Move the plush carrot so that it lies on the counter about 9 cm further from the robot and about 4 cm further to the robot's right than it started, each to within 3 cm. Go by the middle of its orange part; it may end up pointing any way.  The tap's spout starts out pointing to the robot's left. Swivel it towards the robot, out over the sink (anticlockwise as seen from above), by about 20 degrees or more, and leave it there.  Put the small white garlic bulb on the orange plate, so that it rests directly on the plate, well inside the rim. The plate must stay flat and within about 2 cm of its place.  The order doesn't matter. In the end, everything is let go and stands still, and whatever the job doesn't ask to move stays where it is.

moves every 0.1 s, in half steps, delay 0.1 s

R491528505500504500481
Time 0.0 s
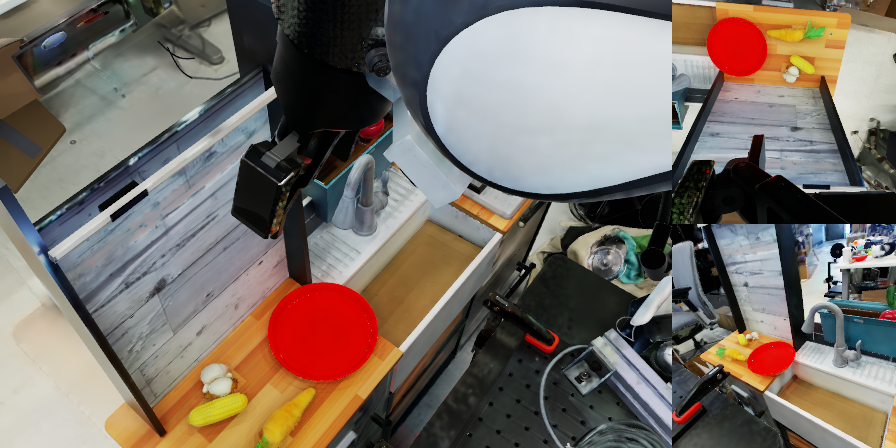C553 R496592323480597511446499416086e616517264

R482556509500506500481
R474582514498510499483
R468596516498512499494
R467600520500512500500
R476572518500510500500
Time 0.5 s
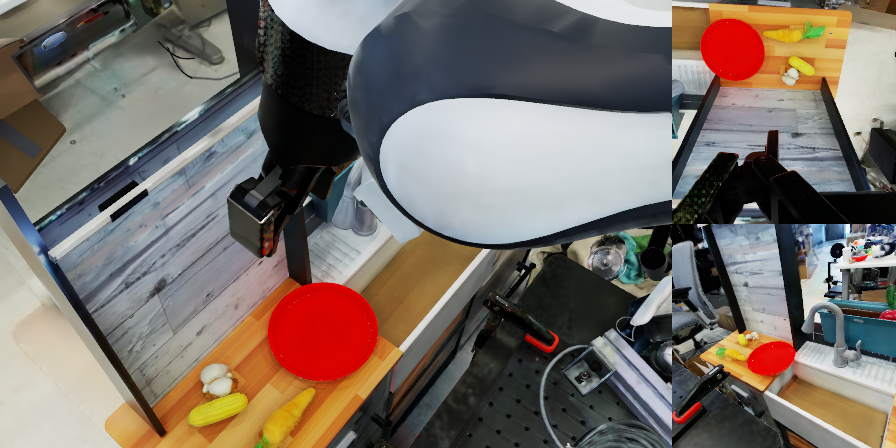C553 R492603324480597511443497418067e611516266

R478568519500510500500
R476570518502512501500
R474580519502512501500
R480564515502510501500
R479570517502510501500
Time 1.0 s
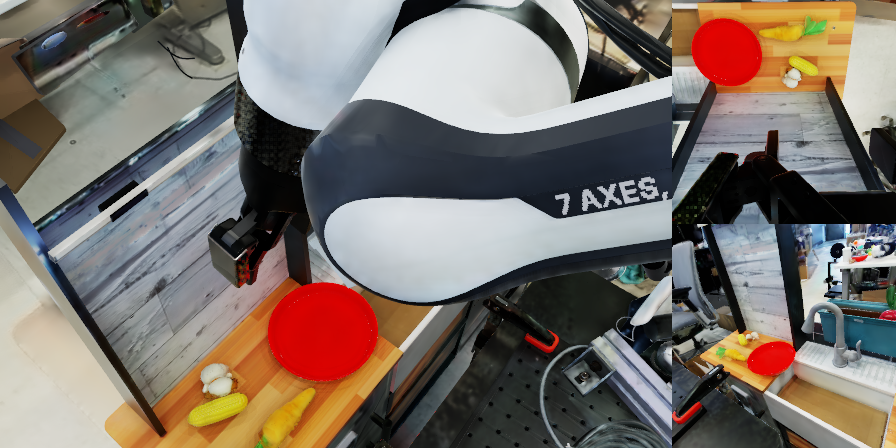C553 R487617326481598511438496421067e602515272

R476572520502512501500
R473582521502512501500
R478566514500510500500
R477570516500510500500
R475574517500510500500
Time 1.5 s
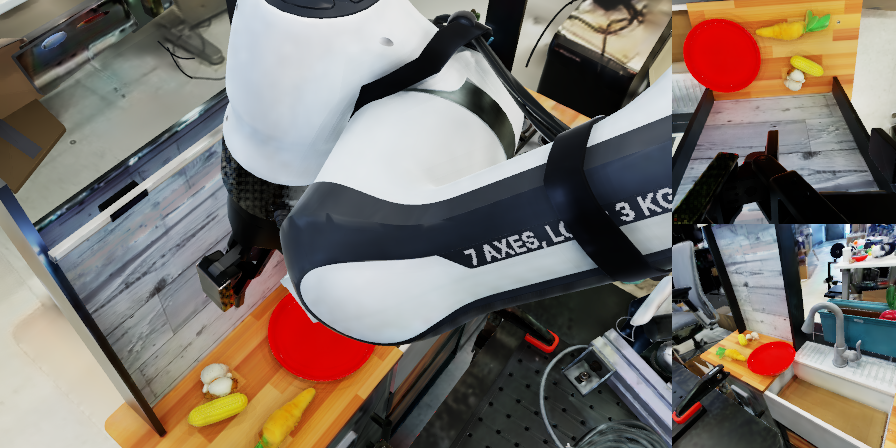C553 R484631329481598511434496425067e592516279

R468580521500512500500
R473562516500510500500
R467566518499510502500
R462570520499510502500
R459580521499512502500
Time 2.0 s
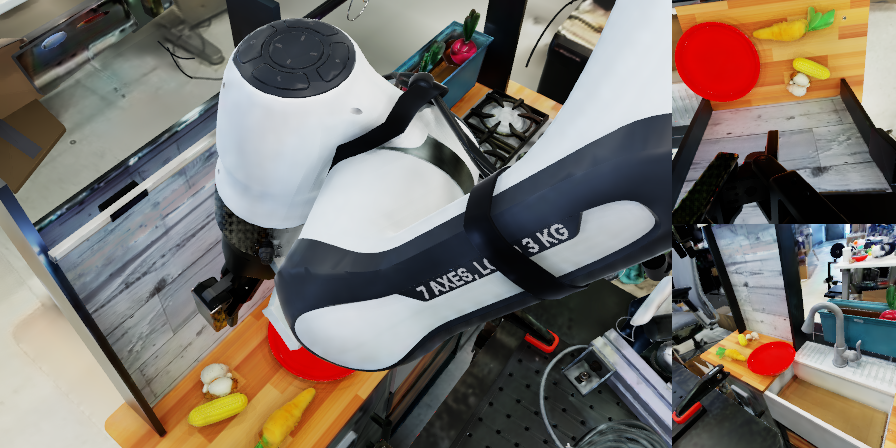C553 R480644331482598512430496429067e583519286

R467564520499510502500
R466568522499510502500
R464572525500512500500
R461580526500512500500
R465564519500510500500
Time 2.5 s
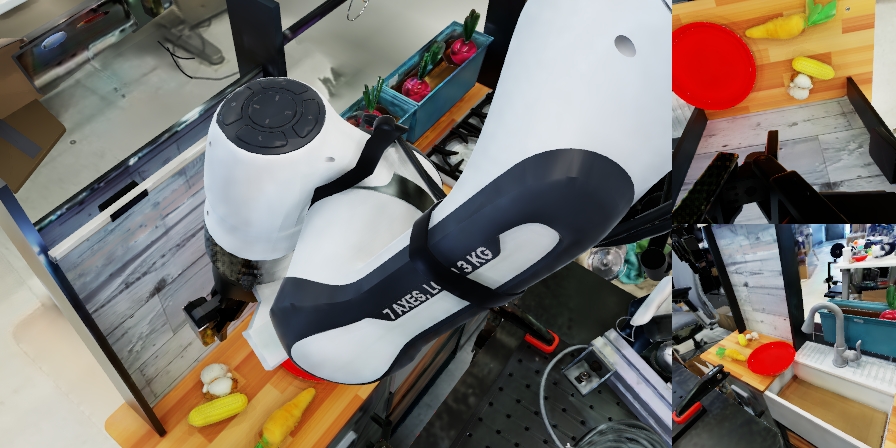C553 R476659334483598512426495433067e572525295

R463570518499510502500
R460574519499510502500
R459584521499512502500
R465566519502510501500
R465572519502510501500
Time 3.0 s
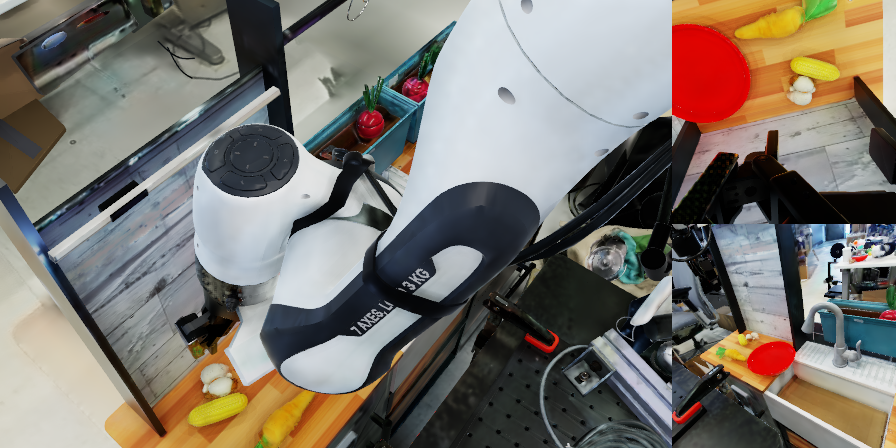C553 R472672335483598511422494437067e562531300

R464576521502510501500
R463584523502510501500
R468566521502508501500
R468572521502510501500
R466576522501510503500
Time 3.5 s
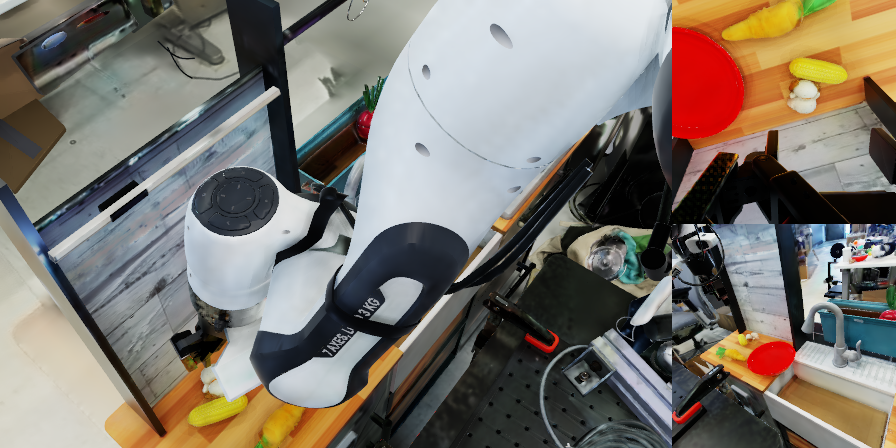C553 R467687338484598511419494442067e552542304

R465584523501512503500
R471568520502508501500
R471574520502510501500
R468578521502510501500
R468580521502512501500
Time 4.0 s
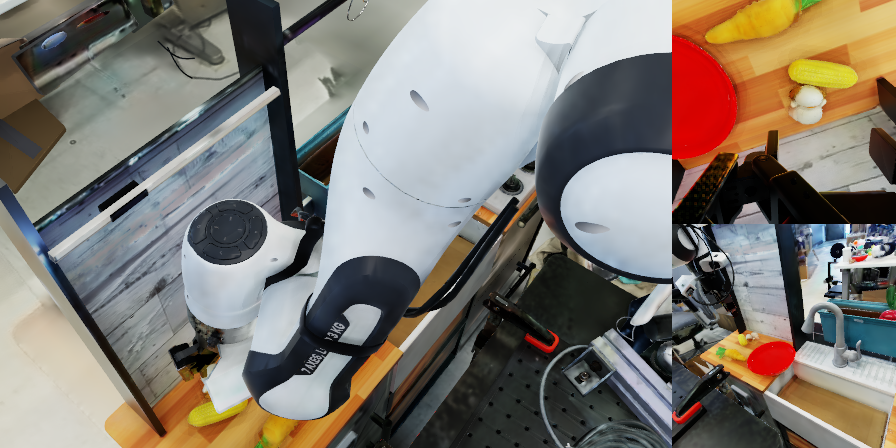C553 R465699340485598511416493446067e545551307

R472568518501510503500
R475564517501510503500
R477554516501508503500
R477546516502508501500
R480538515502508501500
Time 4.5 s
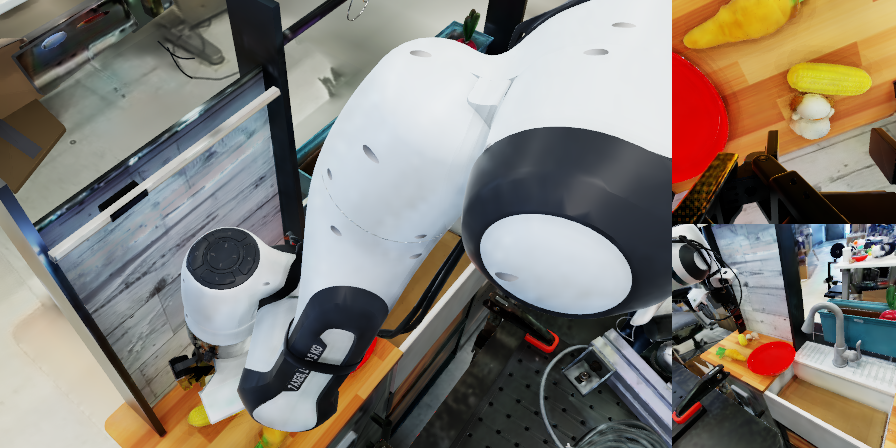C553 R462711341485598512414493450067e539562309

R481532513502508501500
R484526510502506501500
R487522509501506503500
R487520509501506503500
R489520510502506501500
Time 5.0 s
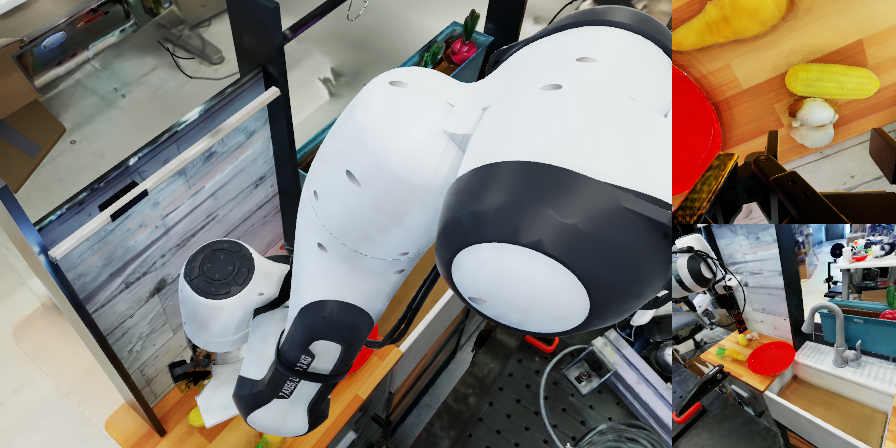C553 R460717342485598512413493451067e536567309

R489520510
R490514508
R490508507
R492502507
R493500506
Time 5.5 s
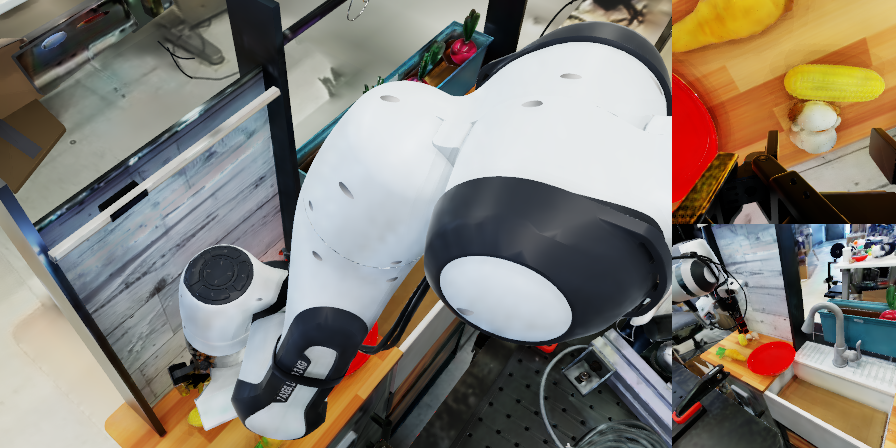C553 R460720343485598512412493452067e535570310

R496498505
hold
hold
hold
hold
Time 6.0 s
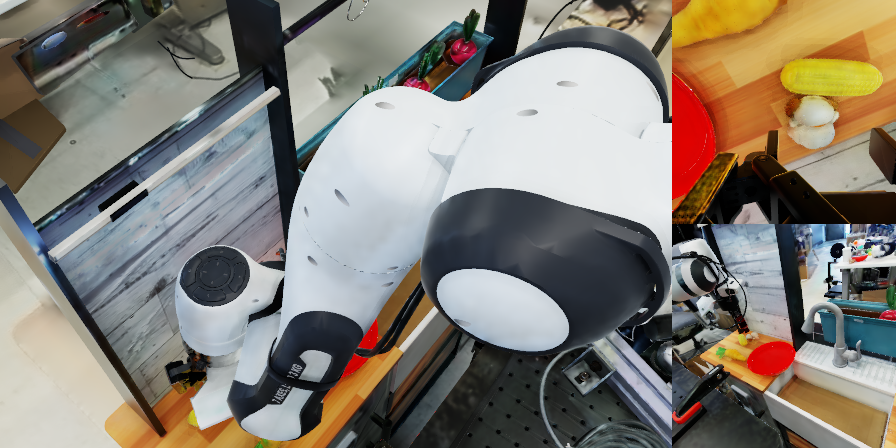C553 R459720343485598513412493454067e535571309

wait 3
R497522503
R494540504
R491552505
R490554507
R488548508
R487538509
R487530509
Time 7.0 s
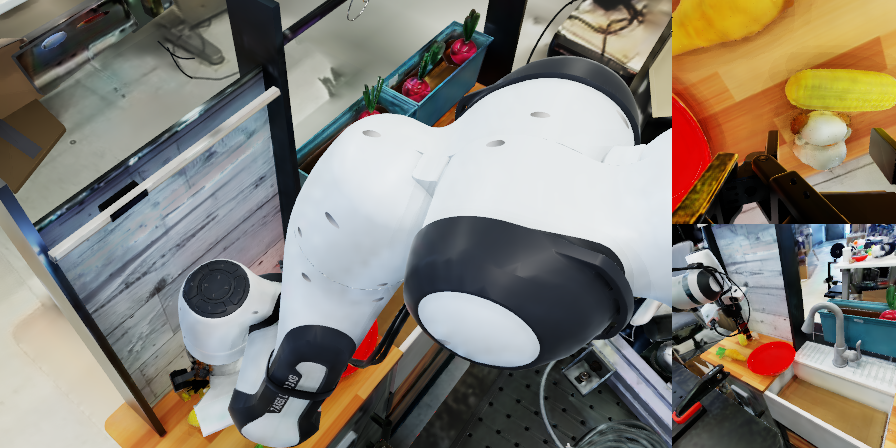C553 R459729344486598513411494454067e533578309

R488524508
R489520506
R490520507
R491520505
R493516506
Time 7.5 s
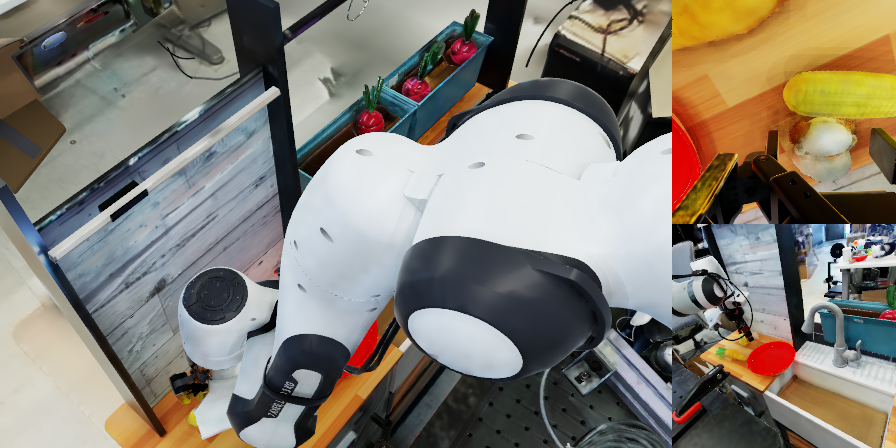C553 R458732345486598513411493454067e532582310

R494510504
R494504504
R497500503
R497500503
hold
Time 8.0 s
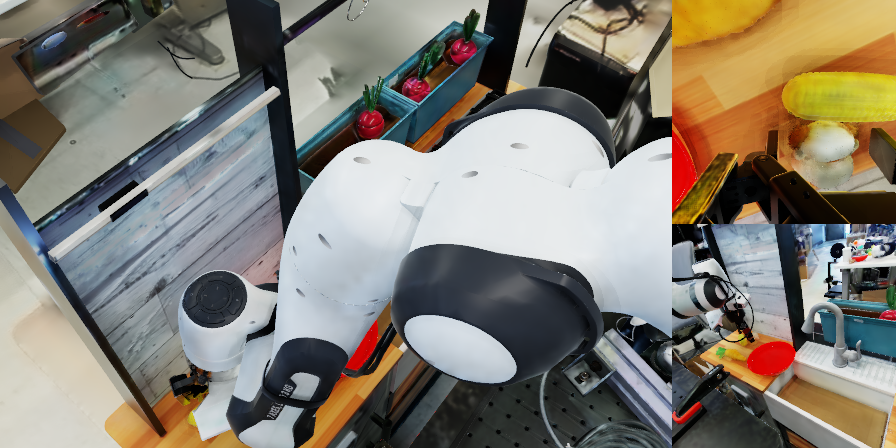C553 R457734345486598513411493454067e532584310

hold
hold
hold
hold
hold
R500498500499500502460
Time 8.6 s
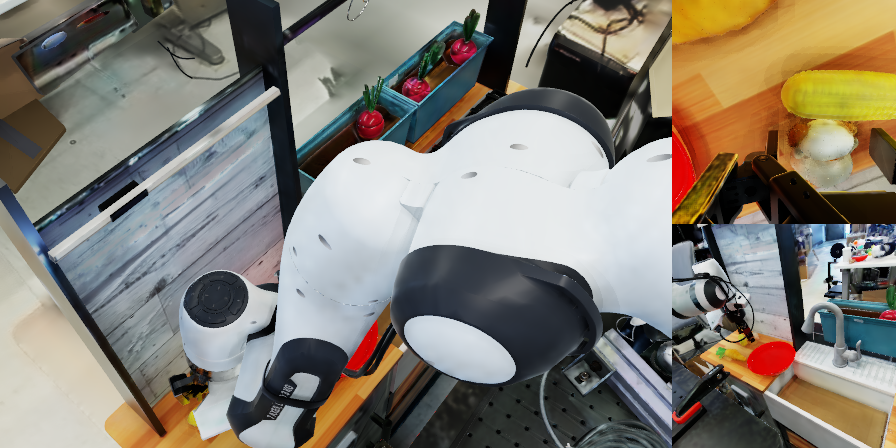C553 R457734345485598513412493454067e532584310

R500498500499500502460
R500498500500500500460
R503500499500500500460
R503500499500500500460
R503500499500500500465
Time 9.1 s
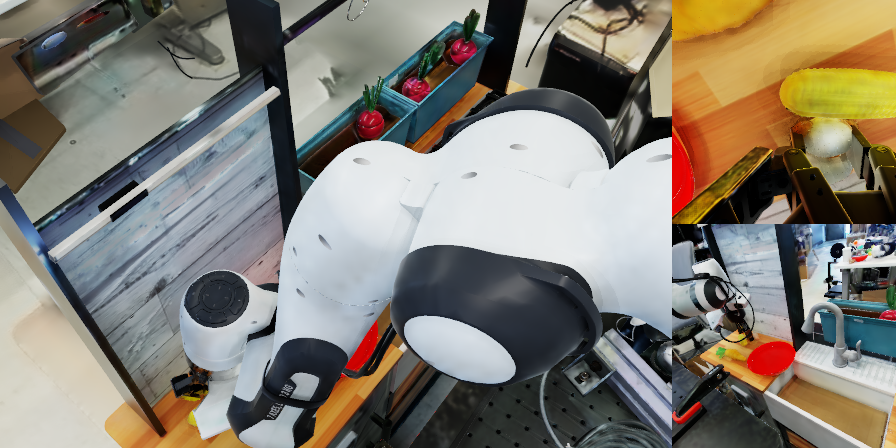C553 R457734345485598513412492454031e532584310

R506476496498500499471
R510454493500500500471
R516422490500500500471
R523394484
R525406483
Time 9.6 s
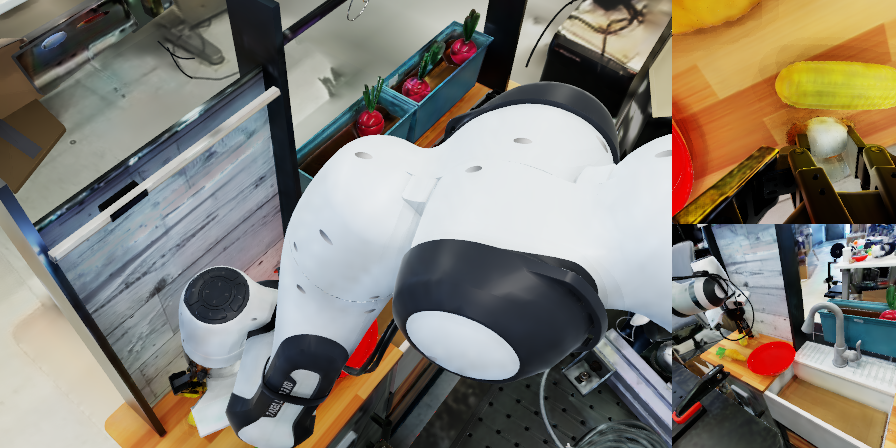C553 R456729346483598513412491454028e532581310

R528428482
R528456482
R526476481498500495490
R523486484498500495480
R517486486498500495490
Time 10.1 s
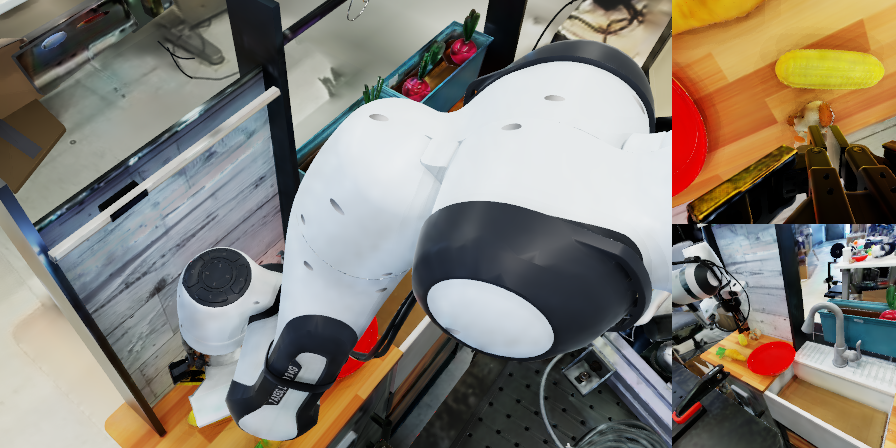C553 R457722345483598513412491454005e534573309

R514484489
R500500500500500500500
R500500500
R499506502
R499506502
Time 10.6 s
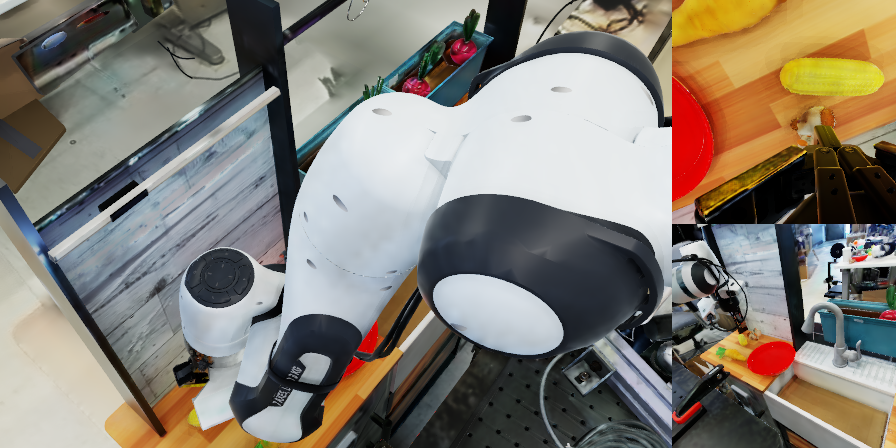C553 R459721344484598513412491454000e534571309

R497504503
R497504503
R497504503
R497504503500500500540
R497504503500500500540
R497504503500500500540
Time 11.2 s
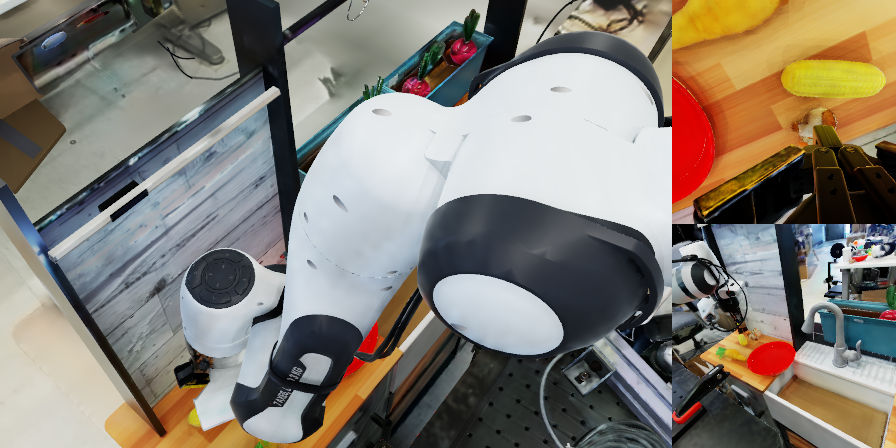C553 R459721343484598513412492454006e534571309

R497504503500500500540
R497504503500500500540
R497504503500500500540
R497504503500500500533
R497504503500500500524
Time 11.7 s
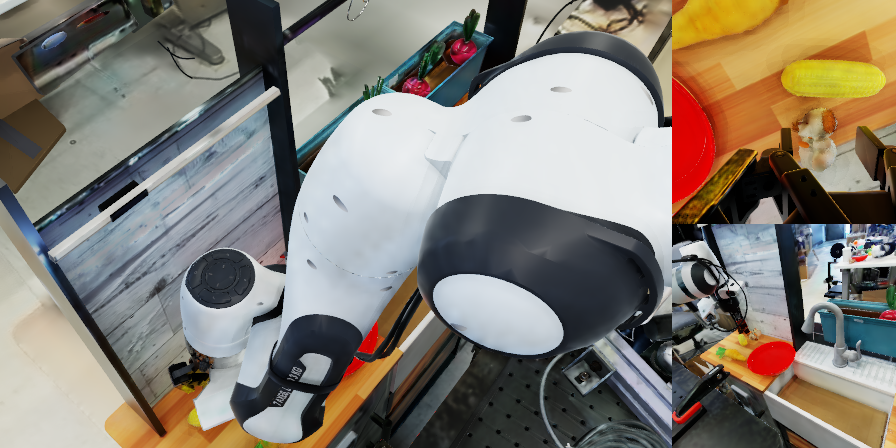C553 R459721344484598513412491454054e534571309

R497504503500500500514
R497504503500500500505
R499506502
R499504502
hold
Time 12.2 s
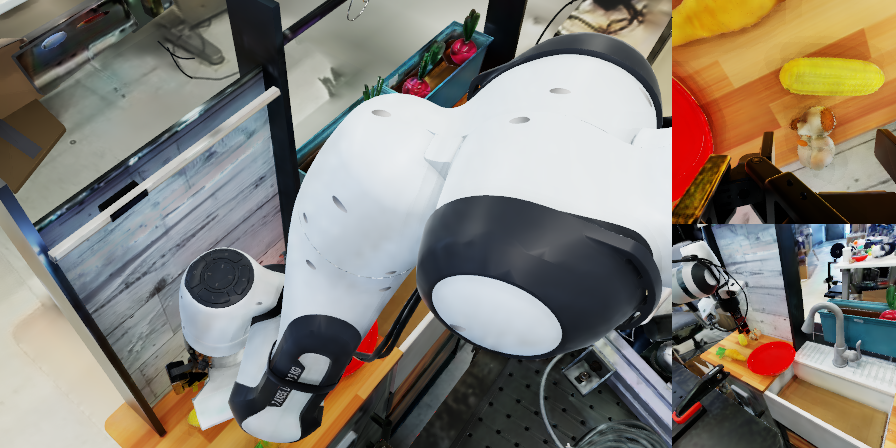C553 R458721344484598513412491454073e534572309

hold
hold
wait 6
R494518504512500499492
R488534508521502498492
R486534507521502498493
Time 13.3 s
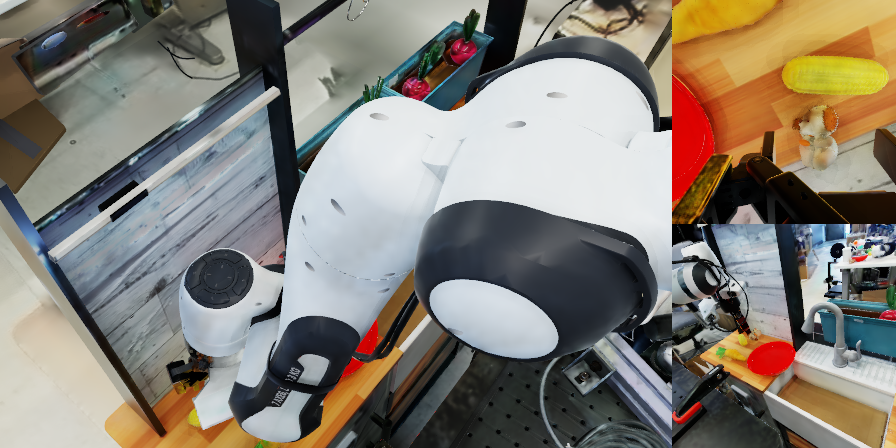C553 R459722345485598515412493453069e534573308

R477540503517504501500
R474540503514504504500
R476536513511504505500
R482530516510504507500
R483526514507504508500
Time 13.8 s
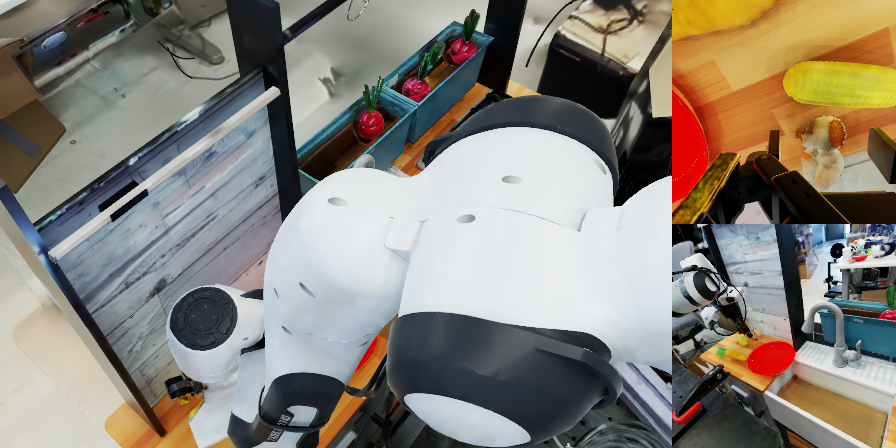C553 R457729345488597523412500453065e529579300

R483522512506502507500
R485520509504502506500
R483520508504502506500
R486520507502504505500
R486518507502504505500
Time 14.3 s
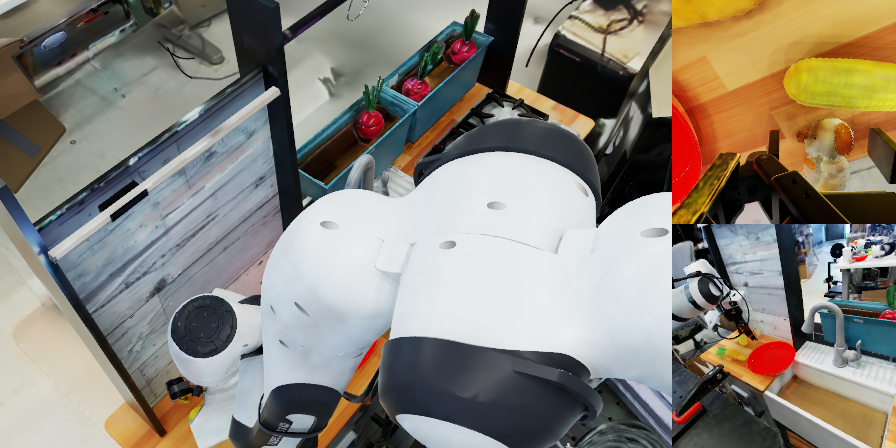C553 R456732347487596524412500453065e528584299

R489514506502504505500
R491508505502504505500
R492504503502504505500
R492502503502504505500
R492502503502504505500
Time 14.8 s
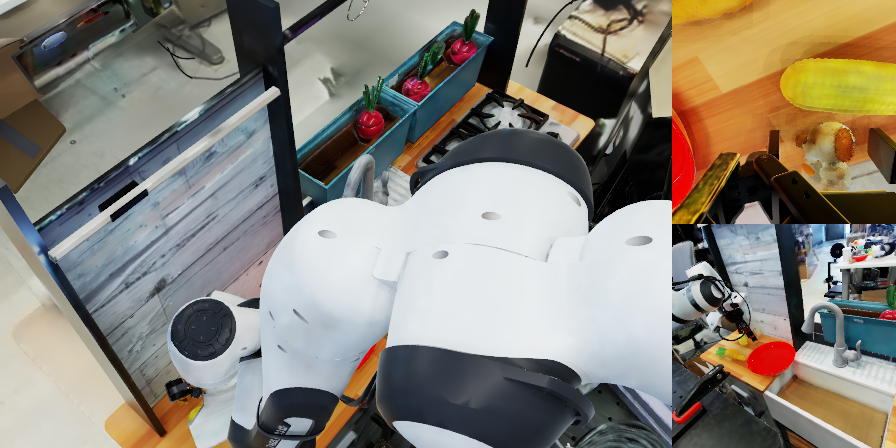C553 R456734347487596525412500453065e527586299

R495502502
R496502500
hold
hold
hold
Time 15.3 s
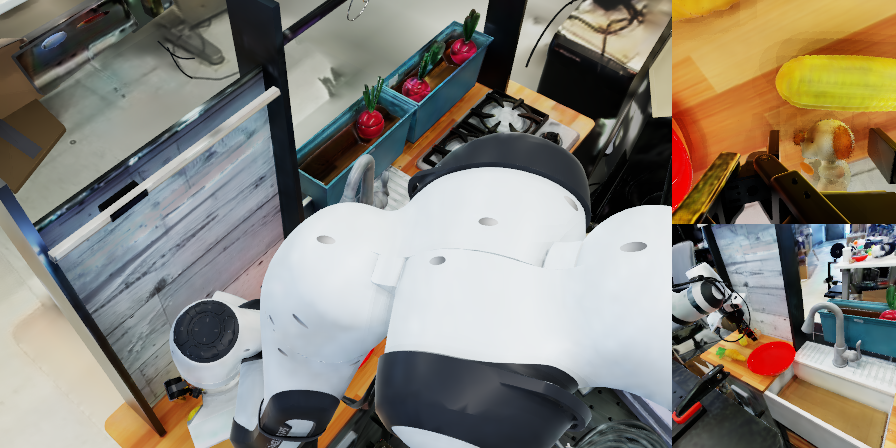C553 R455735348485596526411498455065e527587299

hold
hold
hold
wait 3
R503500499500498500460
R503500499500498500460
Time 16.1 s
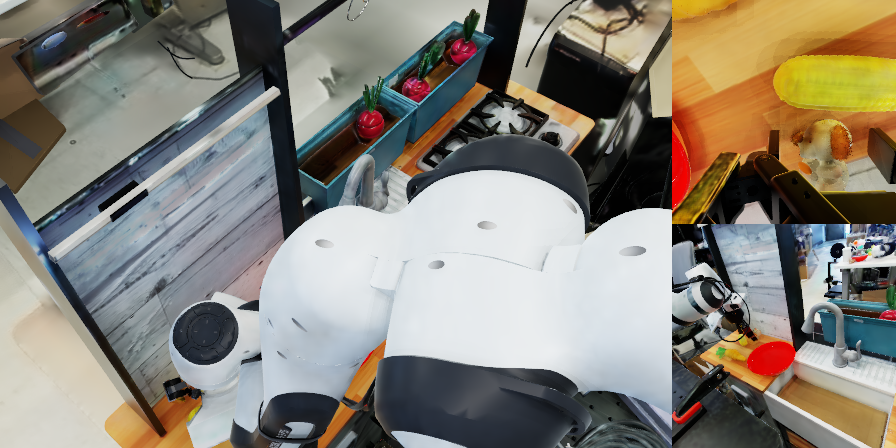C553 R455734348485595526411499454064e527587299

R503500499500498500460
R503500499500500500460
R502500501498500499460
R502500501498500499467
R503500499498500499472
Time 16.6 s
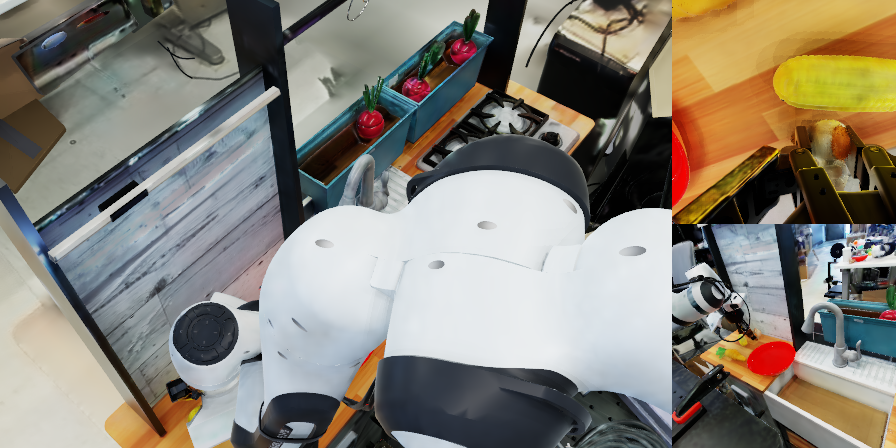C553 R455734348485595526411499454027e527587299

R503500499498500499472
R501500498498500499472
hold
hold
hold
hold
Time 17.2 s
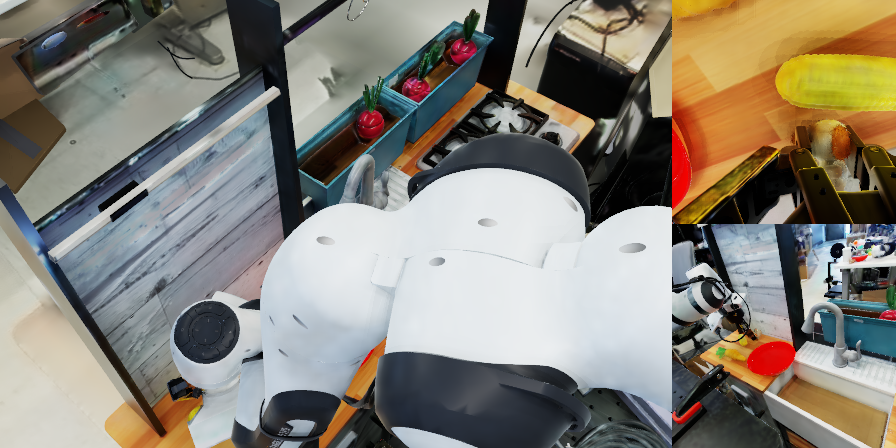C553 R455735348485596526411498454027e527587299

hold
hold
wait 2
R508472493
R517446488
R527418479
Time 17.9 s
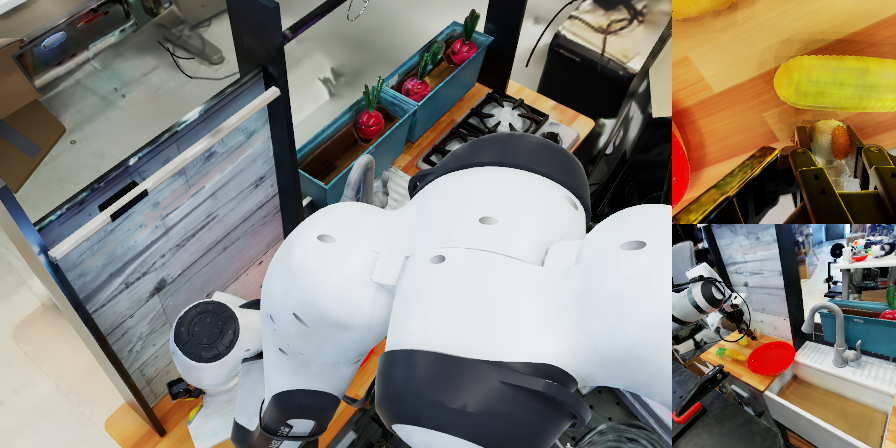C553 R455734347485596525411498454027e527586299

R539396472
R539412474
R535438481
R532464488
R527484495
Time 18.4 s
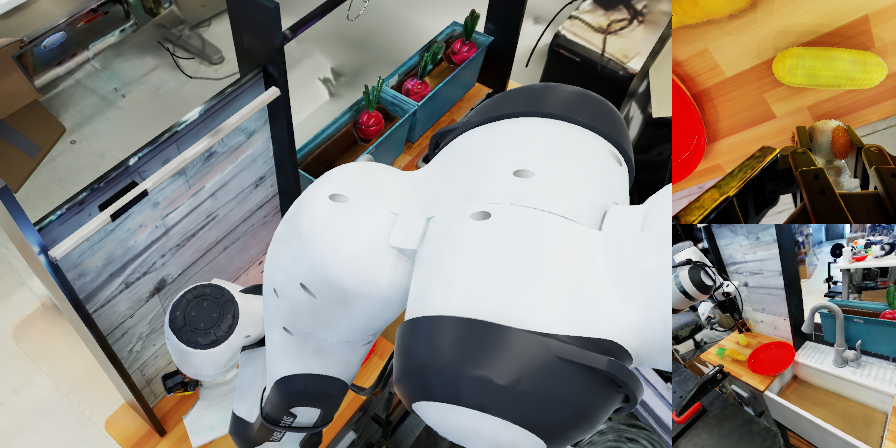C553 R456722344484596524411497454027e529575297

R522492499
R517492501
R510490502
R502488501
R500492500
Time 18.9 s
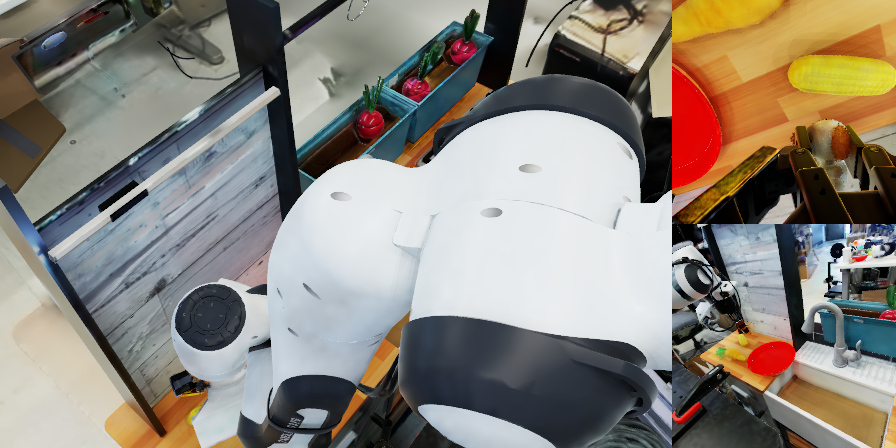C553 R459721344486596525411499454027e529573296

R498496499
hold
hold
hold
R497504501
R497502501
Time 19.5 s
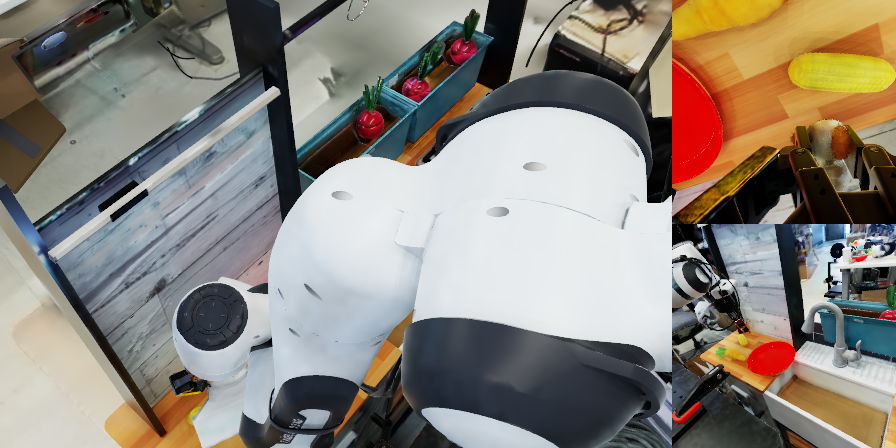C553 R459720344486596525412499453027e530571296

R497502501
R497504501
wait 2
R520502514497508501490
R545502527494516499490
R569500541491524500490
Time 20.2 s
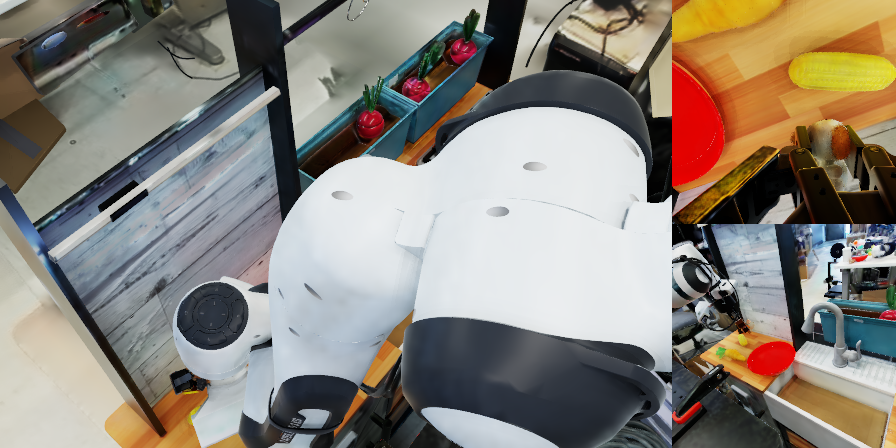C553 R460720345486596525410498456027e530571296

R583496549489528499490
R584490543487528500490
R583486536485528500490
R581484531484530501490
R576482526484528501490
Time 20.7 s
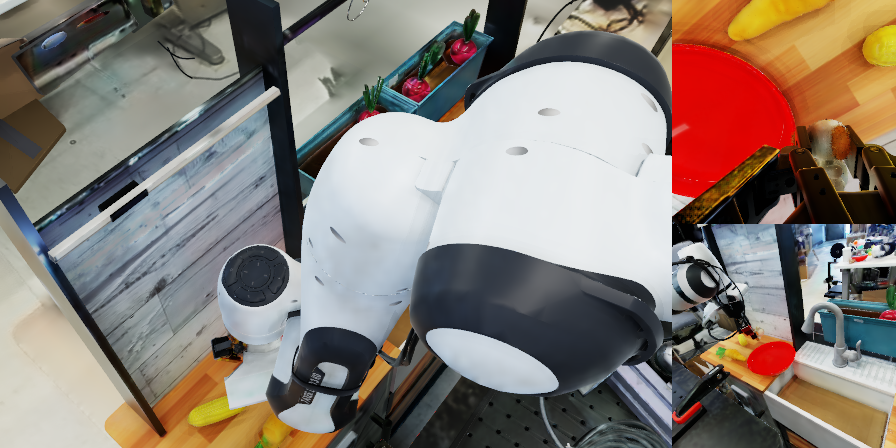C553 R475722355491597523404497473027e533569304

R578486527484528501490
R581488531483530499490
R575492528485528500490
R565508526487522499490
R552520517487514499490
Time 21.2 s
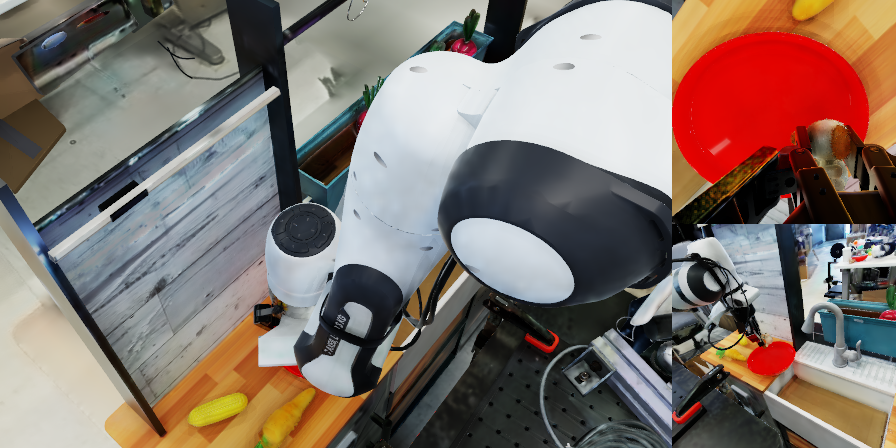C553 R489722364494598517400495492027e539566314

R539528511489510499490
R526530505492506498490
R514536504494502499490
R502538501
R494538499
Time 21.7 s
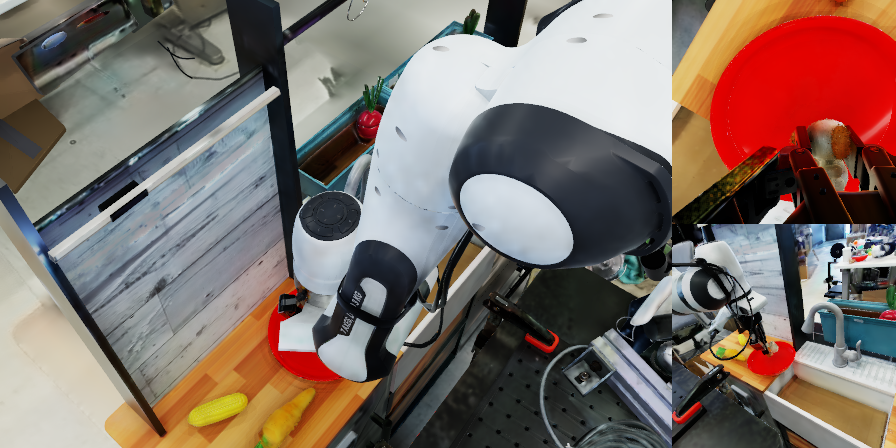C553 R497725367496599514400496501027e542567319

R489536504
R488534508
R486532511
R486532511
R486530511
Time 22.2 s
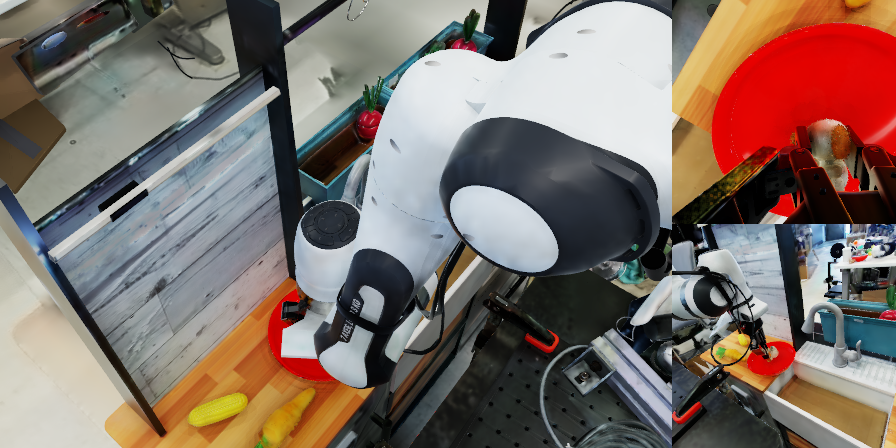C553 R498729366497599513400497501027e542570320

R487526509
R486520507
R486516507
R486512507
R487512505
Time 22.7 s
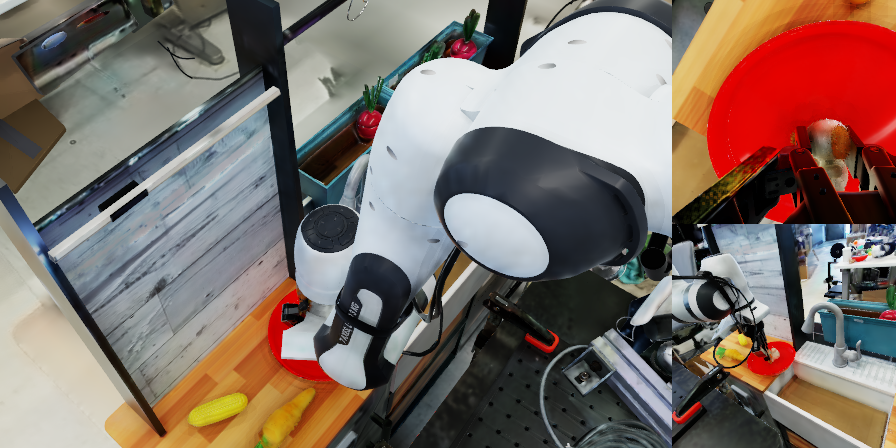C553 R498731367497599513400497501027e541572321

R489512506
R491512505
R494508504
R497506503
hold
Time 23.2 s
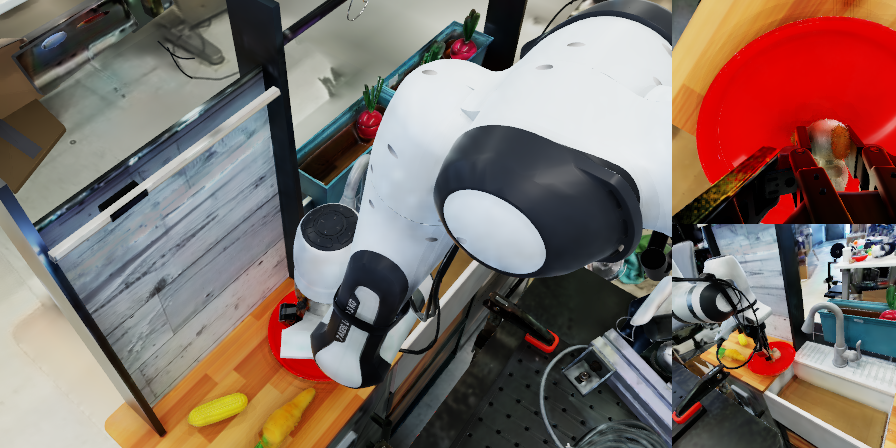C553 R497733368495599512400495499027e542574322

hold
hold
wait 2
R501500498500500500534
R501500498500500500534
R501498498500500500534
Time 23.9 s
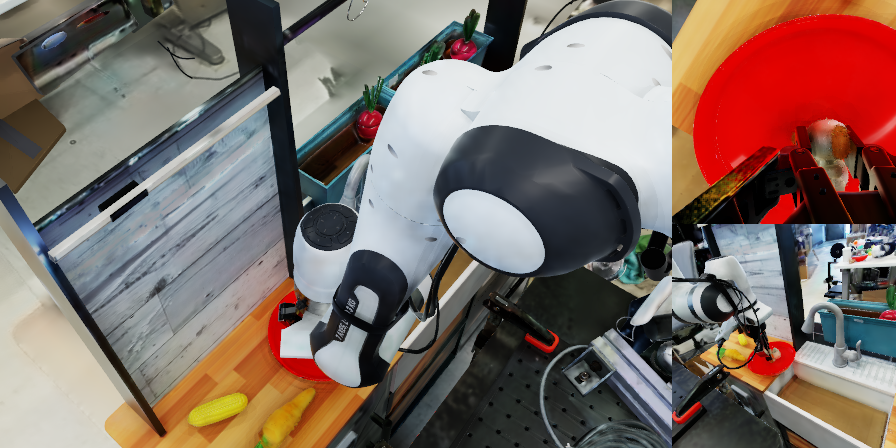C553 R496733368495599512400495499035e542574322

R501498498500500500526
R503472497500500500517
R506444496500500500507
R507412485
R510384474
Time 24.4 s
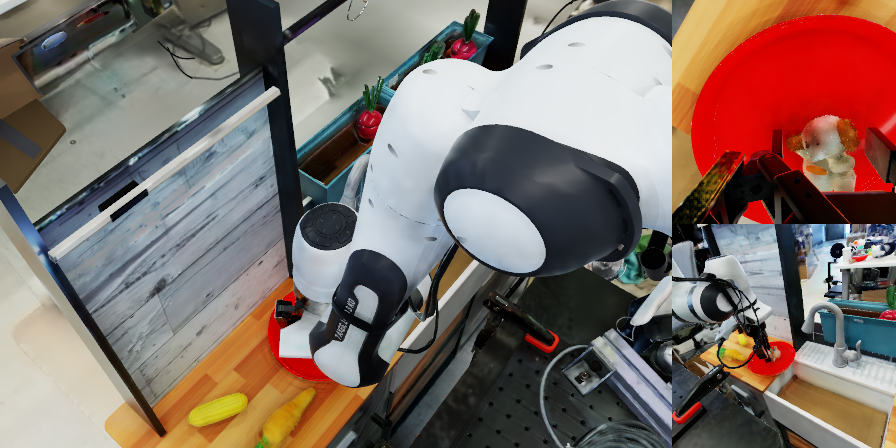C553 R495731368494599513400494499061e542572321

R506388448495512496500
R504404425492524494500
R497432406490536493500
R493456400488544492500
R492474402488548492500
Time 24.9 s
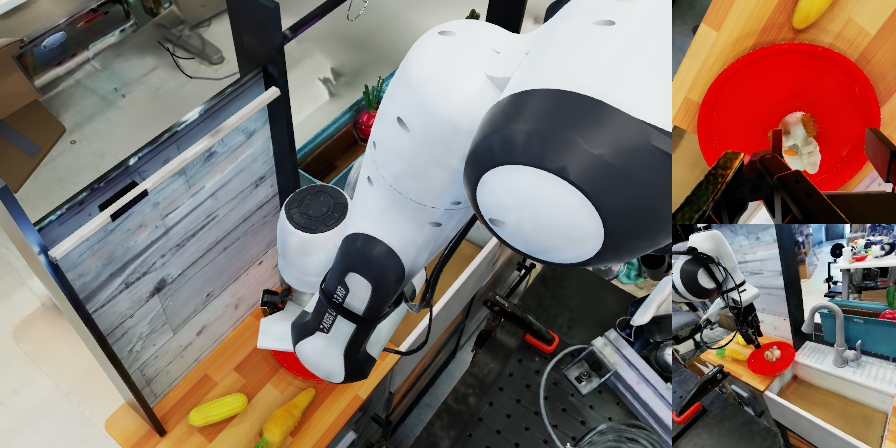C553 R491718360494599511401493509061e543562315

R491480410489550490500
R489486418491550491500
R488486422491552491500
R495484449494538493500
R493488457494536493500
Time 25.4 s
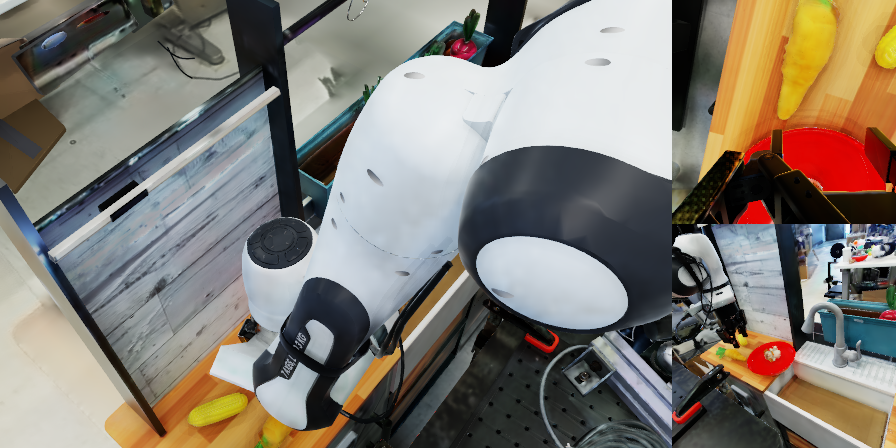C553 R486719343498600504407497537061e538560306

R494492464494534493500
R494494464494534493500
R497494474496524494500
R496498476498522495500
R497500479498520495500
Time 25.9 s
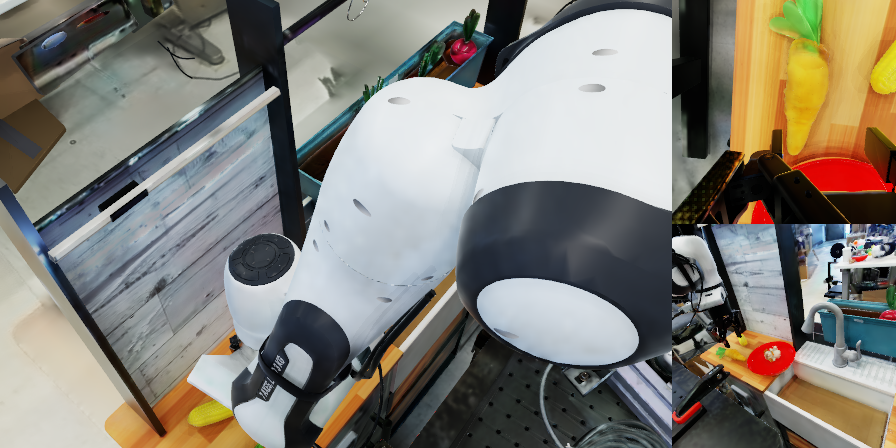C553 R483719336500600501414499552061e537560302

R496502480498520495500
R496504480498518495500
R497506483498518495500
R497506483498518495500
R497506483496516494500
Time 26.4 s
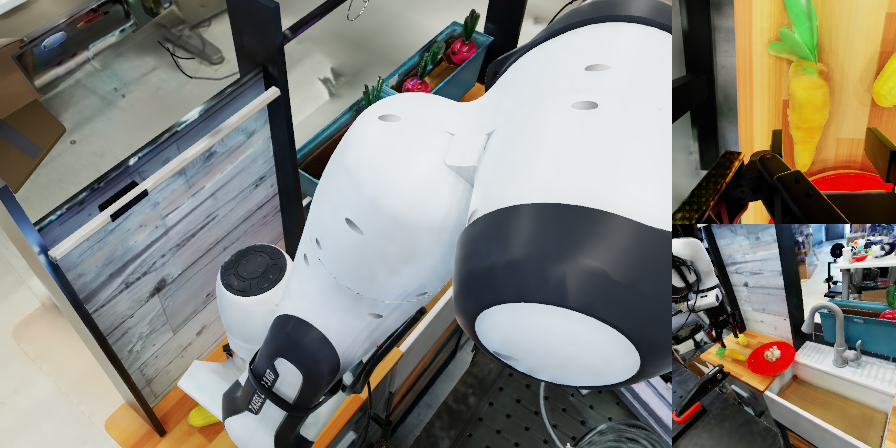C553 R482720332500600500419500559061e535561300

R497504488498514495500
R499502493498512495500
R502500496498510495500
R503498497500508496500
R503496497500506496500
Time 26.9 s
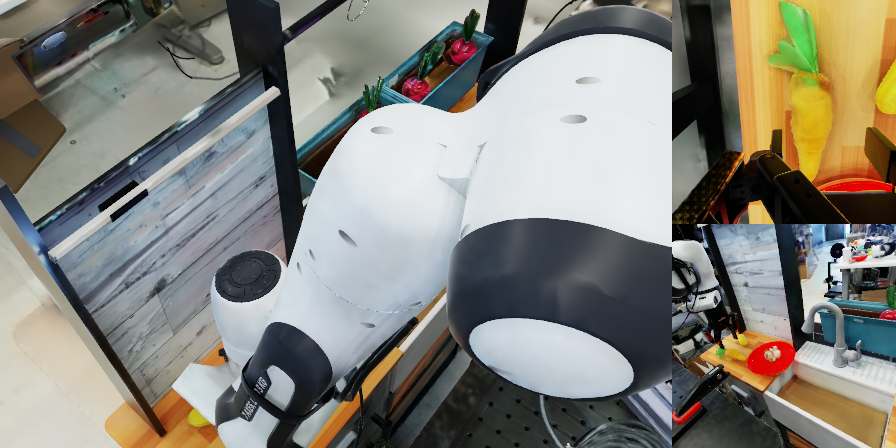C553 R481721330501600498422502563061e535562299

R503496497500506496500
R503496499
R504496502
R503496503
R504498502
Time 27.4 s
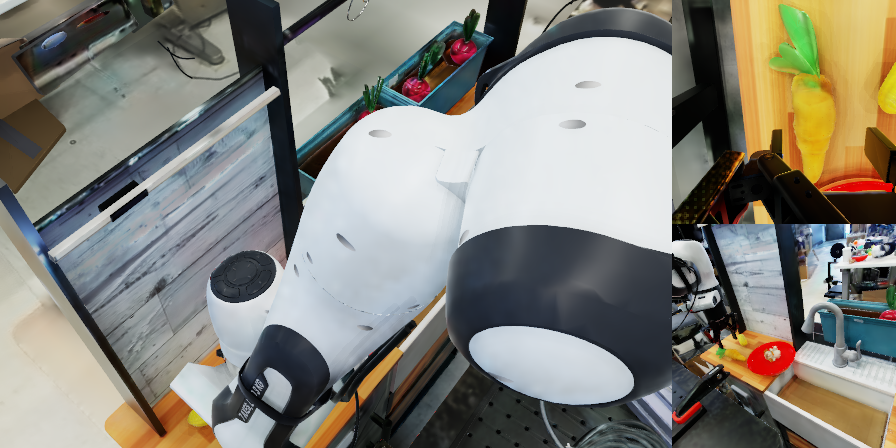C553 R481721330502600498424503565061e534562299

hold
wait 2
R503520499
R503536499
R503550499
R500556500
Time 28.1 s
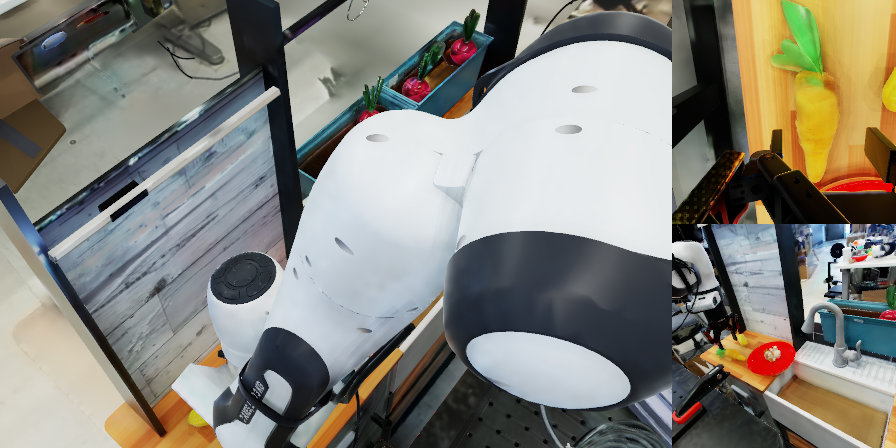C553 R482723330504600498424504565061e534564299

R496554500501498503500
R490548502
R486540502501498507500
R485534500501498507500
R487530500499498506500
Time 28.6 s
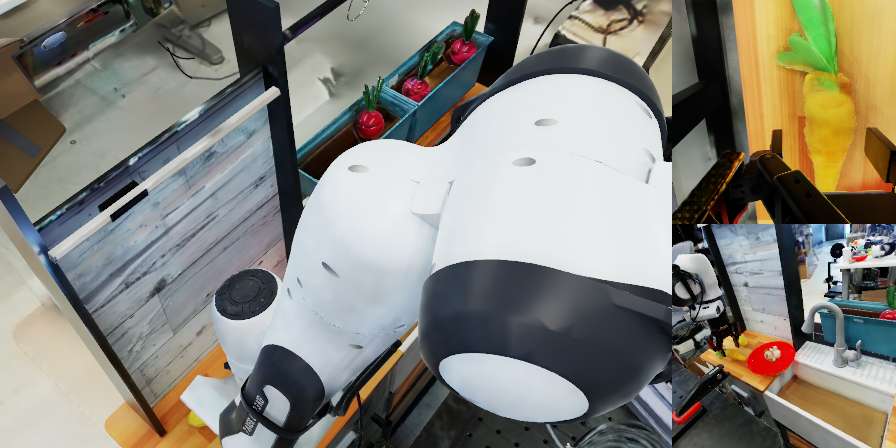C553 R483730330505600498424505564061e532569299

R487530500499498506500
R488528501499498506500
R488524501499498506500
R488518501499498506500
R488514501499498506500
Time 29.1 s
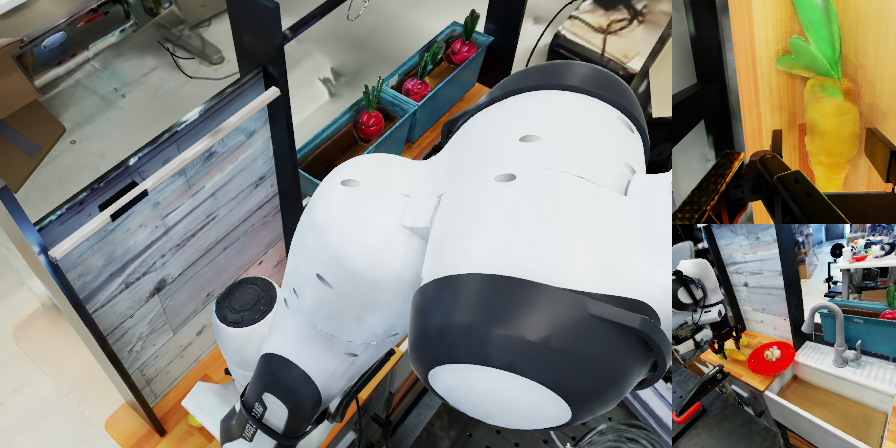C553 R483733330506600498424506564061e531571299

R488512501499498506500
R488510501499498506500
R489510499499498506500
R491510500499498506500
R495508502
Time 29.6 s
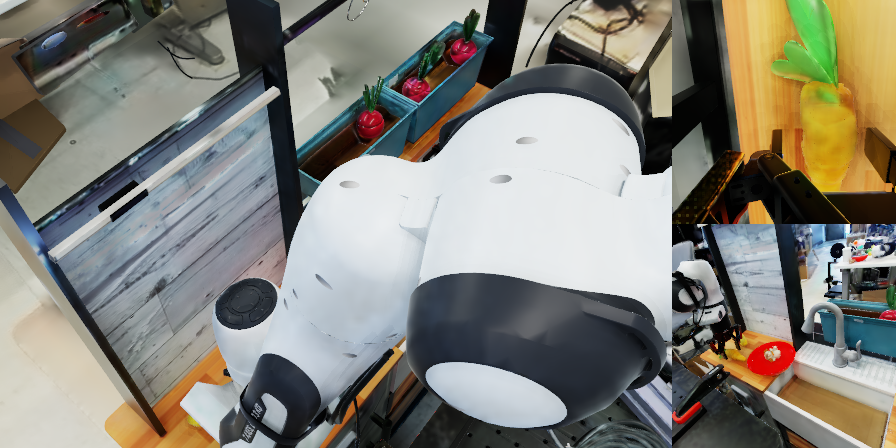C553 R482734329504600498424504564061e531572300

R499504502
hold
hold
hold
hold
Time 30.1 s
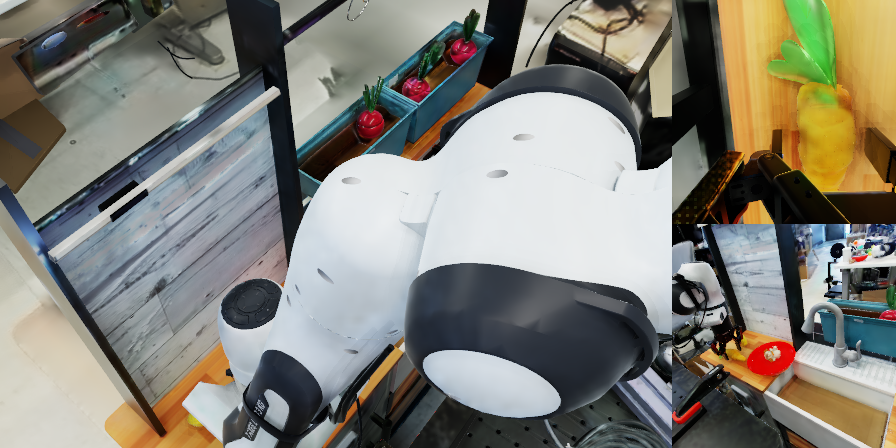C553 R482735330503600498423503564061e531573301

hold
hold
hold
R500498500500500500460
R500498500500500500460
R500498500500500500460
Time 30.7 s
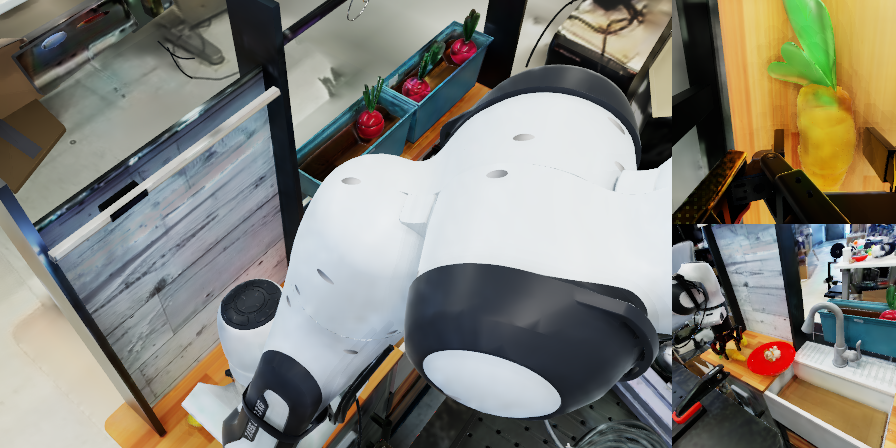C553 R482735330502600498423503563054e531573301

R500498500500500500460
R500498500500500500461
R500498500500500500470
R500498500500500500470
R500498500500500500470
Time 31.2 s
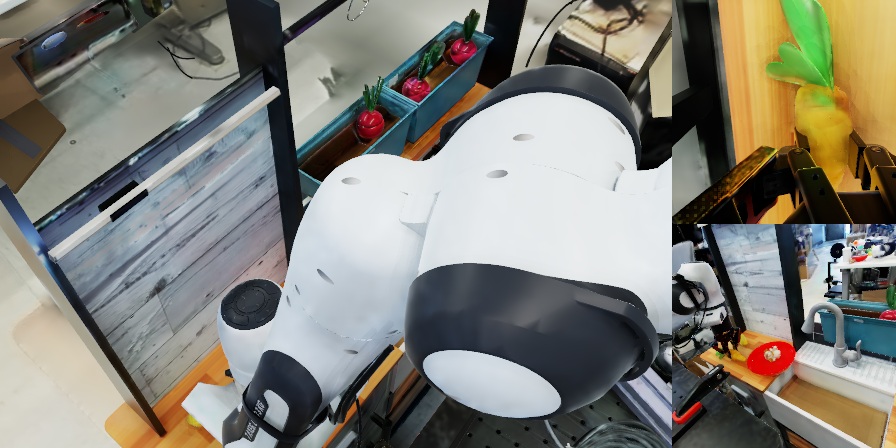C553 R482735330502600498423503563029e531573301

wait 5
R500498500
R500496500
hold
R499478502
R501460503
R502434505
R506414505
R515428500
R520450494498502495490
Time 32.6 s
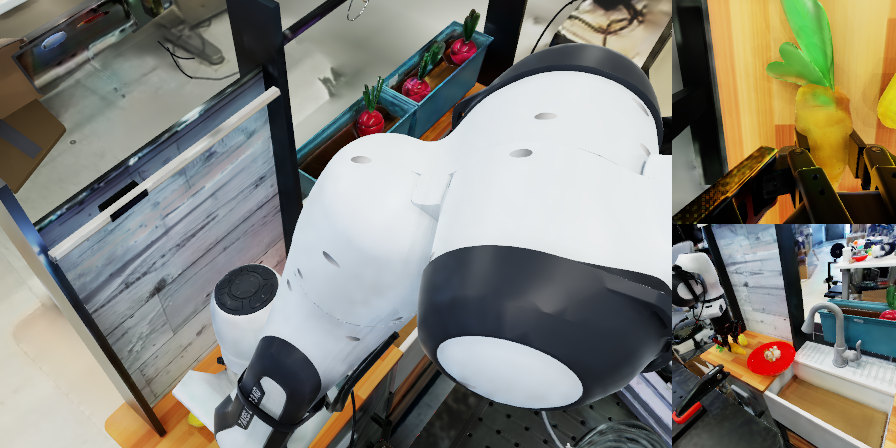C553 R478727332500600499423501564029e532569301

R524474491499500493490
R525492489499500493490
R523500493499500493490
R520500494499500493490
R514498498
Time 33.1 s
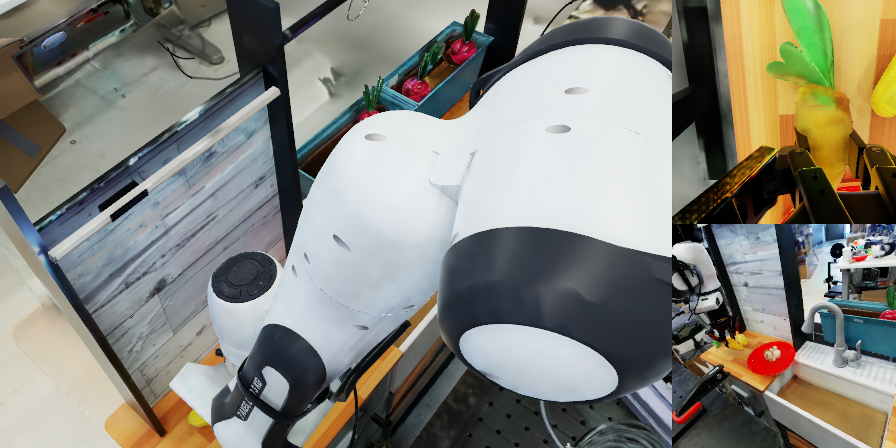C553 R480723331501600498423502563029e534564300

R507496499
R503494499
R501496498
R498496499
R500500500
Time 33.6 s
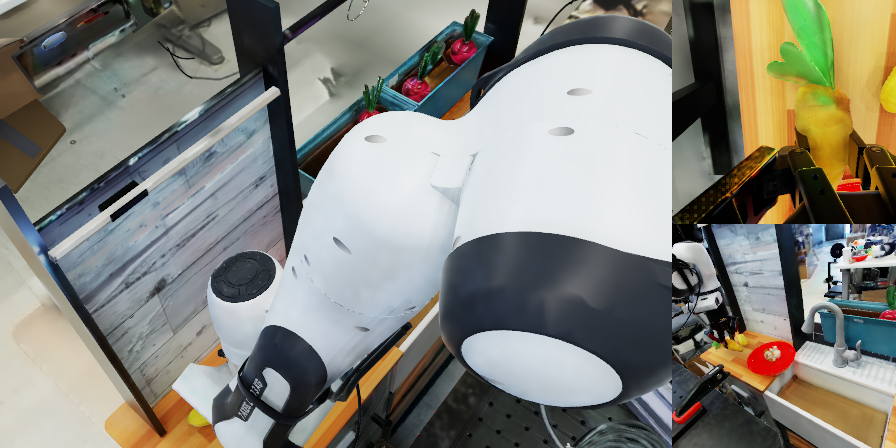C553 R481722331503600498422504563029e534563299

R500500500
hold
hold
hold
hold
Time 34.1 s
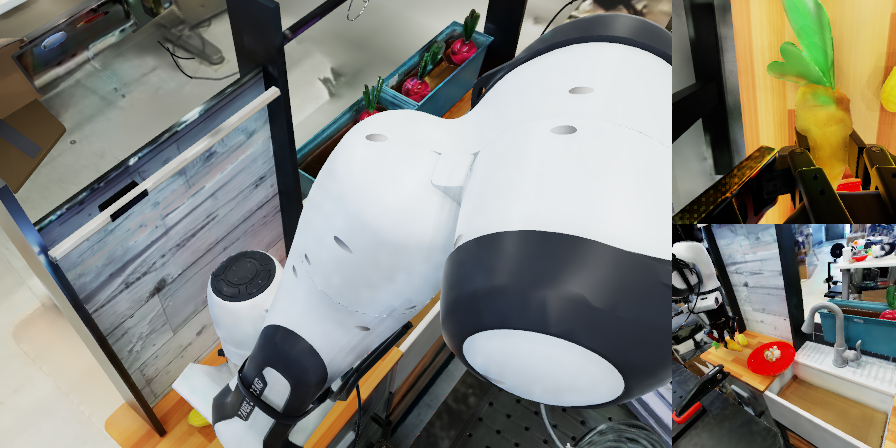C553 R481722331503600498423504564029e534563299

R493502510500486500490
R488502521499470502490
R483502532499456502490
R476502542499450502490
R473504545499448502490
R471508544497446501490
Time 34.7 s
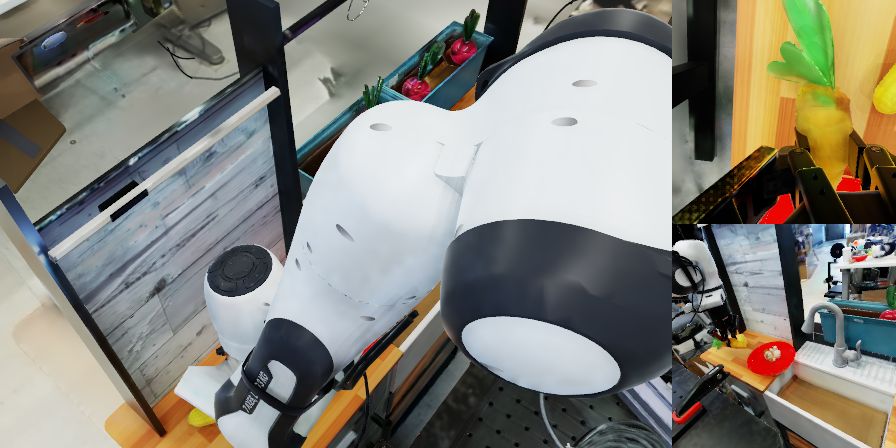C553 R481721334504600500413503549029e535563301

R468512540497444501490
R467518538497444501490
R466522540497444503490
R466526540497444503490
R466528540497444503490
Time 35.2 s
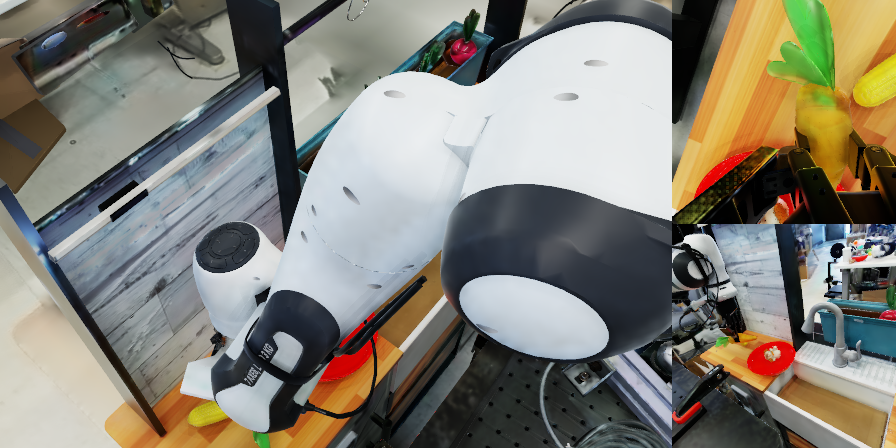C553 R478719341504600501402504518029e536564305

R465528541497444501490
R466532540497446501490
R465536539497446501490
R469552530497462503490
R472562522497476503490
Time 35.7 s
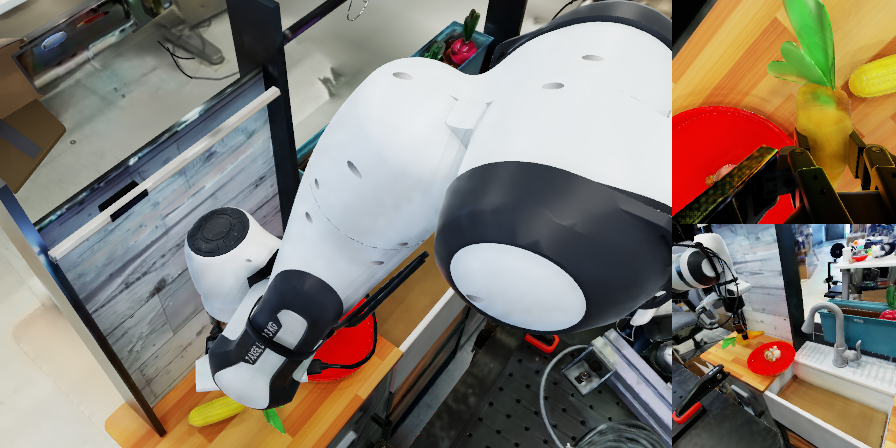C553 R474721348504600502401504485029e537568310

R477568516497486503490
R479558512497490503490
R479552508497492503490
R479544508497492503490
R481542509498494504490
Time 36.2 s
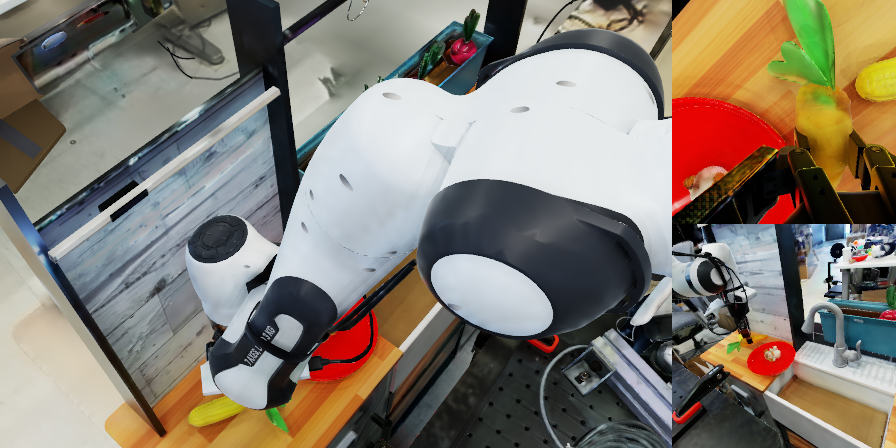C553 R474727349504600502402505482029e535573312

R483542508498494504490
R484542506498494504490
R484544506498494504490
R483540508498494504490
R483534508498494504490
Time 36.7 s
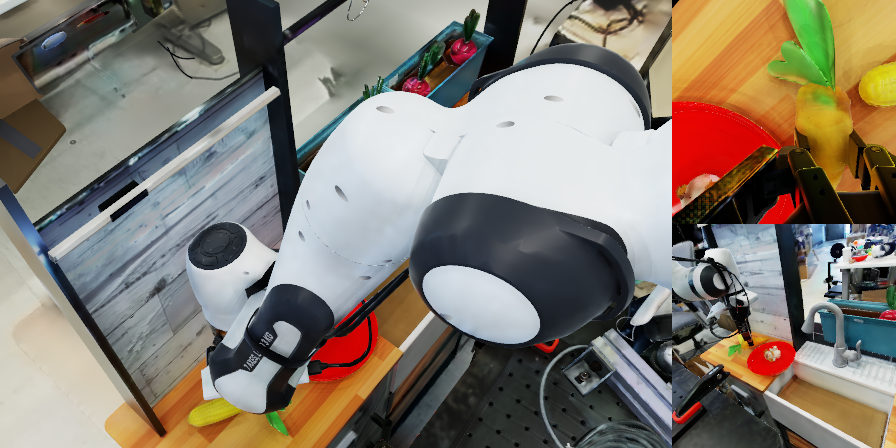C553 R473730349505600501402505481029e535576312

R483530508498494504490
R483526508498494504490
R486524507498494504490
R486522507498494504490
R489520506498496504490
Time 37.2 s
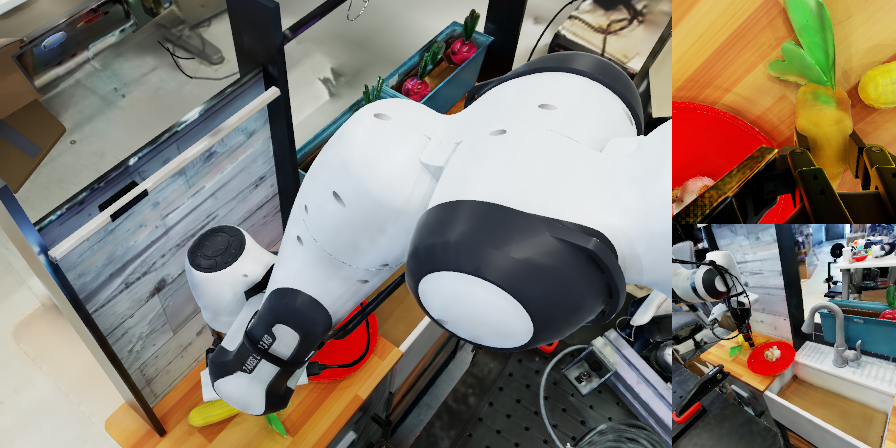C553 R473732349505600501402505481029e534578313

R491516505
R494510504
R496504500
hold
R499496497
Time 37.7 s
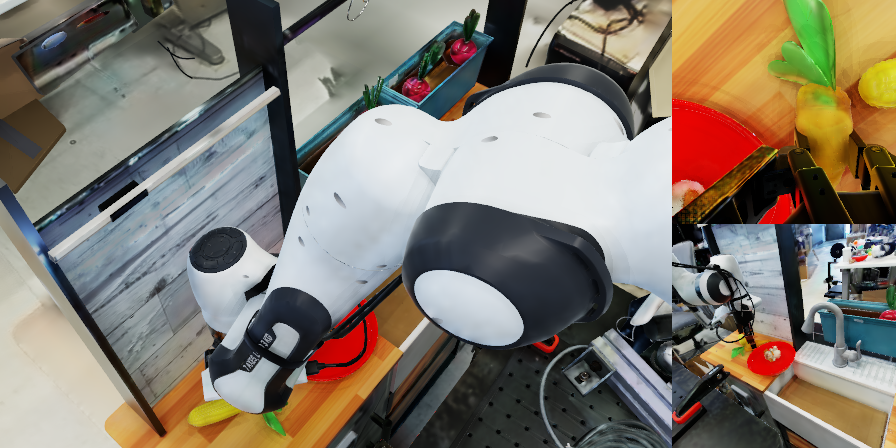C553 R471735350503600501402503479029e535581314

R501496498
hold
R503496499
R503498499
R505498498
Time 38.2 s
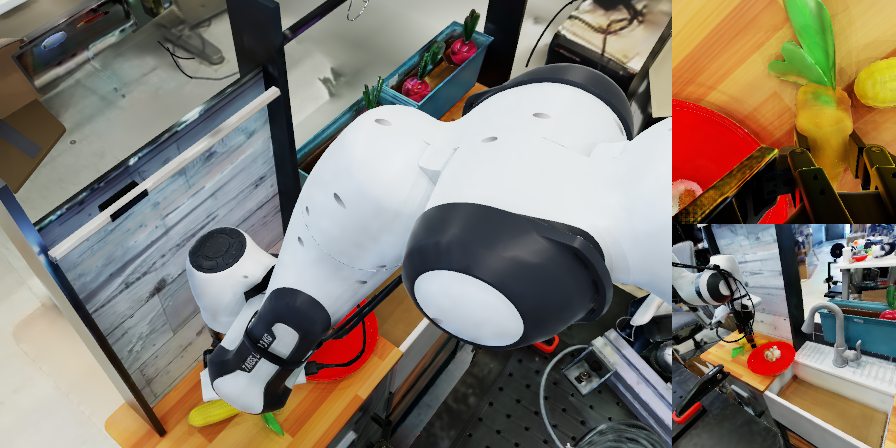C553 R471735350503600501402503479029e535582314

R505498498
R505498498
R505498498500500500517
R505496498500500500517
R504496500500500500517
R503496499500500500511
R502494501
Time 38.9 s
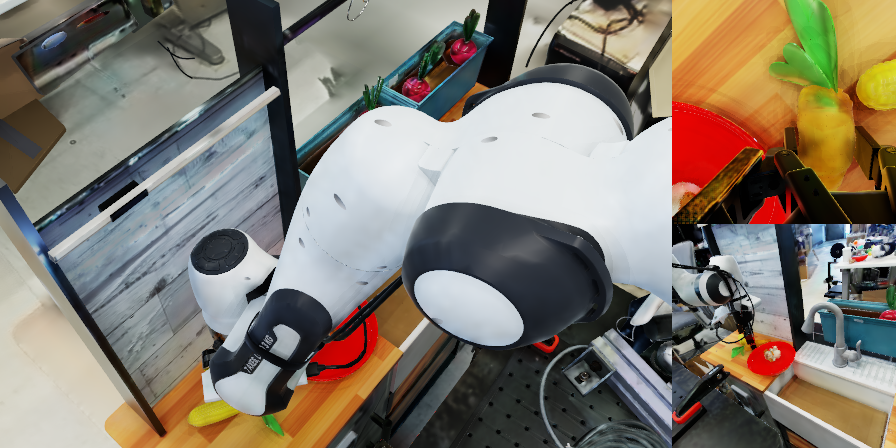C553 R471735350503600501402503479046e535581314

R502494501
R502494501
R502494501
R502496501
hold
hold
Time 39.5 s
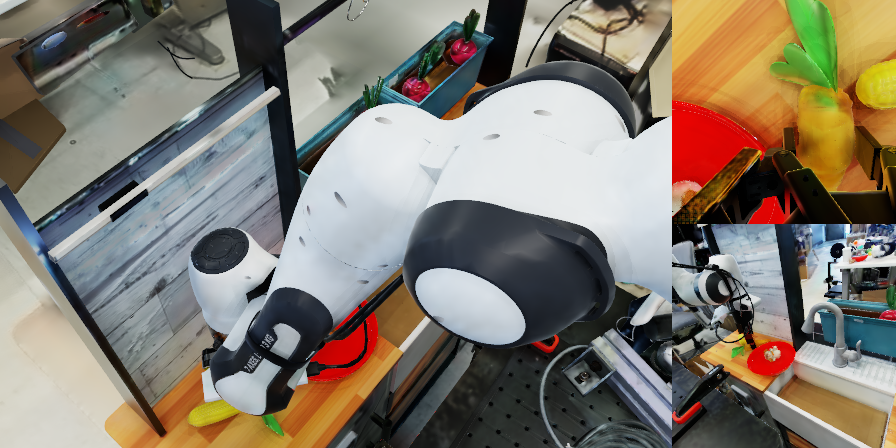C553 R471734350502600501402503479046e535581314

hold
R501474498501500503500
R500446496503500508500
R515412496507502514500
R533386495509506518500
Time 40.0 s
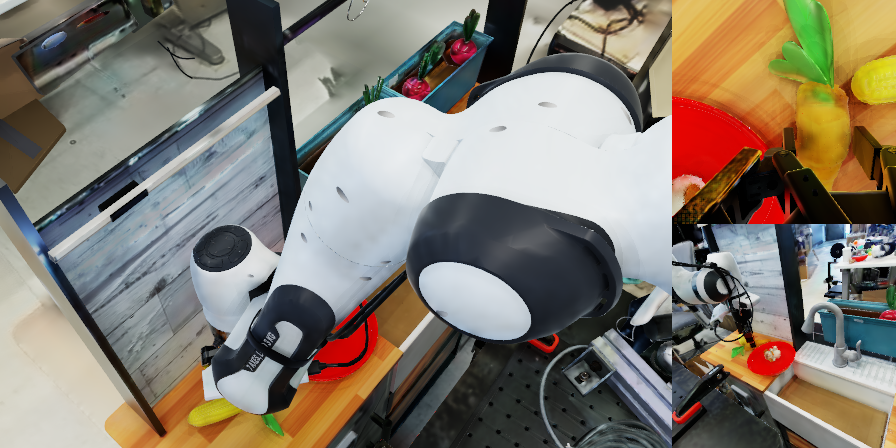C553 R471731350500600502402500479046e536577314

R569380503512512521500
R600380509515520525500
R619388520515526525500
R626394527512530526500
R619402544507532523500
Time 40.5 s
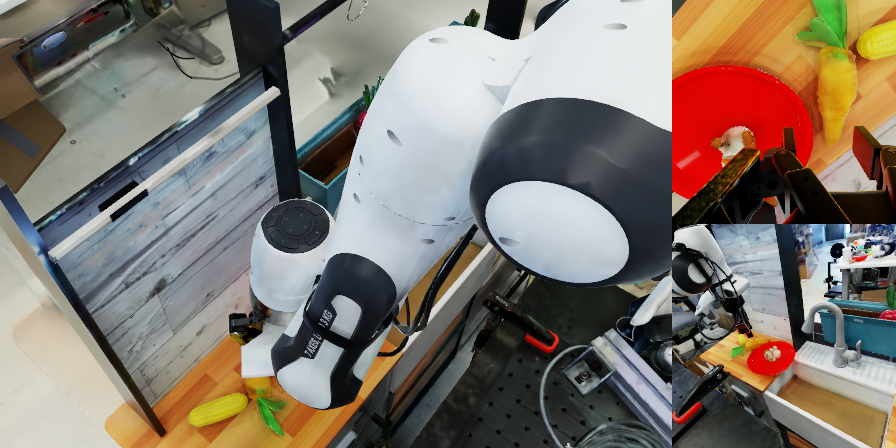C553 R484710355483598514402485486046e545557313

R609406559503534521500
R589418565501532518500
R571428561499530517500
R555438556500526515500
R546444554500522515500
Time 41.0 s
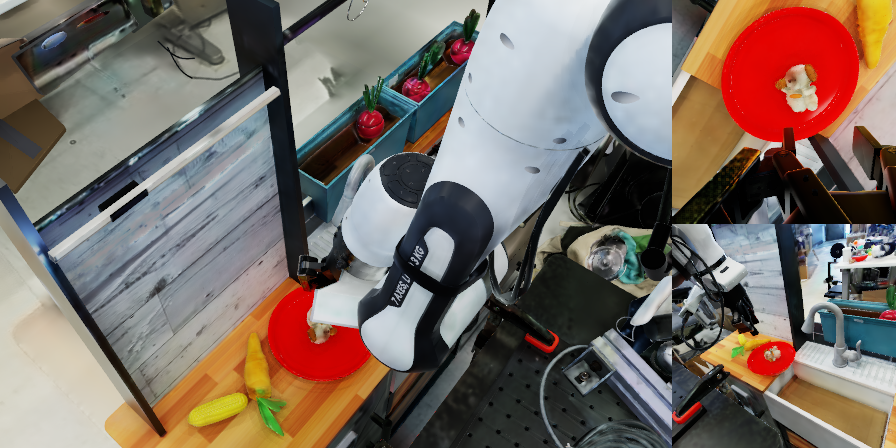C553 R503697367476595521403475503046e558545318

R540448556500520515500
R540448562500520515500
R533452572500518515500
R525454580500516513500
R518456585500516513500
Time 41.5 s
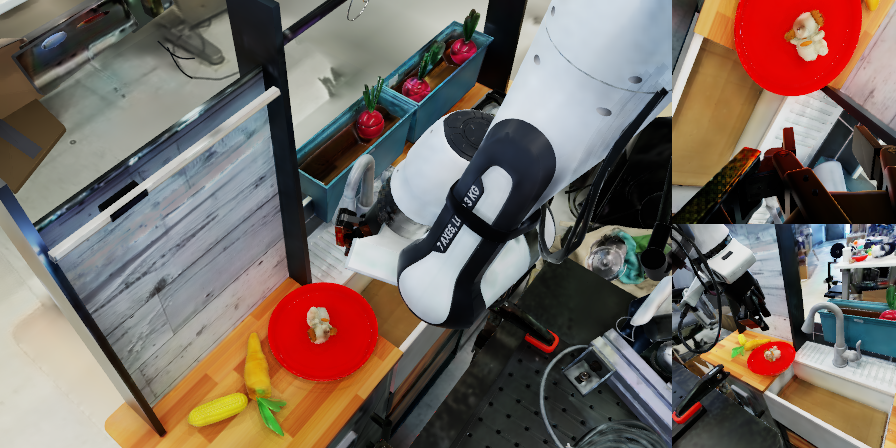C553 R514688380471592525407467516046e571540323

R504464592500512509500
R489470596499508506500
R480478596
R475486579
R474494572
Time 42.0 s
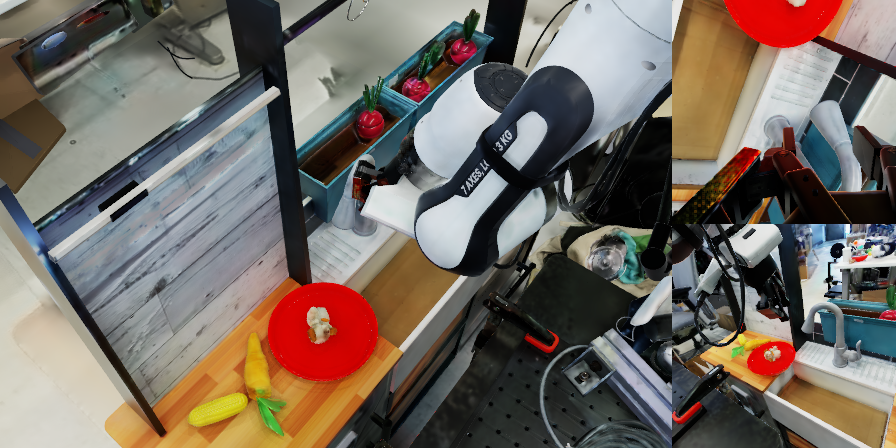C553 R517681394469591528409463521046e579539327

R471502564
R471506559
R472510555
R475512550
R476514546
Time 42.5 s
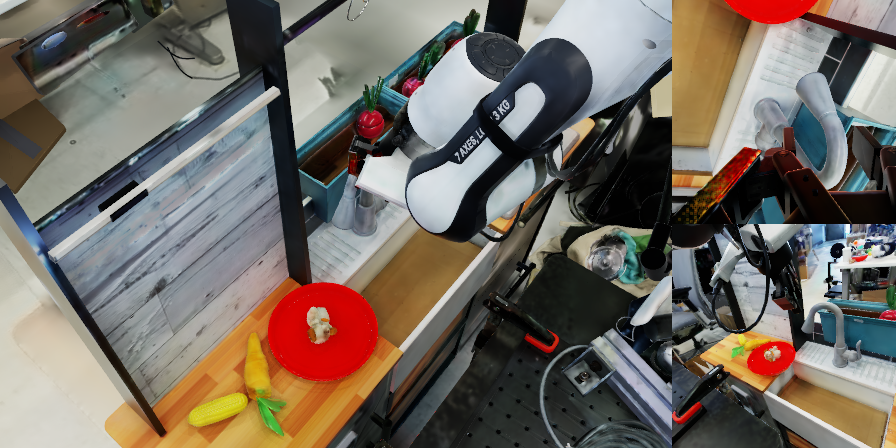C553 R516679401469591528409463521046e581539328

R476514542
R476512542
R476512542
R478510538
R480512533
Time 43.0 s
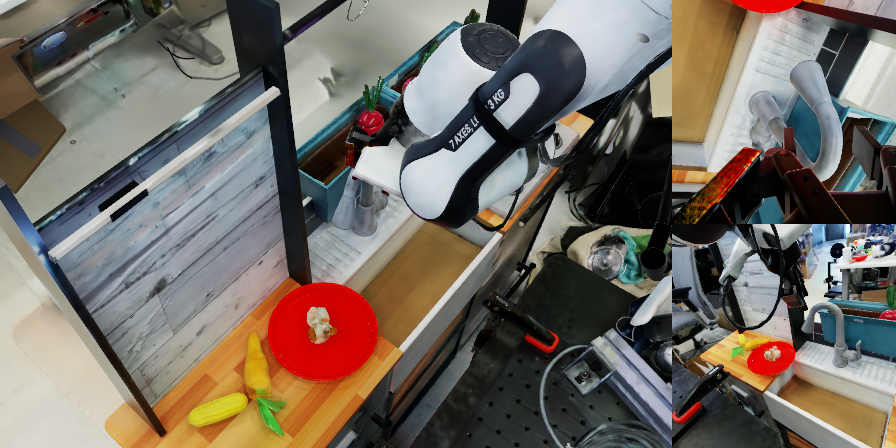C553 R515679404469591528409463521046e582541330

R481512527
R483514523
R484514521
R484512521
R484510521
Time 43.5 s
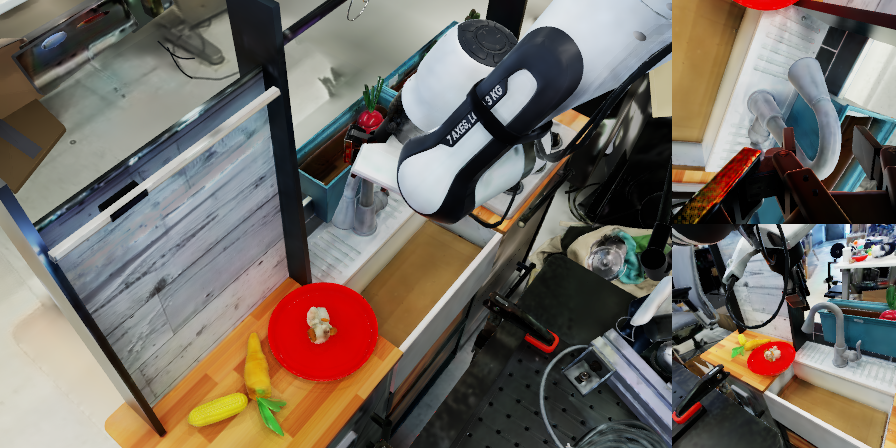C553 R514680406469591527409463521046e582542331

R486506520
R491502514
R495498506
hold
R502496496
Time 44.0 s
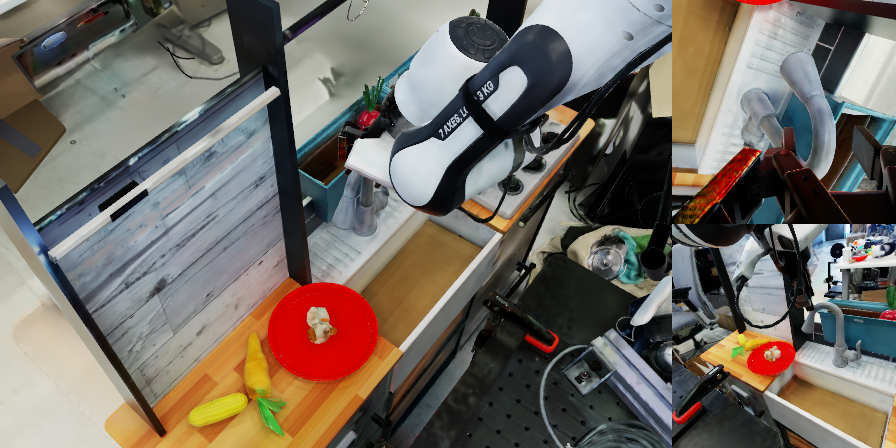C553 R512681409469591527410463521046e582544333

R502496496
R504496495
R504496495
R504496495
R504496495
R504496495
R504496495
R497520503498500499522
R490542508498500499522
R482566516500500500520
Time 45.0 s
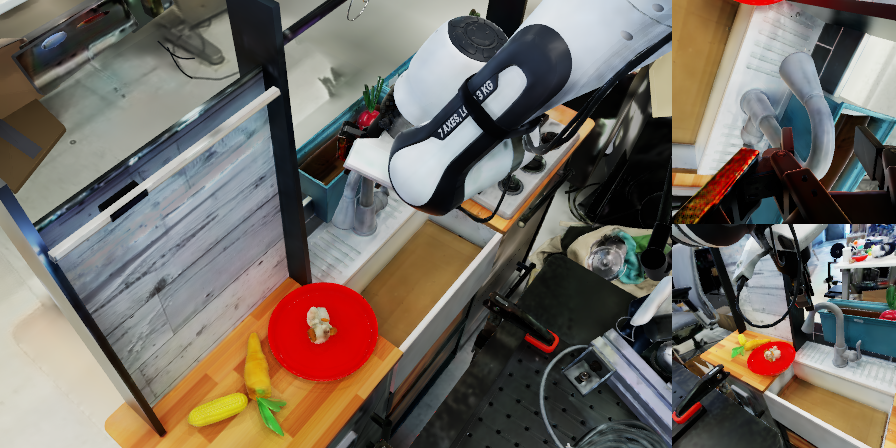C553 R512682408469591526409463521053e581545334

R471584524500500500510
R486582525503494497500
R504572520506488496500
R530548516507482494500
R549528514510476493500
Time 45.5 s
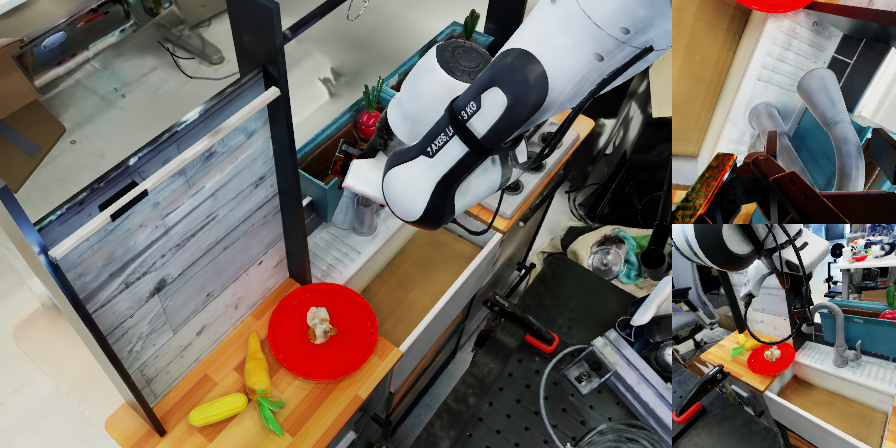C553 R512692408471593523408466518068e579551338

R558514522510470492500
R564508528511464490500
R558492527510466489500
R550476525507468490500
R529436513503480493500
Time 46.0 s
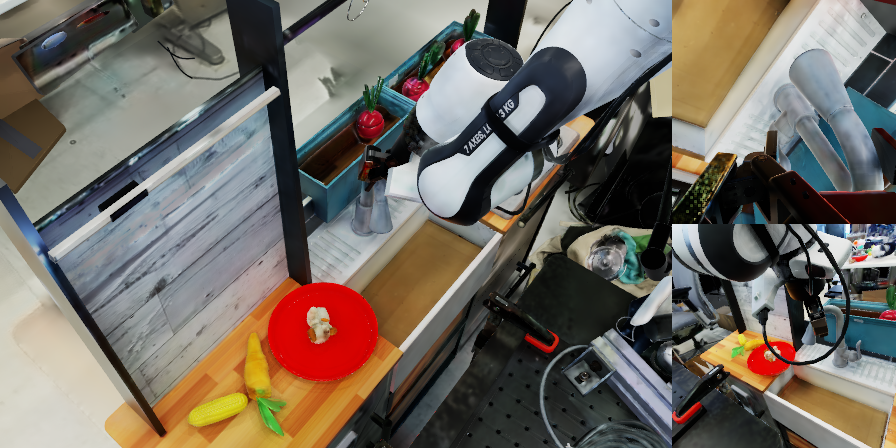C553 R524694412473593523404473497068e586551340

R513398506502488496500
R516372481501494498500
R528360453
R551374422
R569390404
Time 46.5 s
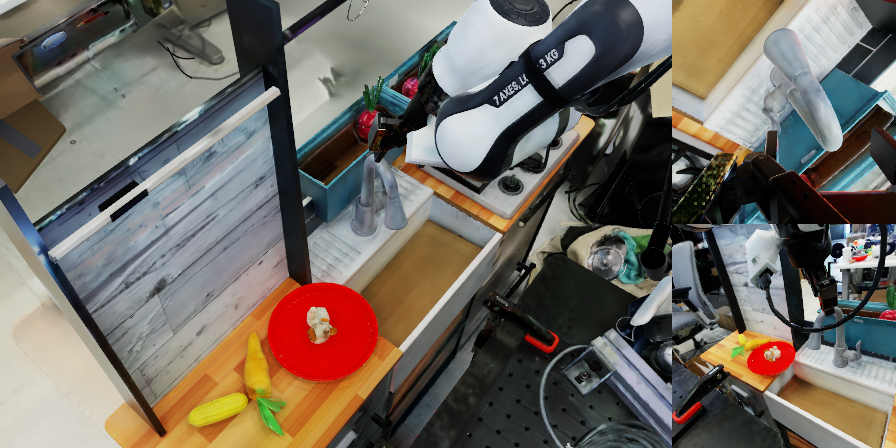C553 R527674412471593522404473489068e596540333

R559428419
R544460443
R525482470
R509492486
R499494497
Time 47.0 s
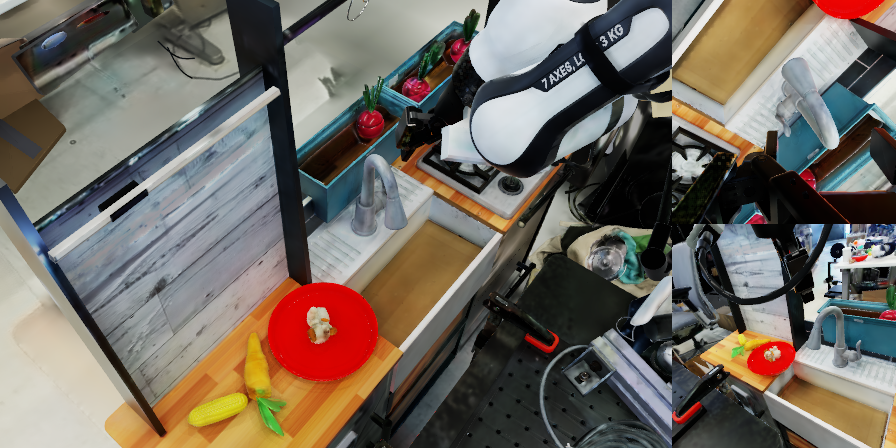C553 R534665402473594522404475489068e601530322

R498494504
R498492504
R498492504
R498494504
R499496502
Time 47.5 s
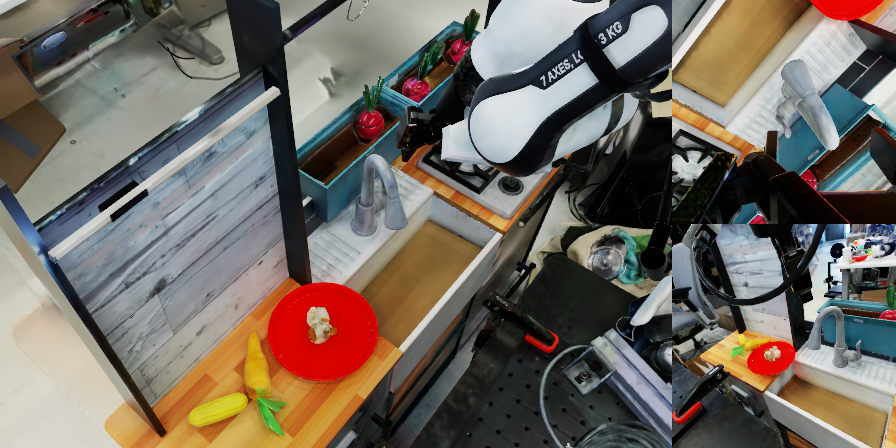C553 R534665402473594522404475490068e601529321

hold
hold
hold
hold
hold
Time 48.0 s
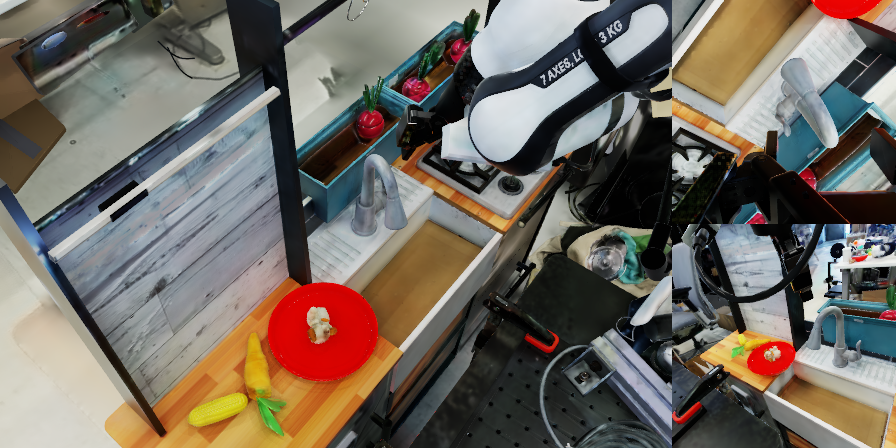C553 R534665402473594522404475490068e601529321

hold
hold
hold
hold
hold
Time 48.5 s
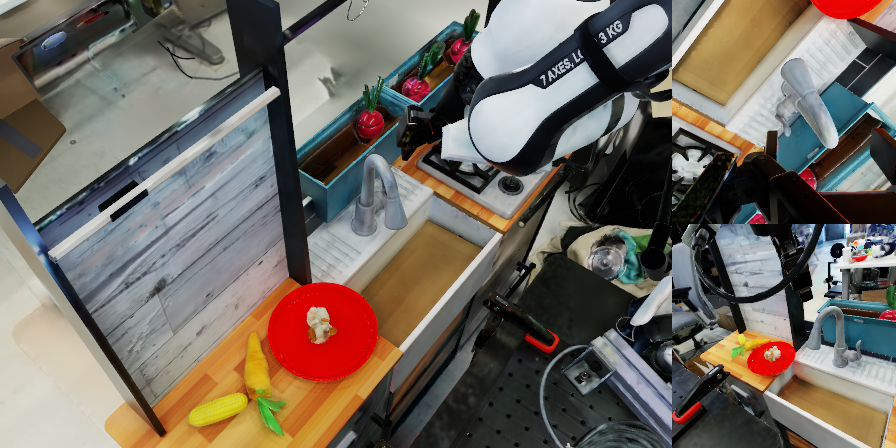C553 R534665402473594522404475490068e601529321

hold
hold
hold
hold
hold
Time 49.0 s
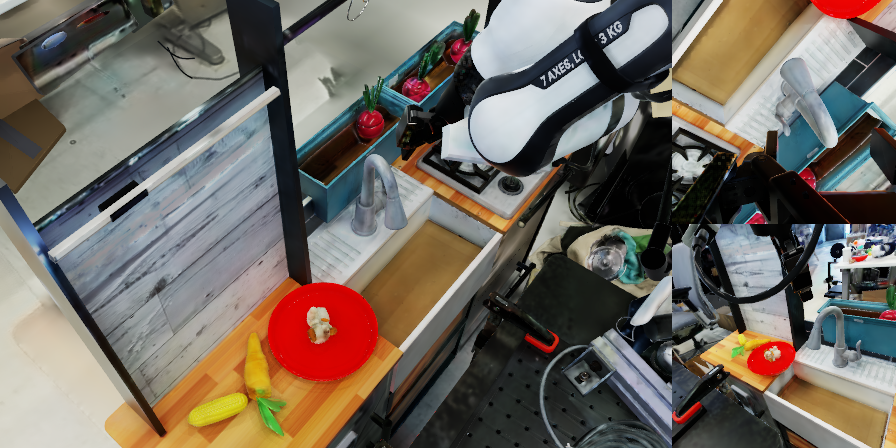C553 R534665402473594522404474490068e601529321

done
